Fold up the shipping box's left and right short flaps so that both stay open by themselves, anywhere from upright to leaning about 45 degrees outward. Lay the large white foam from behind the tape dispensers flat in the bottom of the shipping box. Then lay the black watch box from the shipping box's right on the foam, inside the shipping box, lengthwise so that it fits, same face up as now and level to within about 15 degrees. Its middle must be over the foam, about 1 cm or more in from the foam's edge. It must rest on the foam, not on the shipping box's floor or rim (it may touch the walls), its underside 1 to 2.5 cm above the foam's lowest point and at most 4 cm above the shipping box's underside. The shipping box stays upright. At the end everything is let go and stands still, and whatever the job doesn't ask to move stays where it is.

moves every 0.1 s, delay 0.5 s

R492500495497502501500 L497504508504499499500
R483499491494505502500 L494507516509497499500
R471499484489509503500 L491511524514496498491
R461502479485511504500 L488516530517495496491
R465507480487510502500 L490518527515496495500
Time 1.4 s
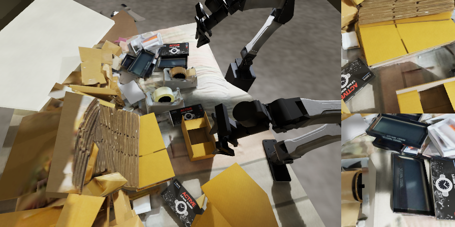C559 R537652457430571500500501600074 L538652306427568500501501600074

R465507480486511502494 L490521528516496494496
R462504479485513503494 L490520530517496495493
R464503481487512503500 L491519528516496495500
R462504479486512503500 L491523530517496494496
R461505479485513503500 L492526531518496493495
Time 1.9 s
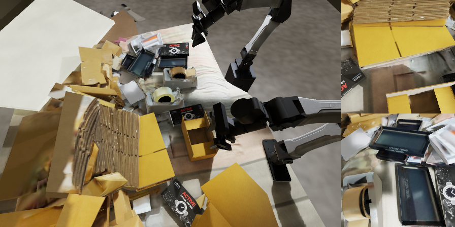C559 R528650453426568497508513599074 L536653312427568504496489599066

R465506481486512503500 L493526528516497493500
R463507480486513503495 L495530529517496492496
R462507479485513503495 L495533530518496491495
R464507481486512503500 L497533528516497491500
R463510480485512503500 L497538526514497491500
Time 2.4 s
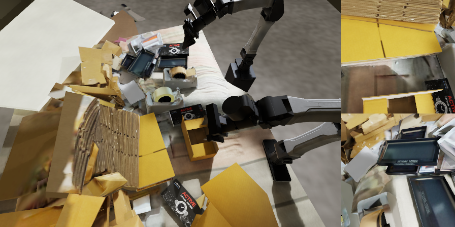C559 R514649445422563496521531593067 L531654323426566513490471595053

R462512479484513502500 L498542525512497492500
R465512480487512502500 L499540521509498493500
R465516479488512501493 L501544517506499493494
R464519478488513500493 L501545512503500494494
R462520478488513499500 L502546510500500494500
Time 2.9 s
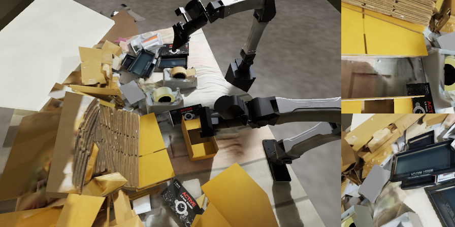C559 R501649439418557497530548582062 L528659331427565521485455588049

R461525477488514498500 L503545508499500494500
R463528477489514497495 L504541506499499495500
R463531476489514497495 L504539503498499495500
R475528483492511497500 L504533501498498495500
R476531484492511496496 L504529500498499495500
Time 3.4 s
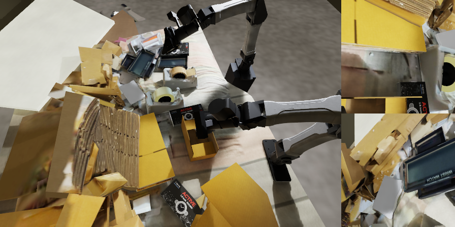C559 R487651431416554499539561569055 L526669337429566524483451586043

R473532483492512496495 L506525499499499494500
R466534479490513497500 L507525498499499494500
R478536483493510495500 L508526498499499493500
R483547486495509492500 L508526498499499493500
R483551489496509492500 L509523498499499493500
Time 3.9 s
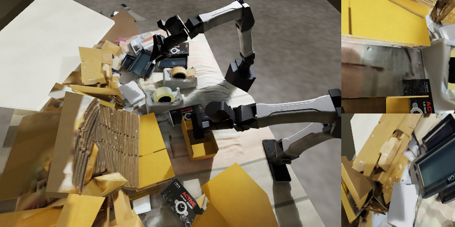C559 R475655423415553503546570555044 L526674339428566524484452586043

R484549491497508492500 L506514498499499496500
R490555493499505491500 L503504499
R494555495500503491500
R496552496501502492500
R495547497502502493500
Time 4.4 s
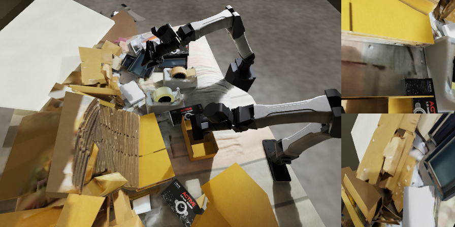C559 R462659417414550507548577542044 L527679338432569523482453586043

R496539497502501495500
R496534497501501496500
R497531497501501497500
R496532497501501497500
R496535497501501496500
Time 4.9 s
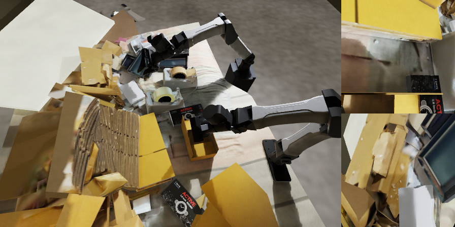C559 R460670416416554508553575539044 L527680338432570522481453586043

R496537497501501496500
R496537498502501496500
R497532498501501496500
R498528498501501496500
R499524498501501497500
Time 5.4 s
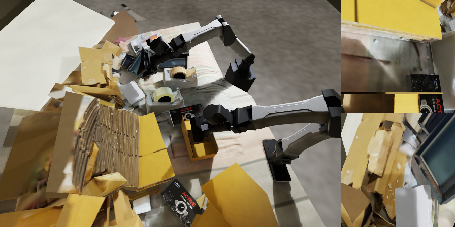C559 R458673416416554508553575539044 L528680338432570522481454586043

R500524499501501497500
R500525499501501496500
R501526499502501496500
R501525499502501496500
R502519499501501497500
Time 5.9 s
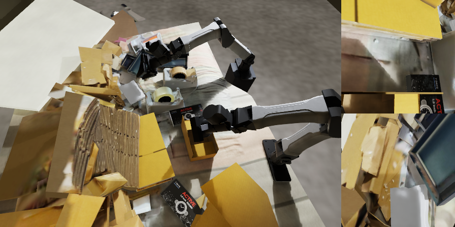C559 R457675415417555508553575539044 L528680338432570522481454586043

R502509498
R502501498
R502500499
hold
hold
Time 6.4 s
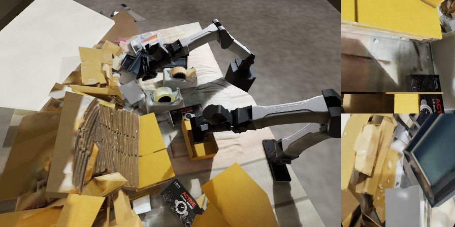C559 R457681416418557510556573539044 L528680338432570522481454586043

hold
R500508499500499499500 L500505503503500500500
R499514498 L499512505506501501500
R498519496500498500500 L498517508508501501500
R498528494 L495518511510501502500
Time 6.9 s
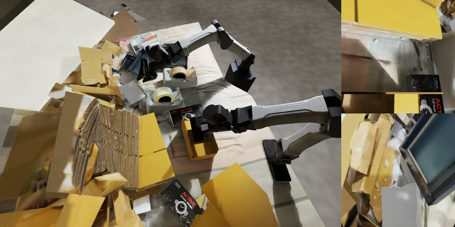C559 R457682415418557510556573539044 L528680338432570522481454586043

R498534494501497498500 L491516514512502503500
R499534493501497498500 L490517513512502503500
R500527494501497498500 L492514510510502502500
R500520495501497499500 L492508507507502502500
R499514495 L491502504505501502500
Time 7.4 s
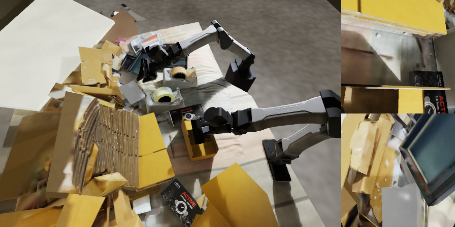C559 R456683415417555510554574539044 L530685339432569524480451585043

R499514496 L492502502504501501500
R500518496 L494504501503501500500
R501521496501498498500 L495506501
R501523497501498497500 L496505500
R502523497501498497500 L497502501
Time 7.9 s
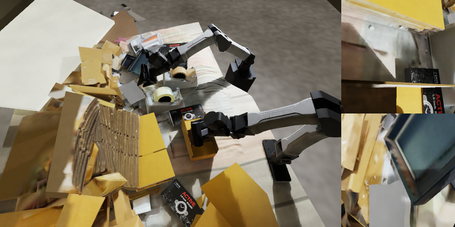C559 R456690414417556509554574539044 L528688343430565531483443581043

R501521497501498497500 L498499501
R501517497501498498500 L498498501
R501514497501498498500 L498498500
R501511497
R501509497
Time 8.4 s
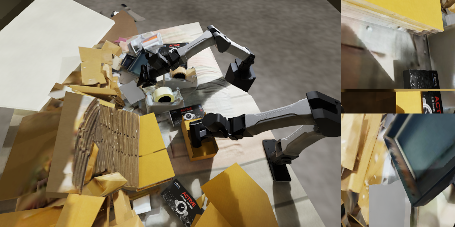C559 R455693413417556509554574539044 L528690343431565533483442579043

R501509497
R501509497
R501509498
R501509498
R502509498
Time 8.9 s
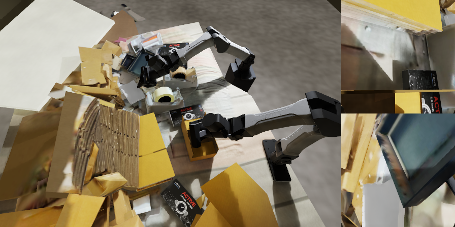C559 R455695413418556509555574539044 L527689343431564534484441579043

R502509499
R502509499
R502508499
R503508500
R503508500
R504508500
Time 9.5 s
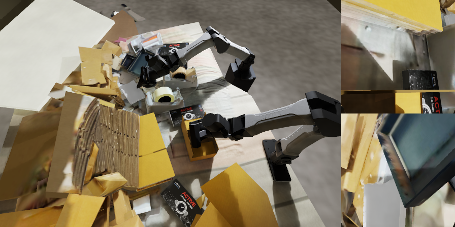C559 R455695413417555509554574539044 L527689343431564533484441579043

R504508500
R504508500
R504504500 L500501506
R504500500 L499500513
R501499498 L498493516499499499500
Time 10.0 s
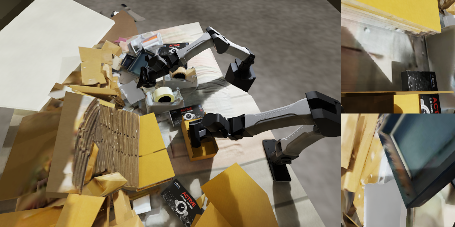C559 R454695413417555509554574540044 L527689343431564533484441579043

R499499496 L498485517497499499500
R497499495500501498500 L499480517490499497500
R497499495 L501480516482498495500
R497497496500502497500 L504487513477498493500
R496496497500502497500 L508499507473498492500
R497494499500502497500 L512518495469497489500
R497492501500502498500 L515529486466496488500
R498487502 L516532482466497489492
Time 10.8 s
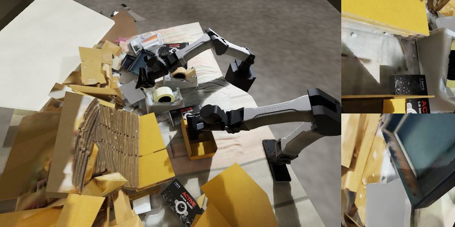C559 R452695411417555508553575540044 L523679352430565530486446583043

R499482502500502501500 L516529480466498490492
R500478502 L514522481466499494488
R500474502500502503500 L512515484467499497492
R500474502499502503500 L511509488467500500487
R500474502499502503500 L509505490467500501493
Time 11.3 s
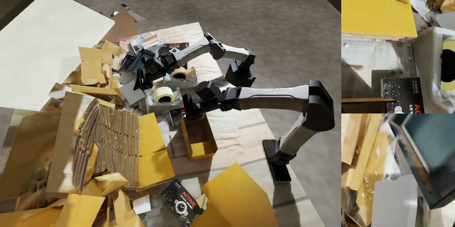C559 R450695409418556509554573541044 L523681355434575507481475595035

R500474502497503506489 L507503492467500501491
R501474503495505509489 L506503493467501501500
R501472504494506511486 L507501493472501500500
R500467505493506513495 L508499492477501500500
R500468504494506510500 L507492492484500500500
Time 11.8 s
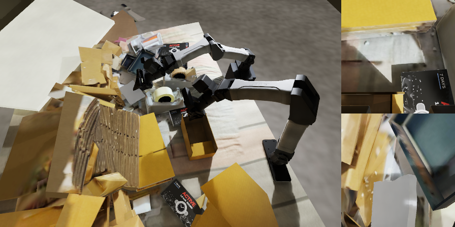C559 R450695409418556509554573541041 L524686354435573481481509598012

R499467504496505508500 L505486495489501500500
R499467504496505508487 L504474501493502502510
R499467505496504509487 L504466507495502503510
R500468506496505509478 L505458509496503503513
R501470507497505508483 L506452508496503503507
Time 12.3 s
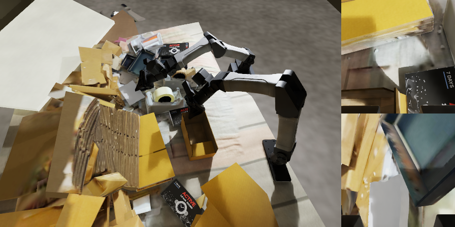C559 R451697409414551508550578536024 L524687354433566465481531593010

R501470507498505507484 L510463487495501498510
R502469508499504505484 L514475466494499493505
R502469508499504504490 L518484457493499490500
R502470508499504503490 L518484449494498488506
R502471508499504503490 L520486449495498487506
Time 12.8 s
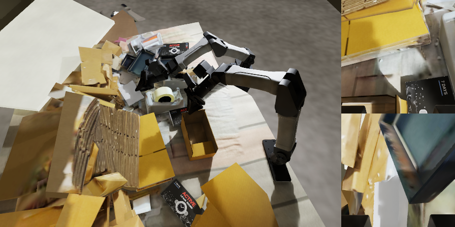C559 R450696409411545508545583532016 L522673359429561465481530593029

R501474507500504502490 L522489452495499486500
R500477507500503502490 L523501454494500486500
R500484506500502501487 L524511455492501486500
R500491504500501501489 L524515464493502488500
R500496503500501500489 L520523471492503491500
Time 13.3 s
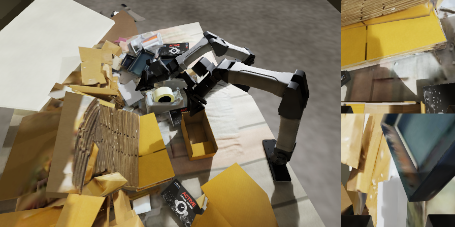C559 R450694409410543508544584531014 L523668346435564459478536591039

R499499502500501500490 L516528478492504494500
R499498501 L510523484494504498500
R499499501 L504520486495503501500
L499515488496502504500
L498510490496502505500
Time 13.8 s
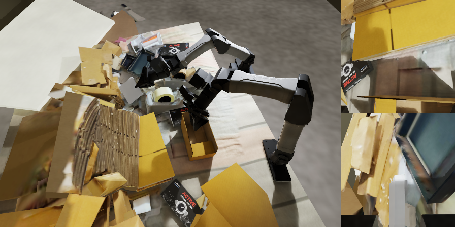C559 R451689410410542510543585530010 L528672329447569451480546587039

L499509491496501504500
L499509492497501504500
L500510492497501503500
L502509492497501502500
L502508493497501502500
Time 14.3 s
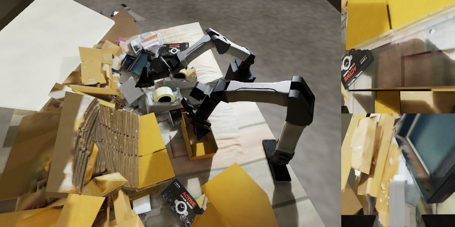C559 R451689410410542510543585530010 L531684324450569448486553584039

L502508493497501502500
L503510492497501501500
L503510492496501500500
L503510492496501500500
L503509493496501500500
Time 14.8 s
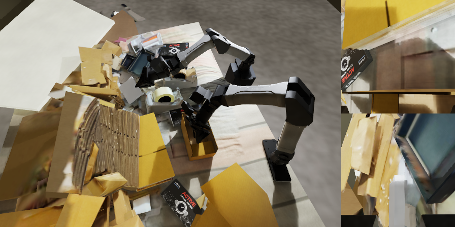C559 R451689410410542511543585530010 L530687323448567448484553583039

L504509493496501500500
L505508493496500499500
L505507493497500499500
L505507494497500499500
L505507494497500499500
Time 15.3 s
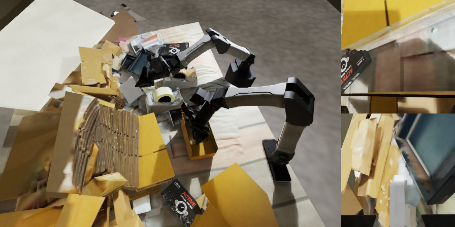C559 R451689411410542511543585530010 L530688322447566448484553583039

L505506495497501499500
L503503497
hold
L499498500
hold
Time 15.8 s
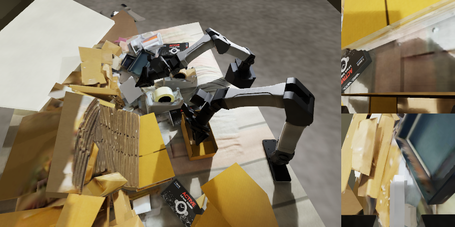C559 R450689411410542511543585530010 L531690321447566447484554583039

hold
hold
hold
L501499494
L502499487
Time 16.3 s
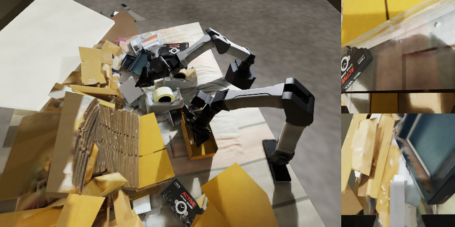C559 R450689411410542511543585530010 L531691320447565446485556582039

L503496482501499500500
L501490481
L499475486506500504500
L498466490510501505500
L499467491517501506500
L501472489523502505500
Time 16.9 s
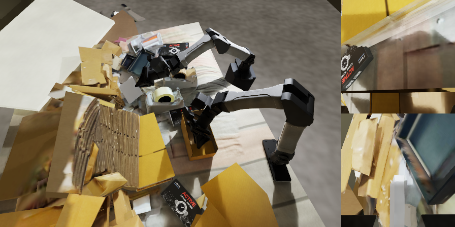C559 R450689411410542511543585530010 L533693317449565444486558580039

L504485492526503504500
L503495498528504504500
L501506509529505504500
L498512516531506505500
L497512520531505506491
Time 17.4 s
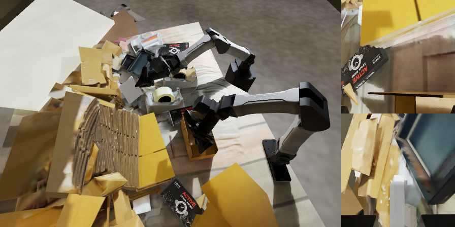C559 R450689411410542511543585530010 L532683309447568450480547586039

L496508521532504508492
L494501520533503510489
L494495518533503511491
L494492516533503511489
L495490515533503511500
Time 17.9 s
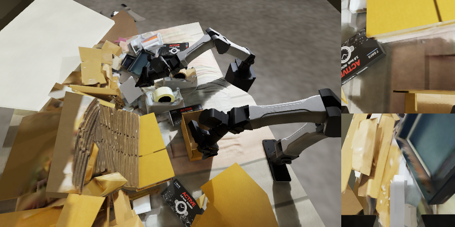C559 R450689411410542511543585530010 L535688306445579475478516596030

L495490514533503510494
L496489513533503510500
L496488512532503510500
L496488511531504510500
L496486511523504508500
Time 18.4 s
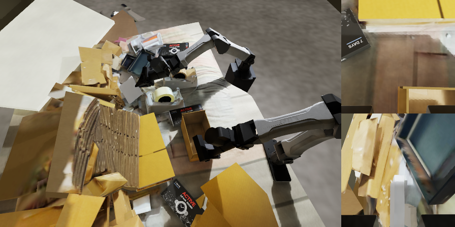C559 R450689411410542511543585530010 L535690306439579499477484596010

L496485511516504506500
L498481507510504503506
L501476500507503501506
R501490501499500502490 L502465489504502500511
R502480501497501503490 L503453483502502500508
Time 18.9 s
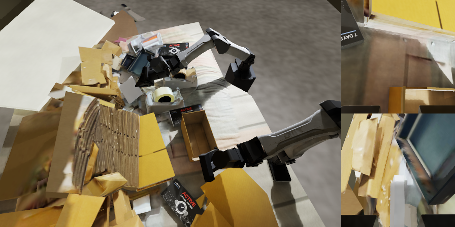C559 R450688411410542511543585530010 L535690305432570522478452585009

R503467502496501506490 L501443487501503501510
R504454502494502508490 L502439494501504500505
R506441502492502510491 L499440512502504499505
R506431501490502511491 L496442523504504497500
R509427500488501512491 L497456530508501497500
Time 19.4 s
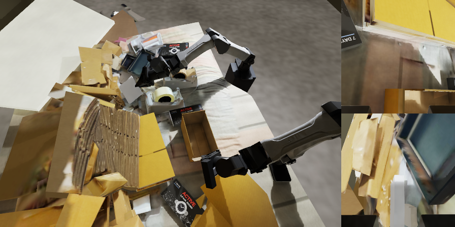C559 R450688411410542511543585530010 L534682300431567525479447582024

R512425498486500512491 L497468532512499496500
R514428497486499512491 L500482528514496495500
R520433491485498511491 L498486528517495495505
R525438486485497511491 L494485531519494498505
R529443482486496510491 L491485534521494499500
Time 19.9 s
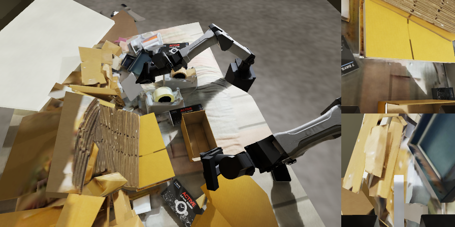C559 R453678411408538511540588527009 L529662301428564527485448584029

R533453473487496509491 L488486535522495501500
R537462466488496508491 L488488536523495501500
R540469464489496508491 L487489536523495502500
R528473475490498507491 L490489528518496502500
R526473479490500507491 L489488527517497502505
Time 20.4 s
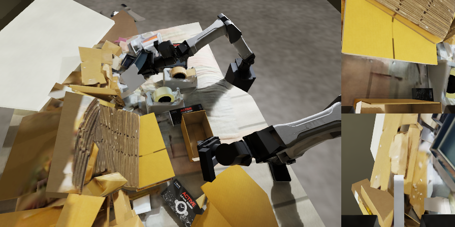C559 R461662410406534506534592519009 L526659311429562533477435573033

R526471482490502508491 L487486528518496503505
R533471480490502508491 L487488533520496503500
R525469484491502508491 L491491527517498502500
R526468481490502508491 L490491526517497501500
R528469482490503508491 L487489526518496502500
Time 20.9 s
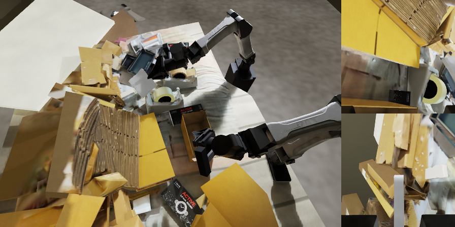C559 R474661397406534497533593517009 L523659320425554538473423557037

R534473482490503507491 L486492531520496501500
R526473486491503507491 L490496525516497500500
R526473484490502507491 L487496525517495500500
R525473486490503507491 L485494526519494501500
R526475488490504506491 L484494527519494501500
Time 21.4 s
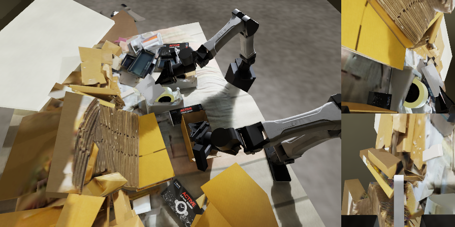C559 R484661389406533494532593515009 L519657328422546543473414543038

R523474488490503506491 L485495529520494500506
R517474492490503507491 L485492525519493501507
R511474498491504506491 L485491522517493501500
R508475501491505506491 L487492518515494501500
R507475501492504506491 L490493512512496501500
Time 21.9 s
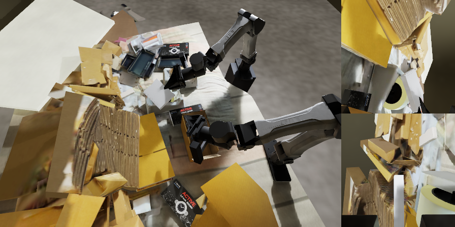C559 R496661379406533490532594514009 L515657340420536548472407523040

R507475502492503506491 L492495510511496500500
R505476503492503506491 L493497510510497499500
R503475504492503506491 L495499513509498499500
R503475503492503505491 L495500513509498499500
R503475503492503505491 L496501512508498498500
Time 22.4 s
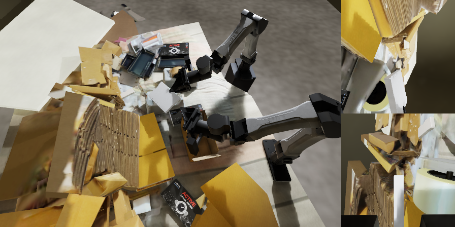C559 R500661377406532490531594513009 L511655347416526548474404507045

R502478502493503505491 L496501511508498498500
R501485501495502504491 L497501508506499498500
R501495500 L498502506505500498500
R501503500 L499503504504500498500
R500506500 L500504504503500498500
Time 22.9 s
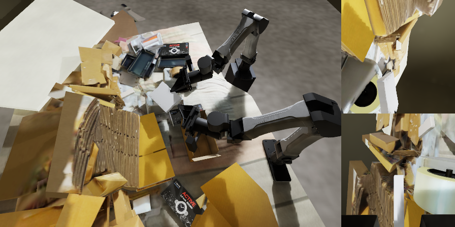C559 R500657377405529490528596509009 L509654350414522547475403499045

R500504500 L500504504503500498500
R500504500 L500505504502500497500
R500504500 L500504504502501498500
R500504500 L500503503
R500503500 L500501502
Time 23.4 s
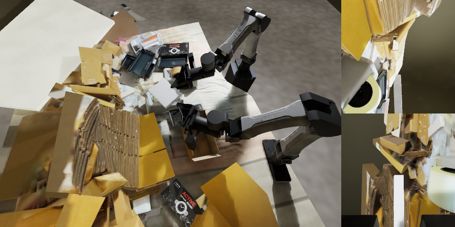C559 R501653377404525491525597504009 L509653351414520547475403496045

R500503500
R500503500 L501498501
R500503500
R500503500
R500503500
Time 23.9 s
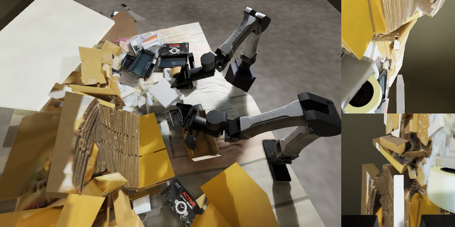C559 R501653377404525491525597504009 L508655352414521547473404494045

R500503500
R500503500
R500503500
R500503500
R500503500
R500503500
R500503499
R500503500
R500503500
R500503500
R500503500
R500503500 L495500504
R500503500 L489500508499499501500
R500502500 L483500512498499501500
R500502500 L477500514498498502500
R500502500 L473496513498498503493
L472495512497497504493
L473495511497497504500
L474495510497497504500
L480496505497497503485
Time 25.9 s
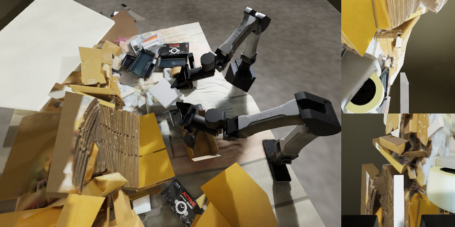C559 R501654377404526491525597505009 L507656356415522548472404495045

L486497501498498502486
L490497499498498501500
L490498499
L490498499
L491498499
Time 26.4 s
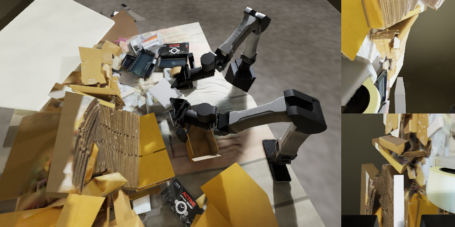C559 R501654377404526491525597505009 L500656361414520547475403496024

L493499499
L496503499
L497502499499499499487
L499502499500499499487
L499499499
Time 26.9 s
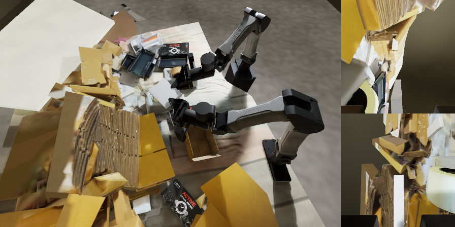C559 R501654377404526491525597505009 L498655361413519546477403497024

R500502500 L499498499
L499498499
L499498499
L499498499500499501488
L499498499500500501488
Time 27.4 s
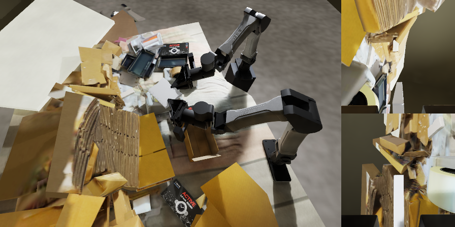C559 R501653377404525491525597504009 L498656361414520546476403498012

L499498499500500501491
L499498499500500500491
L500498500500500500491
L500498500
L500498500
R500501500501500499514 L500498500
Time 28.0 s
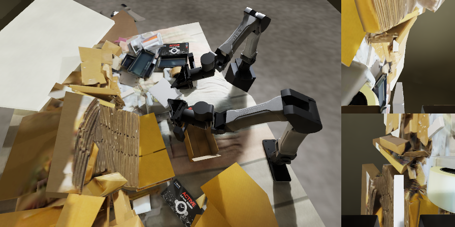C559 R501653377404525491525597504009 L498656361413521546476403498009

L500498500
hold
R499498499499500501488 L502501501
R499497499499500501489 L503502501
R499497499 L502499501
R499498499 L502497501
R499498499 L502497501
R499497499 L502498501
R499497499499500501513 L501498501
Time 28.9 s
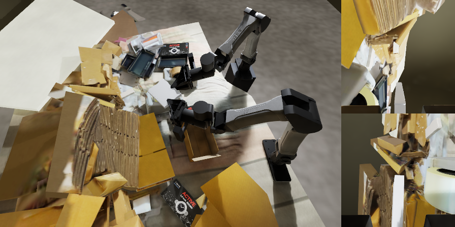C559 R501655378404527491526596506012 L497656361413522545475403499009

R499497499499500501513 L501498501
R499497499499500501507 L501498501
R500494499
R500493500
R500494500
R500494499
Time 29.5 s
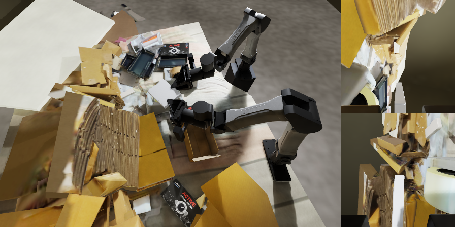C559 R501655378404527491527596506028 L497656361413521545476403498009

R510491502
R520489505
R535488508
R547487509499499500500
R544488508
R542495507498500499500 L503499494498501502491
R541503509498501498500 L507499490495503503491
R545509510499501496500 L511499487493505504491
R533505509498501497500 L511499488493505503491
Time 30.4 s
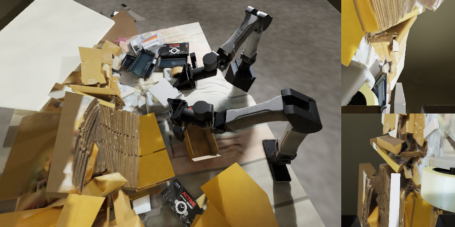C559 R508654379404527490526596507027 L498655362414521546476403498009

R533503508498501498494 L514497487491507504491
R535503510497502498494 L517498486489509505491
R544508510498501497500 L521500483487511505491
R534505508498501498500 L518505486489509502491
R531508509498501497496 L520509488488510501491
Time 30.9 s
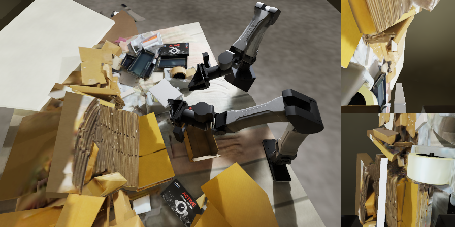C559 R525656378406530484529595509024 L498654358414518547480402501009

R531513510498502497500 L522512488486511500491
R538519510499501496500 L525512485485512500491
R536527508500498494496 L527510480483513501491
R529532508500497493500 L529508479482515502491
R519527509500499494500 L526510484485513501491
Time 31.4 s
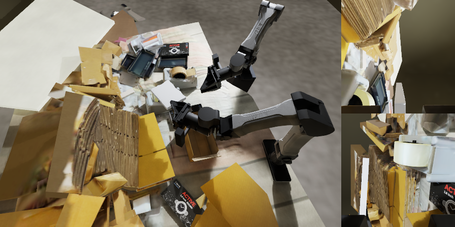C559 R538660377408533481532594508016 L502648353416514553492401512009

R514530504499497493500 L527508484485514502491
R511533499499494492500 L527505483484515503491
R509532498499494493500 L524503485486514502491
R507539497499493492500 L524497483485514504491
R503539496498493492500 L526494482485515506491
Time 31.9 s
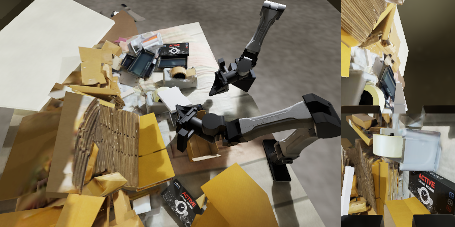C559 R549671379411540479538592513009 L508647345421517559501404528009

R500530496497494494500 L524494485487513505491
R500525497497495495491 L526493482486515505491
R501520495497495496491 L528493480484516506491
R501512496496496498500 L532493476482518507491
R501507499497497499500 L534493475482518507491
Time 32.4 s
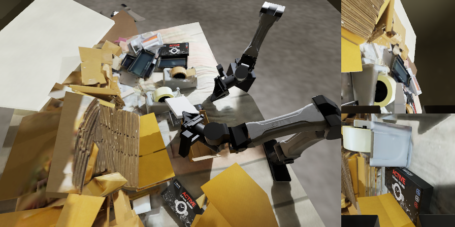C559 R553686378418550473547586519009 L515647337429523567513411544009

R500500500497498500500 L530497484487515504491
R499498500 L530499489489514502491
R499499502 L529501491490513501491
R499500502 L526499489491512501491
R499500503 L522498489493510501491
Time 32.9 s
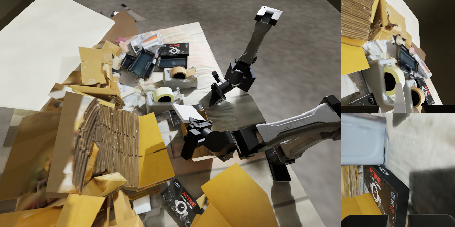C559 R553693377422555470550584521000 L520644327435528571528422556009

L519502493495508499491
L517506495497507497491
L515506495497506497491
L513504494497506497491
L511503493497506498491
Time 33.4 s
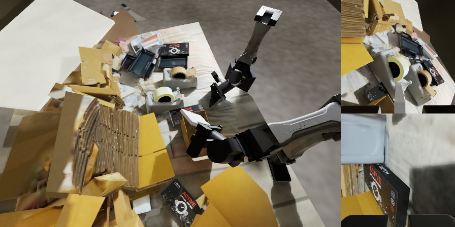C559 R553693377422553468550585520000 L526641322442533574542434562009

L511504493498506498491
L511505495499505497491
L509505497500503496491
L507505499501503495491
L505504500502502496491
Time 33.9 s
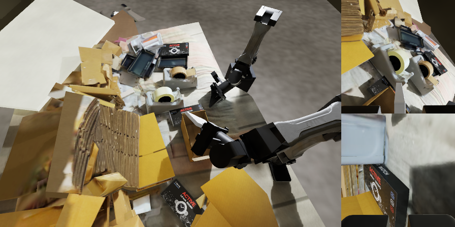C559 R553693377422553468550585519000 L530640320445537575547440564009

L504503500502502496491
L504503500502501496491
L504503499502501496491
L503502500501501497491
L502500500
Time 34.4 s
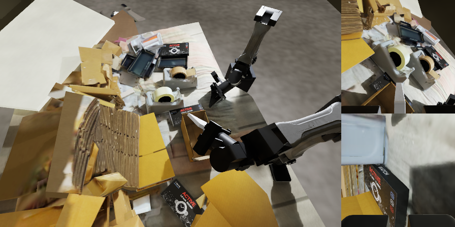C559 R553693377422553468550585519000 L531641319447539576550442564009

hold
hold
hold
hold
hold
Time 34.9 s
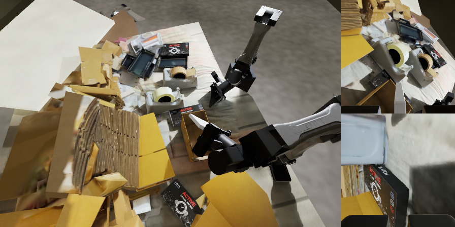C559 R553693377422553468550585519000 L532642318450539577548439563009

L496507501
L493514502499501500491
L492525504498501499491
L492536505497501500491
L493544508495500500491
L493548509494500500491
L491547508493498500491
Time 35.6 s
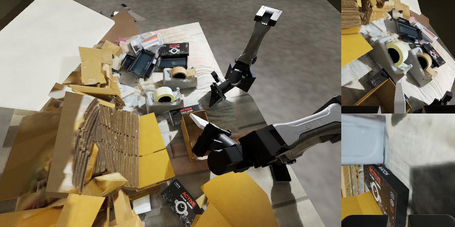C559 R553693377422553468550585519000 L532642318450539577548438562009

L490546507493495499491
L489547507493492497491
L489547508493490495491
L488543508494487493491
L488540508495485492491
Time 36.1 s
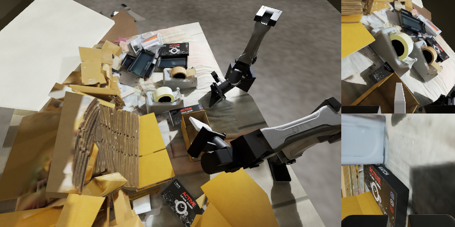C559 R553693377422553468550585519000 L532656322454543578548438562009

L488534506497482488491
L489530505499479486491
L490526505500477484491
L493526506501476482491
L495524506500477483507
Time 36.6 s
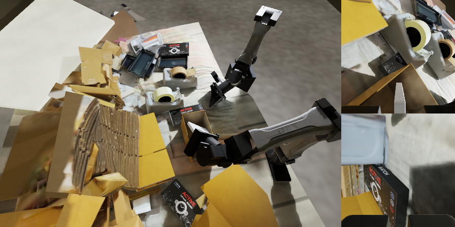C559 R553693377422553468550585519000 L531671327452551571535437569009

L497523506499478484500
L501519505496480486514
L503515504493482488512
L505514501489485491521
L507514498486488492511
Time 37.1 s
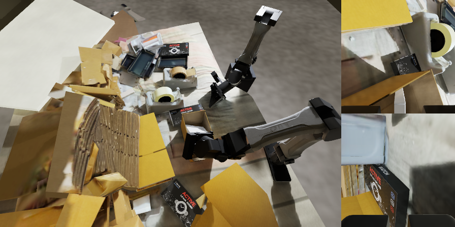C559 R553693377422553468550585519000 L530678330449561561507433573009

L508518492481490492520
L508521488477492493511
L505522486476494495515
L502523486476495496508
L501520480476496497508
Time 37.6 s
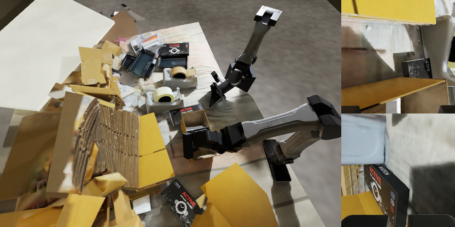C559 R553693377422553468550585519000 L530683332449572547489440579039

L503518476476497496500
L504502474478497497500
L503487476480498498500
L503471482484499498500
L504461487486499498500
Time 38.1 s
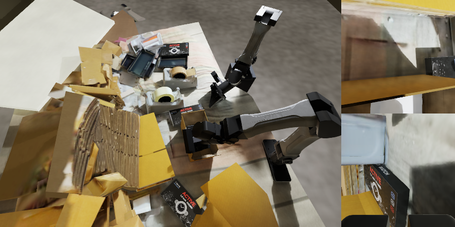C559 R553693377422553468550585519000 L532689330452583528483460590058

L506469491490499499500
L510468493492499498500
L513465494493499497500
L510460495494499499500
L502455503494501502500
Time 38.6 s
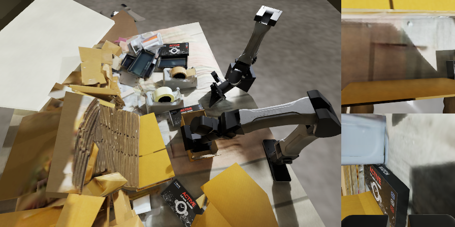C559 R553693377422553468550585519000 L531684324455588511481478596059

L499458509494503503500
L500465510495503502500
R499504499 L491481516495505504483
R498508498500501501500 L486498520495506503483
R496512498 L479507527494509504493
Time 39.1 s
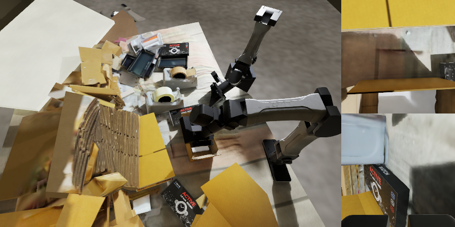C559 R553693377422553468550585519000 L530671323455589507480482596059

R497512497 L482506521495507504508
R496513497499502502500 L475500521496506509486
R494512496498502503500 L467494524497507513487
R492512495497503504500 L458492530498508516500
R493509496498503504500 L464494526498507514500
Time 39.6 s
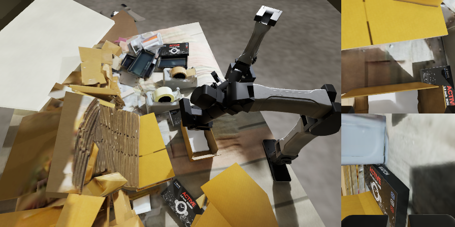C559 R553694377422554468550584520000 L526662333451587510492484598043

R491504496497503504500 L465495527498507514485
R489500495497504505500 L464494527498507514487
R487501495497505505500 L458493532498508516500
R488502496498505505500 L465493527499507514500
R489499496498504505500 L468493525499506513490
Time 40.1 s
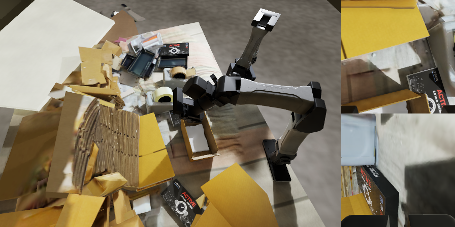C559 R552699377422554468550584520000 L518663343446583514504485599024

R489495495497504505500 L471493521499505512492
R490494494497503504500 L470493522499505512500
R491495495497503504500 L474494521499505511500
R491495494497503504500 L477495519499504510500
R492495494497502503500 L482495514500503509500
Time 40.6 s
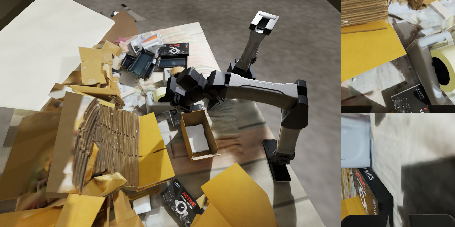C559 R551701377421553470550585520000 L509663352441578519515487598006

R494494495498502503500 L483495512500502508495
R496494496498501502500 L484495512500502508495
R498497498 L483495513500502508500
L484496513500502507500
R502503500 L484496514500502507500
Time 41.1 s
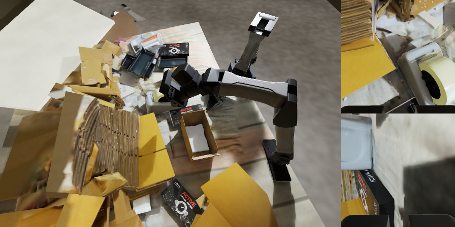C559 R550701376419551471548586518000 L502662358437574523522489597003

R502503500 L485495512500501507500
R501502500 L488496510500501506500
L490496508500500506500
L491496506500500505500
L491497506500500505500
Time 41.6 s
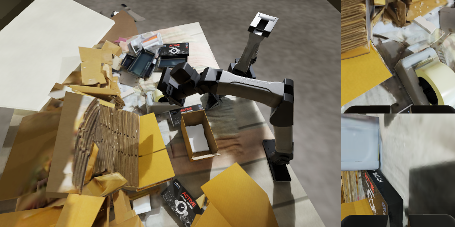C559 R549699375418549471546587516000 L499662360435572524525490596000

L491497506500500505500
L493497506500499504500
L495498504500499503500
L496498501
L498499498
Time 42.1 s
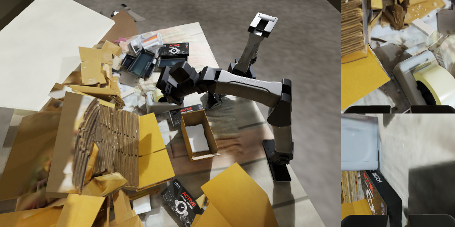C559 R549699376418549471546587516000 L498662361434571525526490596000

L499500497
L500501498
L501501498
L501501499
hold
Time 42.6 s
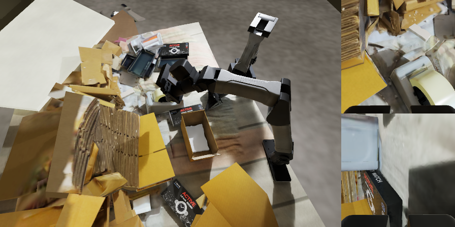C559 R548699375418549471546587516000 L497661363432568526527491596000

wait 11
L498510498499500498500
L496518497497500497500
L492532496495500495500
L489540495494500494500
L490532494494500495500
L489532492493501495500
L488531490493501496500
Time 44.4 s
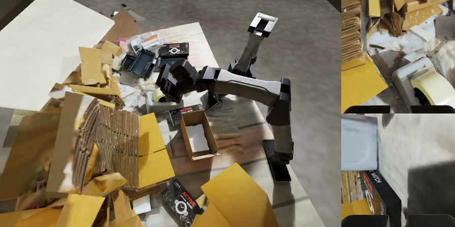C559 R549699376418549471547587516000 L496662363432569525527492596000

L489525489493500497500
L493533488493500494500
L495537488493500493500
L498531490494501494500
R496500499499501500500 L502531490495501493500
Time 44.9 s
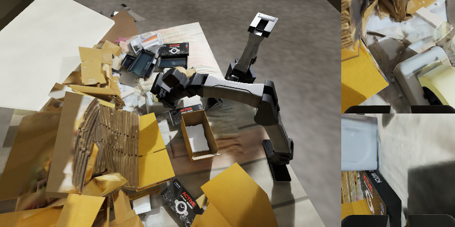C559 R549699376418549471547587516000 L492678363438575521526495596000

R493500498499502501500 L503527491495501494500
R492500497 L502521492496501495500
R491500499500503501500 L502519493497501496500
R489498500499504501500 L502517493497501498500
R488499501499505502500 L502515493
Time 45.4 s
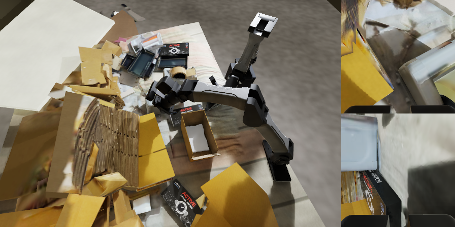C559 R548699375418549471547587516000 L490691362443581517526498597000

R490500504500505501500 L502514493
R490502506501505501500 L502516494
R489500506501505502500 L500515494
R487499506501506502500 L499515495
R487500506501506502500 L499517495
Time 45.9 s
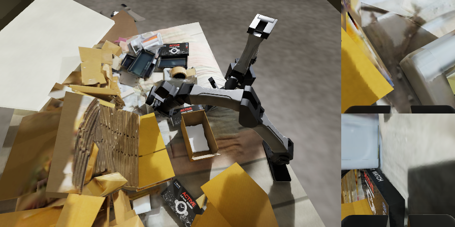C559 R546699373418548471546587514000 L491696362446583515526499597000

R487499507501506502500 L500516495
R488499508501506502500 L500513495
R490499508501505502500 L499511495
R491500509501505502500 L498508496
R492500509501505502500 L499507496
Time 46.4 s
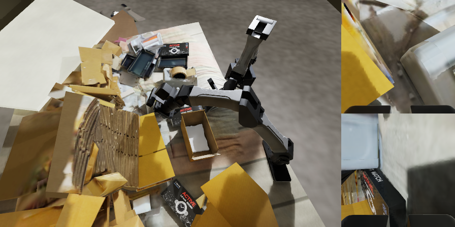C559 R545700372417549471547587514000 L492699362447583515526499597000

R492500509501505502500 L499508495
R492499507501505502500 L500508495
R494499505500503502500 L500507496
R497499503 L500504496
L498501497
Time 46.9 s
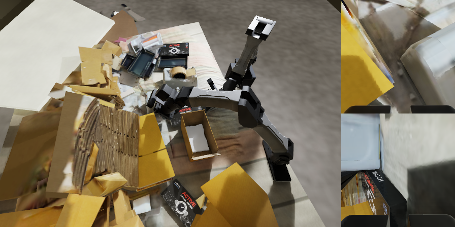C559 R544700372417549472547587514000 L492700361447583515526499597000

R500497499 L499500498
R501497498
R501498498
R501498498
R501498499
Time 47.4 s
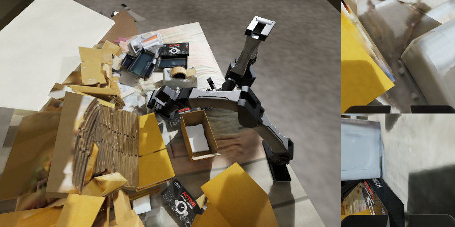C559 R542700374415548477546588513000 L492702361446583514527501596000

hold
hold
hold
R502501500
R502502500
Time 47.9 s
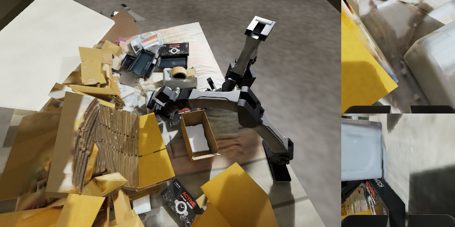C559 R542700374415547476545588512000 L492703360446583514527501596000

R502502500
R502502500
R502502500
R502502500
R502503500
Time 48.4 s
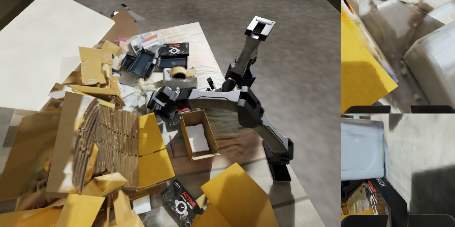C559 R542699374415546476545589511000 L492703360446583514527501596000

R502502500
R498502500501501499500 L504499502
R495502500 L507499502
R492501500501502499500 L509498503
R489501500501503499500 L505493503
R487501500501504499500 L504493502
R485501499501504499500 L504493502
R485501500501504499500 L505493502
R487501501501504499500 L506493503
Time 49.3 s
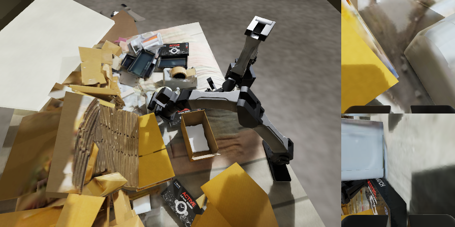C559 R542699374415546476545589511000 L493704360447584514527501596000

R489500502501504499500 L507494503
R489500502501504499500 L507494503
R489500502501504499500 L507495503
R489500502500504500500 L506495503
R490499502500503500500 L506497504
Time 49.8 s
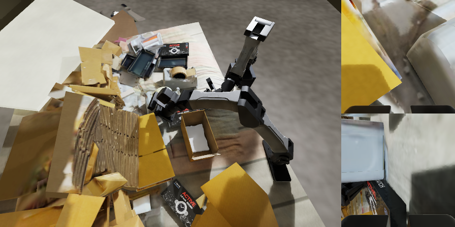C559 R540699374415546477545589511000 L492704359445582513525502597000

R493498502 L506500504
R494497502 L506503504501501497500
R497498502 L504503503
R497498502 L504503503
R497498502 L504503503
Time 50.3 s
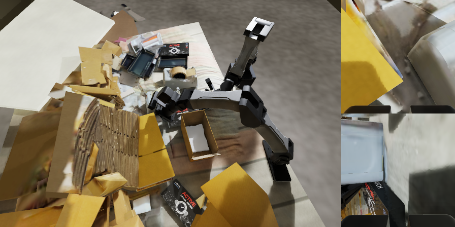C559 R539700374415548478546588511000 L492702359444582512525502597000

R497498502 L504503503
R497498502 L504503503
R497498502 L504503503
R496495502 L504503503
R495492502500502501500 L504503503
R495488503500503502500 L504503503
R494484503500503502500 L504503503
R493478503499503504514 L504503503
R493471504498503505507 L504503502
R491465504497503508515 L504503503
R489456502495503513507 L504503502
R488452500493502518522 L504503502
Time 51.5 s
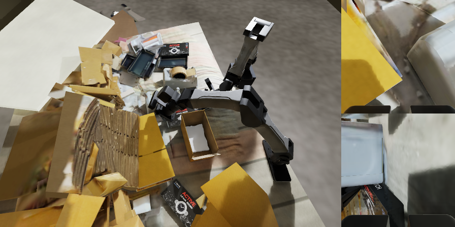C559 R538700374415549479547587512000 L492702359444582512525502597000

R485446499490503524515 L504504502
R483441498487503530517 L504504502
R483441498486504534506 L507505503500502497500
R484443497485504533506 L507506503500502497500
R486445499485504530500 L509507503500502496500
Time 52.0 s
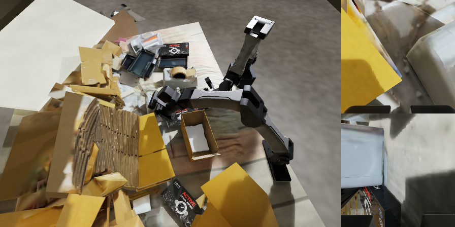C559 R539700375416550480547587516017 L492701359444582513524502597000

R490445503487505525500 L511508503500502495500
R494450505489504521500 L511508503499502495500
R498462506492503515500 L511509503499502495500
R502474504495502510500 L509509501498502496500
R505482501497500507500 L505508499
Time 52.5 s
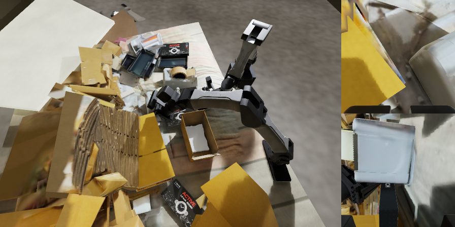C559 R534690373406522476521597509032 L490700359442580513523502597000

R506487500498499505500 L501507497
R507488500498499505500 L500507496
R507489500498499504500 L500507496
R507490500498499504500 L500507496
R506493499498499503500 L498506496
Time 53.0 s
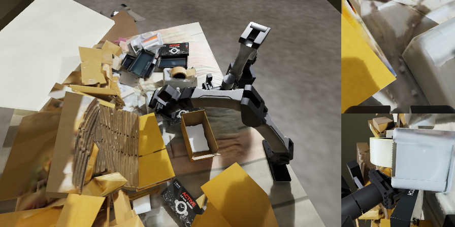C559 R531682374403510479509600502034 L493701361445582515526500597000

R504494499 L497506496
R503495498 L496505495
R503499498 L495505495
R503501498 L494505495
R503501498 L494504495
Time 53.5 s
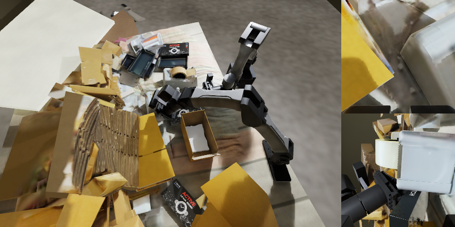C559 R532679375402506479506600501034 L494701361447583515526499596000

R502501498 L494504495
L494504496
L494504496
L494504496
L494504497
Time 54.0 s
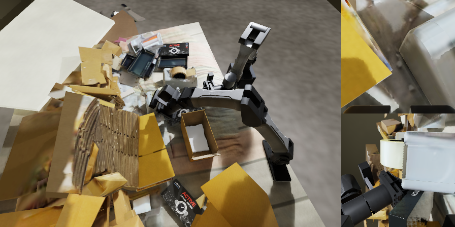C559 R532678375402505479505600500034 L495701361448584515527499596000

L494504497
L494503497
L495501498
L496500499
L497499500
L497498500
L498498500
L498498501
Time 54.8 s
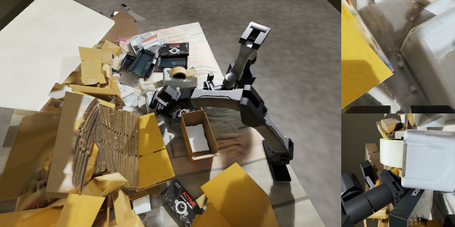C559 R533678375402505479505600500034 L494703360447584514526501596000

R498501499503500494500 L497496501
R497502499505501489500 L496495500
R495501499506501483500 L496495500
R493498498506502480500 L496495501
R491500497507502478500 L496495501
R491505498508502476500 L496495501
R494510500508501475500 L497494501
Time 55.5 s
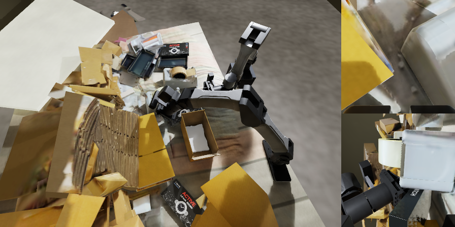C559 R533680375403511480511599504034 L494703360447584514526501596000

R495514504509501476500 L497494501
R498514507506501481489 L497494501
R500511507504501487489 L497494501
R500507507501501492483 L499494500
R498498504499501496489 L500495499
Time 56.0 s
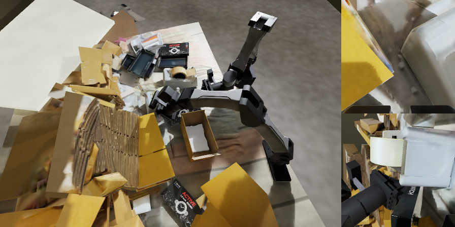C559 R531677372407531483530595510034 L494703360447584514527501596000

R496494502498500498479 L499492498
R496495502499500498481 L497488497
R496495502499500498481 L494487497
R496495502499500498481 L496491497
R496495502 L498496496
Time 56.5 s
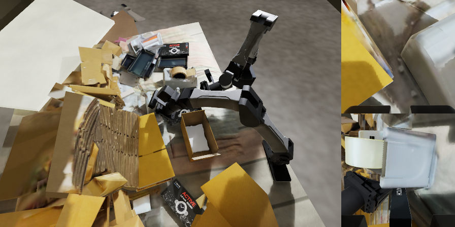C559 R531682373412546486544589515019 L493703361446583514527501596000

R497496502 L499498496
R498496502 L498497496
R498497502 L497495497
R499497501 L499496497
R499498501 L500498498
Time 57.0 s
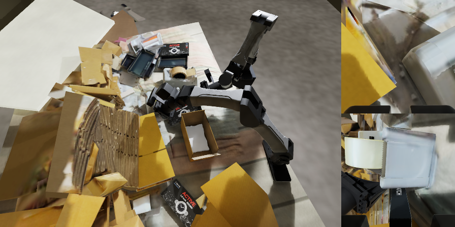C559 R531682373413547486545588515019 L491698361445582514526501597000

R499498500 L502501498
R499498500 L501501499
R499498500
R499498500
R499498500
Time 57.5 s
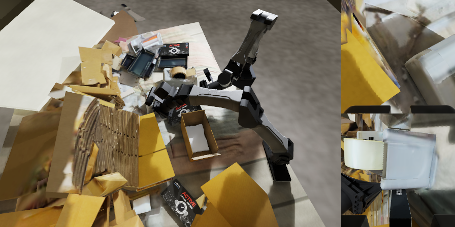C559 R531682374413548485546588514019 L490696360446583513526501597000

R499498500
R499498500
R499498500
hold
R499498500
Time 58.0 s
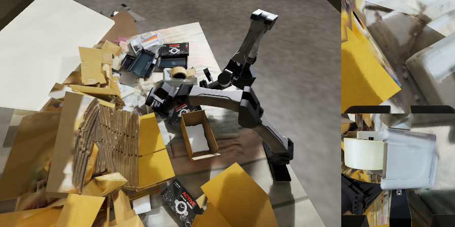C559 R531682374413548485546588514019 L490696359446583513526502597000

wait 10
R508496503500500502490 L498490500
R518494506499500503490 L496480500501499501500
R526492509499500504490 L498466500502500505500
R532493513499501505490 L502458499503500509500
R529496511498501504490 L506457498503500509500
R526497509498501504490 L504441500504500514500
R525497508497501504490 L498428504506500519500
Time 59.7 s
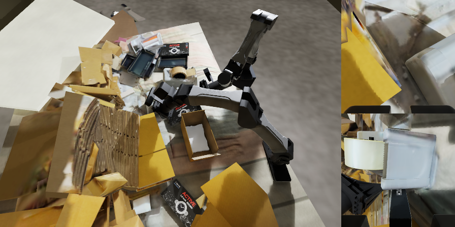C559 R531681374413547485546588514019 L489694360446583514526501596000

R526496509496501504490 L497423505506499522500
R519498507496501503490 L496439505505499518500
R518487508495502507490 L499442500505499519500
R518477509494503510490 L504443497505499520500
R515465511493503514490 L511448491510499514514
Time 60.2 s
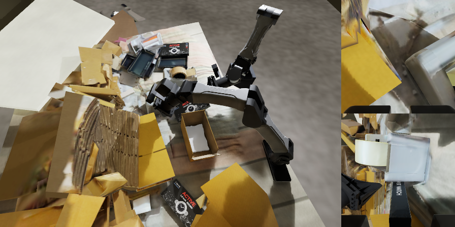C559 R542677378411543486541590515019 L492685359443581515526501596000

R508456511492504516490 L510446488516499511508
R501463508493504514490 L505452492516499509506
R498466508494501514490 L510461485520499504500
R498470507495498514490 L517469482523499500510
R498477505495489511490 L526473479526500497511
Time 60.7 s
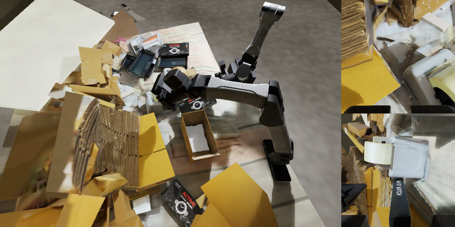C559 R550671381408536486535593513019 L494670358432571519527499596001

R497480502494481509490 L528469477528501497510
R496483498494475507490 L528465480530501498508
R499485491495469506490 L529465483530502499506
R504488484495465506490 L532468488530503498509
R507489481495462506490 L534472491530503498506
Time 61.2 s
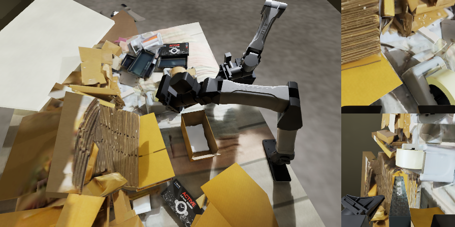C559 R548656385403520485519598507019 L499661348433567533523476594015

R510491480495461507490 L533475496530503497508
R512491480495460507490 L532478500529503497500
R512493478495460507490 L529478504529503498506
R512496477495460506490 L529480505528503498500
R511494476495460505490 L528480506528503499505
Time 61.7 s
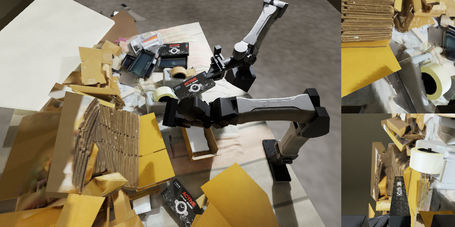C559 R540652389408516465515599506019 L508655337437559551518448583029

R511487478494460507490 L528480506528502499500
R511483480493460508490 L528481507528502499506
R511485482493461508490 L529481507527502500500
R512491484494461507490 L528480507527502500505
R513496486495462506490 L528480506526502501500
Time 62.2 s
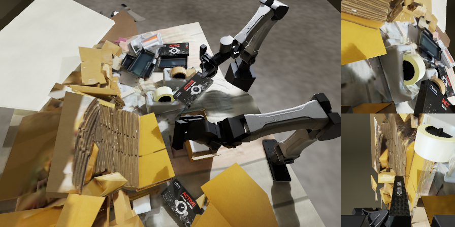C559 R537653388424515436515599506019 L519655335443546568510421561036

R516499489496470505490 L520478505519501503500
R516501492497473505490 L518478504516501504500
R516502494497475505490 L517477503515501505500
R511504495497476504490 L519481503514501504500
R509506497498479504490 L518484502512501503500
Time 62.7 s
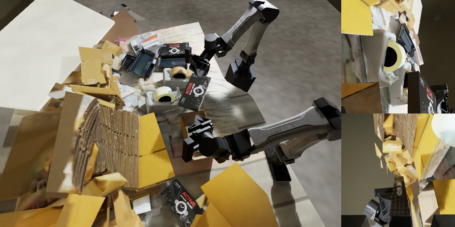C559 R533649384451508413510599503019 L529656337446527580499405532044

R510507498498481503490 L517483502511501504507
R510507498498482502490 L516485502510501504507
R509508498499482502490 L517488502510500503500
R507509499499482501490 L516491502509501502500
R508510500499486500490 L513493501507500501500
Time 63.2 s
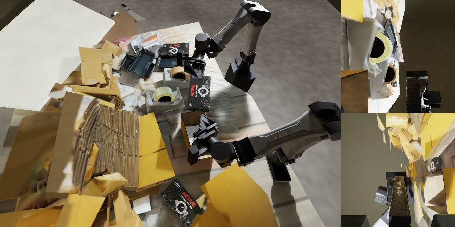C559 R533647382472503404507600501019 L534654337447513584495401512045

R509512501500489499490 L509494501505500501500
R510513501500491498490 L508496501503500502500
R509513501500492498490 L508498501
R507513501500493498490 L508501501
R506511501500494499490 L508502501
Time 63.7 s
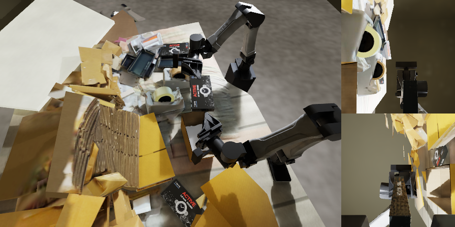C559 R533646381483501401504600500019 L537651338447504585496400502051

R505506501500496499490 L507501501
R504501501 L504498500
R502499500 L502497500
L501497500
L501498500
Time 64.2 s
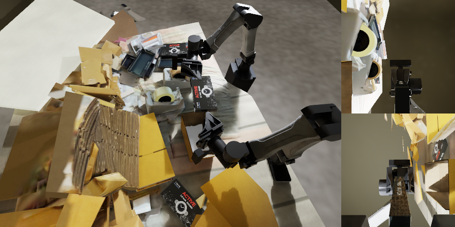C559 R534649381488501401506600501019 L538651338447502585496400500051

L501498500
hold
L501498500
hold
hold
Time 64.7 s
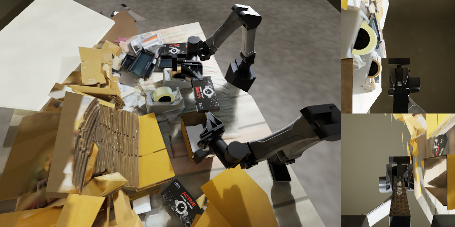C559 R535649381491501400505600500019 L538651338447501585497400499051

hold
hold
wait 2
L499501507499499499500
L497501515
L496501522499497498495
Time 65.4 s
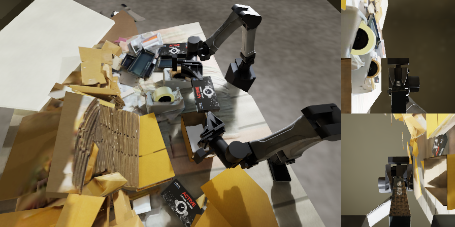C559 R535649381491501400505600500019 L539650338447501585498400499051

L493502527499496497495
L491504525499495496500
L489504522499493496500
L490505513499493496484
L491505506499494497484
L493504502499495498494
L494501502500497499500
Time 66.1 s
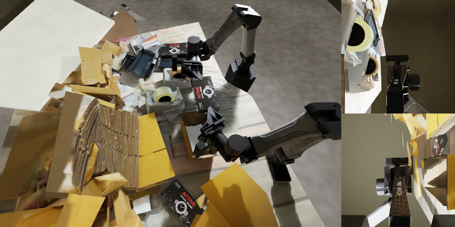C559 R535649381491501400505600500019 L539649346448501585498400500045

L495502502
L495502503
L496502502
L497502502500499499485
L497502500500499499485
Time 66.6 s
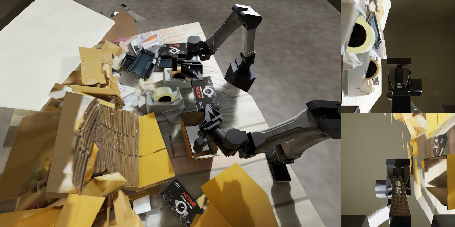C559 R535649381491501400505600500019 L538649348445503584496400501029

L498501500500499500489
L498501500500499500490
L498501500500499500490
L498501500500499500490
L498501500
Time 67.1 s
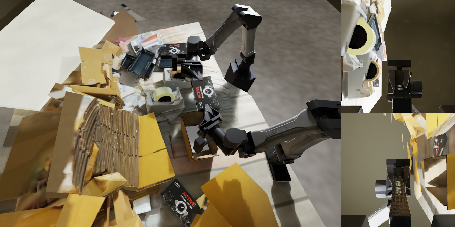C559 R535649381491501400506600500019 L537650349444503583495400501025

L498501500
L498501500
hold
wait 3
R500500500500500501504
hold
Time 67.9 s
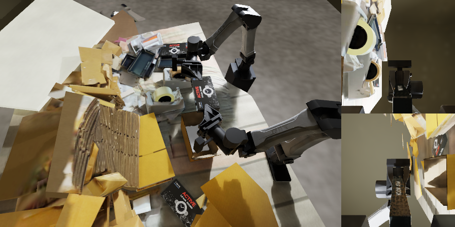C559 R535649382491501400506600500019 L537650349444504583495400501025

hold
hold
R501499500500499501490
R501499500500499501514
R501499500500499501506
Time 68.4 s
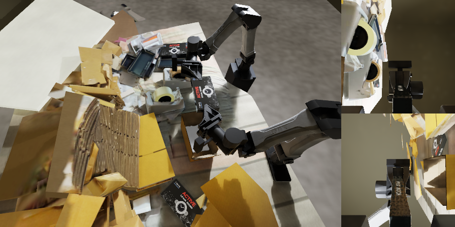C559 R535649382491501400506600501019 L537650349444504582494400501024

R500499500
R500498501499500499493 L503498501
R500498500 L504498501
L504498501
L503498501
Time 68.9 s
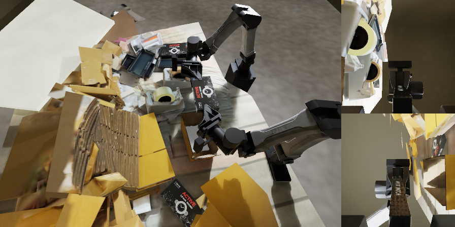C559 R535649382490501400505600501032 L536650348442504582494400501024

L503498501
R500499500500500500512 L503498501
R500499500500500500512 L503498501
R500500500500500500506 L503498501
L502498501
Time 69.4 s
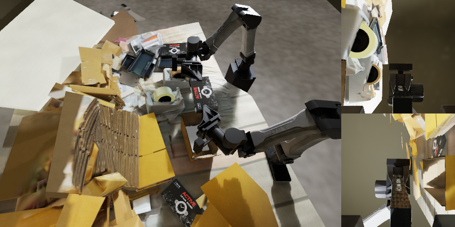C559 R535649382490501400505600501024 L536651348442504581494400501024

L502498500
L501498500
L501498500
hold
R501501508 L500498500
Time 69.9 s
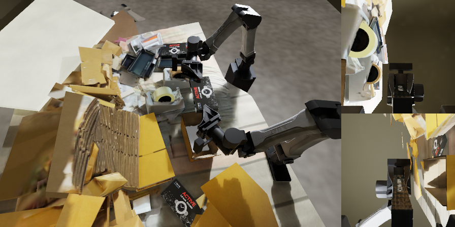C559 R535649382490501400505600500036 L536651349443504582494400501024

R501501516 L500498500
R503501527500499500505 L499496490496499500490
R506501537500499500505 L498494480492499500490
R509499539500499501507 L498491468488498499490
R512495535500498502500 L495488458485497498490
R513491528499496503500 L497492460485498496490
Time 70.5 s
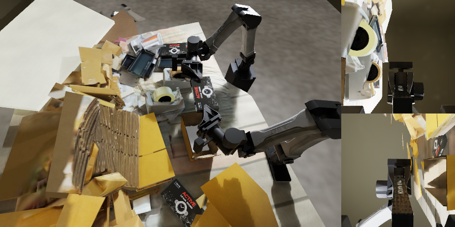C559 R535649382490501400505600500036 L537651349443504582494400501024

R513491522499496504500 L501497461484499493490
R512494519499496503500 L505503462484500490490
R512495517500497502500 L508504462485500490490
R511494512 L510504465486500490490
R510494508 L510508471489500489490
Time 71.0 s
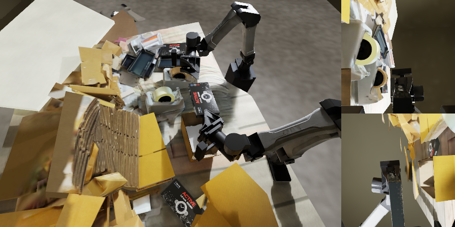C559 R534650396488501401508600500043 L534645336438512578499401515024

R509495505 L510512476491500488490
R508497504 L508513480493500488490
R508498504 L506511482494499489490
R507498503 L505509488497499491490
R506498503 L505507489498499492490
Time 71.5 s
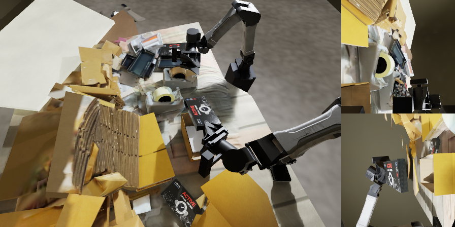C559 R535649400489500401506600500043 L532641321435528571499407536024

R503499502 L504505490498499493490
R502500501 L501503488498499493490
L501502488498499494490
L501503488498499494490
L502504489498498493490
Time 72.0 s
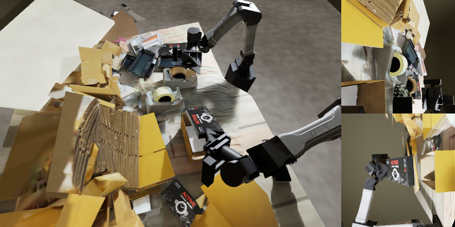C559 R537648401491500400504600500043 L534643314437538568494411545024

L502504492499499493490
L502504495500499494490
L502504497501499494490
L502505497502499494490
L502504497502499494490
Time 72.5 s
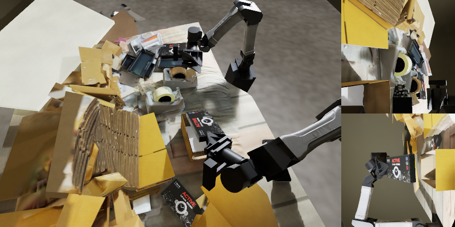C559 R537648401491500400505600500043 L533642311437542565493413549024

L502504497502499494490
L501503498502499495490
L501501499501499497490
hold
hold
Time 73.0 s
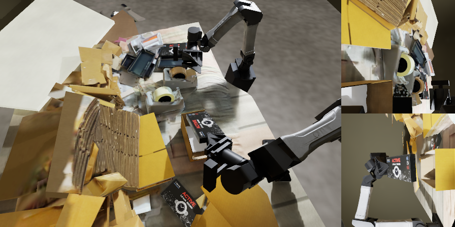C559 R537648401491500400505600500043 L534643310438543565491413549024

hold
hold
hold
hold
L499507501500498500490
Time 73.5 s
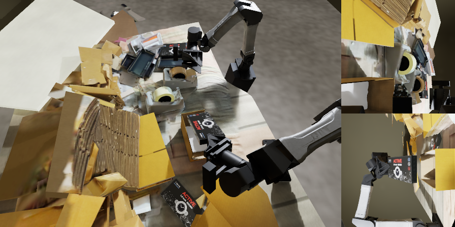C559 R537648401491500400505600500043 L534643310439545565488413548024

L498515503499496500490
L498526507496497500490
L498534512493498500490
L497534515491499502490
L495533517490500504490
L494533516490499505490
L493533515490499505490
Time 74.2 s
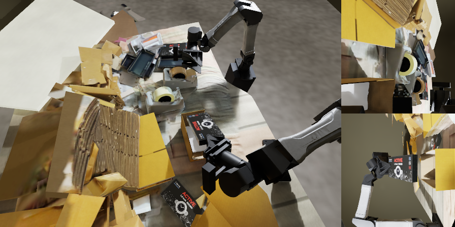C559 R537648401491500400505600500043 L534649310439548563483414548024

L493530514490499505490
L492527513491499506490
L492523510493499506490
L493523509495498506490
L494516508494499505490
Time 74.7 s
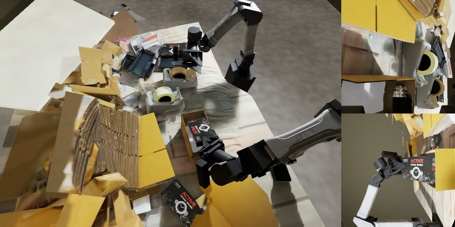C559 R537648401491500400505600500043 L534665316442556559480420556024

L496512509493500503490
L498507510491502502514
L500507509489502500500
L502510506485501498513
L503509502483501497500
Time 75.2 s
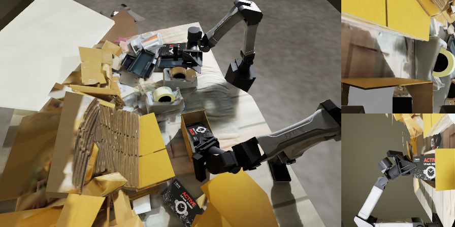C559 R537648401491500400505600500043 L533673319441559555480423561024

L504514497478501496511
L505519494474501496511
L507525492471501495516
L507528490470501494509
L507529489470501494515
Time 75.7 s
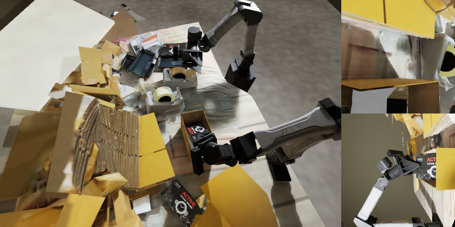C559 R537648401491500400505600500043 L532675323443566548481432570042

L505529489471500494508
L505527489474500494508
L504524489477500495500
L503515489482500496500
L503508490485501497500
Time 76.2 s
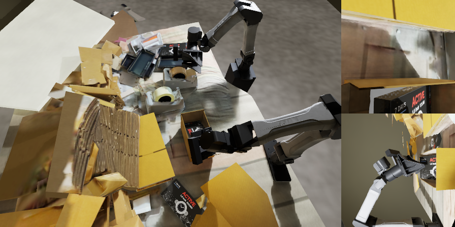C559 R537648401491500400505600500043 L533681322447579529479454586065

L502499491488501499500
L502493493490502499500
L504489495492502499500
L506486494492502498500
L508476492493502498496
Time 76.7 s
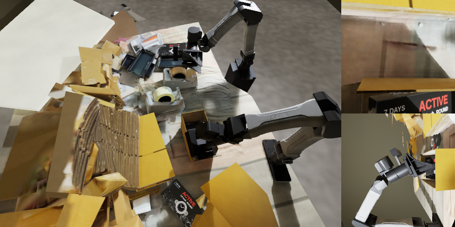C559 R537648401491500400505600500043 L534688319452587510476477594073

L509465490493503498500
L510452488493503498491
L512444487493503499500
L520442487493502498495
L529444487494501497500
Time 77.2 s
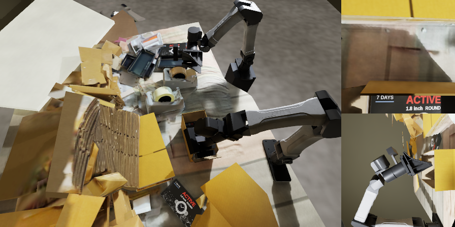C559 R537648401491500400505600500043 L533682318453588505476482595069

L533456489494501496500
L534466491495501495500
L528483492495501495500
L521494493495501495500
L516500493495501496500
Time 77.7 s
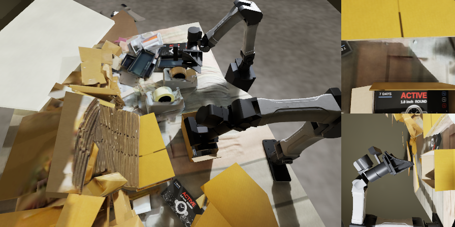C559 R537648401491500400505600500043 L533659316450587503478484596060

L511499494496501498500
L508498494496502500500
L506497495496502500500
L505497495497501501500
L504498497
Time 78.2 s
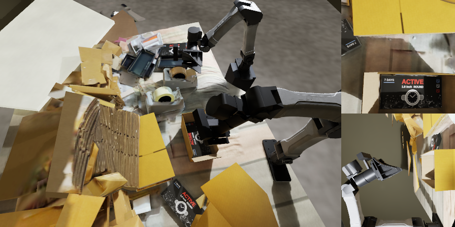C559 R537648401491500400505600500043 L539653315454589502477486596060

L503499498
L502502499
L501504500
L501505500
L501505500
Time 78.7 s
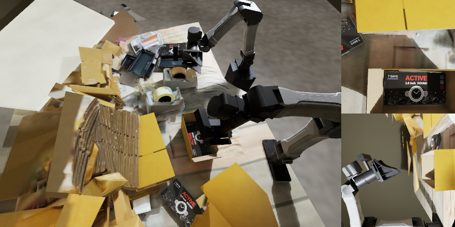C559 R537648401491500400505600500043 L540652314454589500478488597060

L501505500
L500504500
L500503500
L499502501
L499502501
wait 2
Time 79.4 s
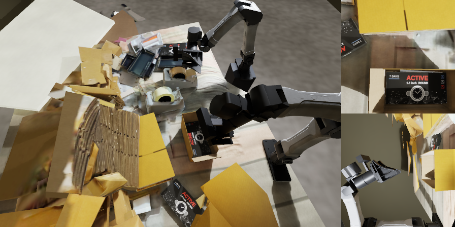C559 R537648401491500400505600500043 L541652313453588500479489597060

hold
hold
hold
hold
hold
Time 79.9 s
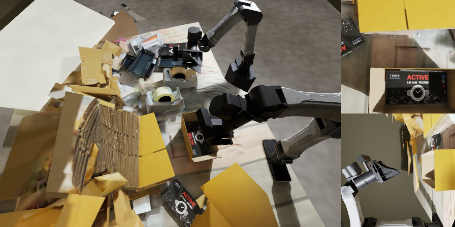C559 R537648401491500400505600500043 L541652313454589500478489597060

hold
hold
hold
hold
hold
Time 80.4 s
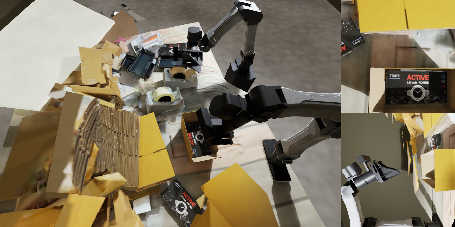C559 R537648401491500400505600500043 L541653313454589500478489597060

hold
hold
hold
hold
hold
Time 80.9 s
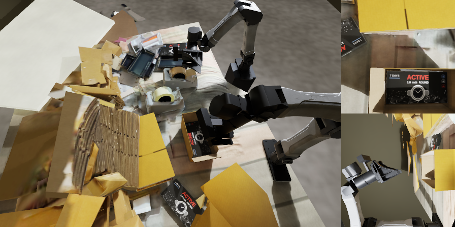C559 R537648401491500400505600500043 L541653313454589500478489597060

done
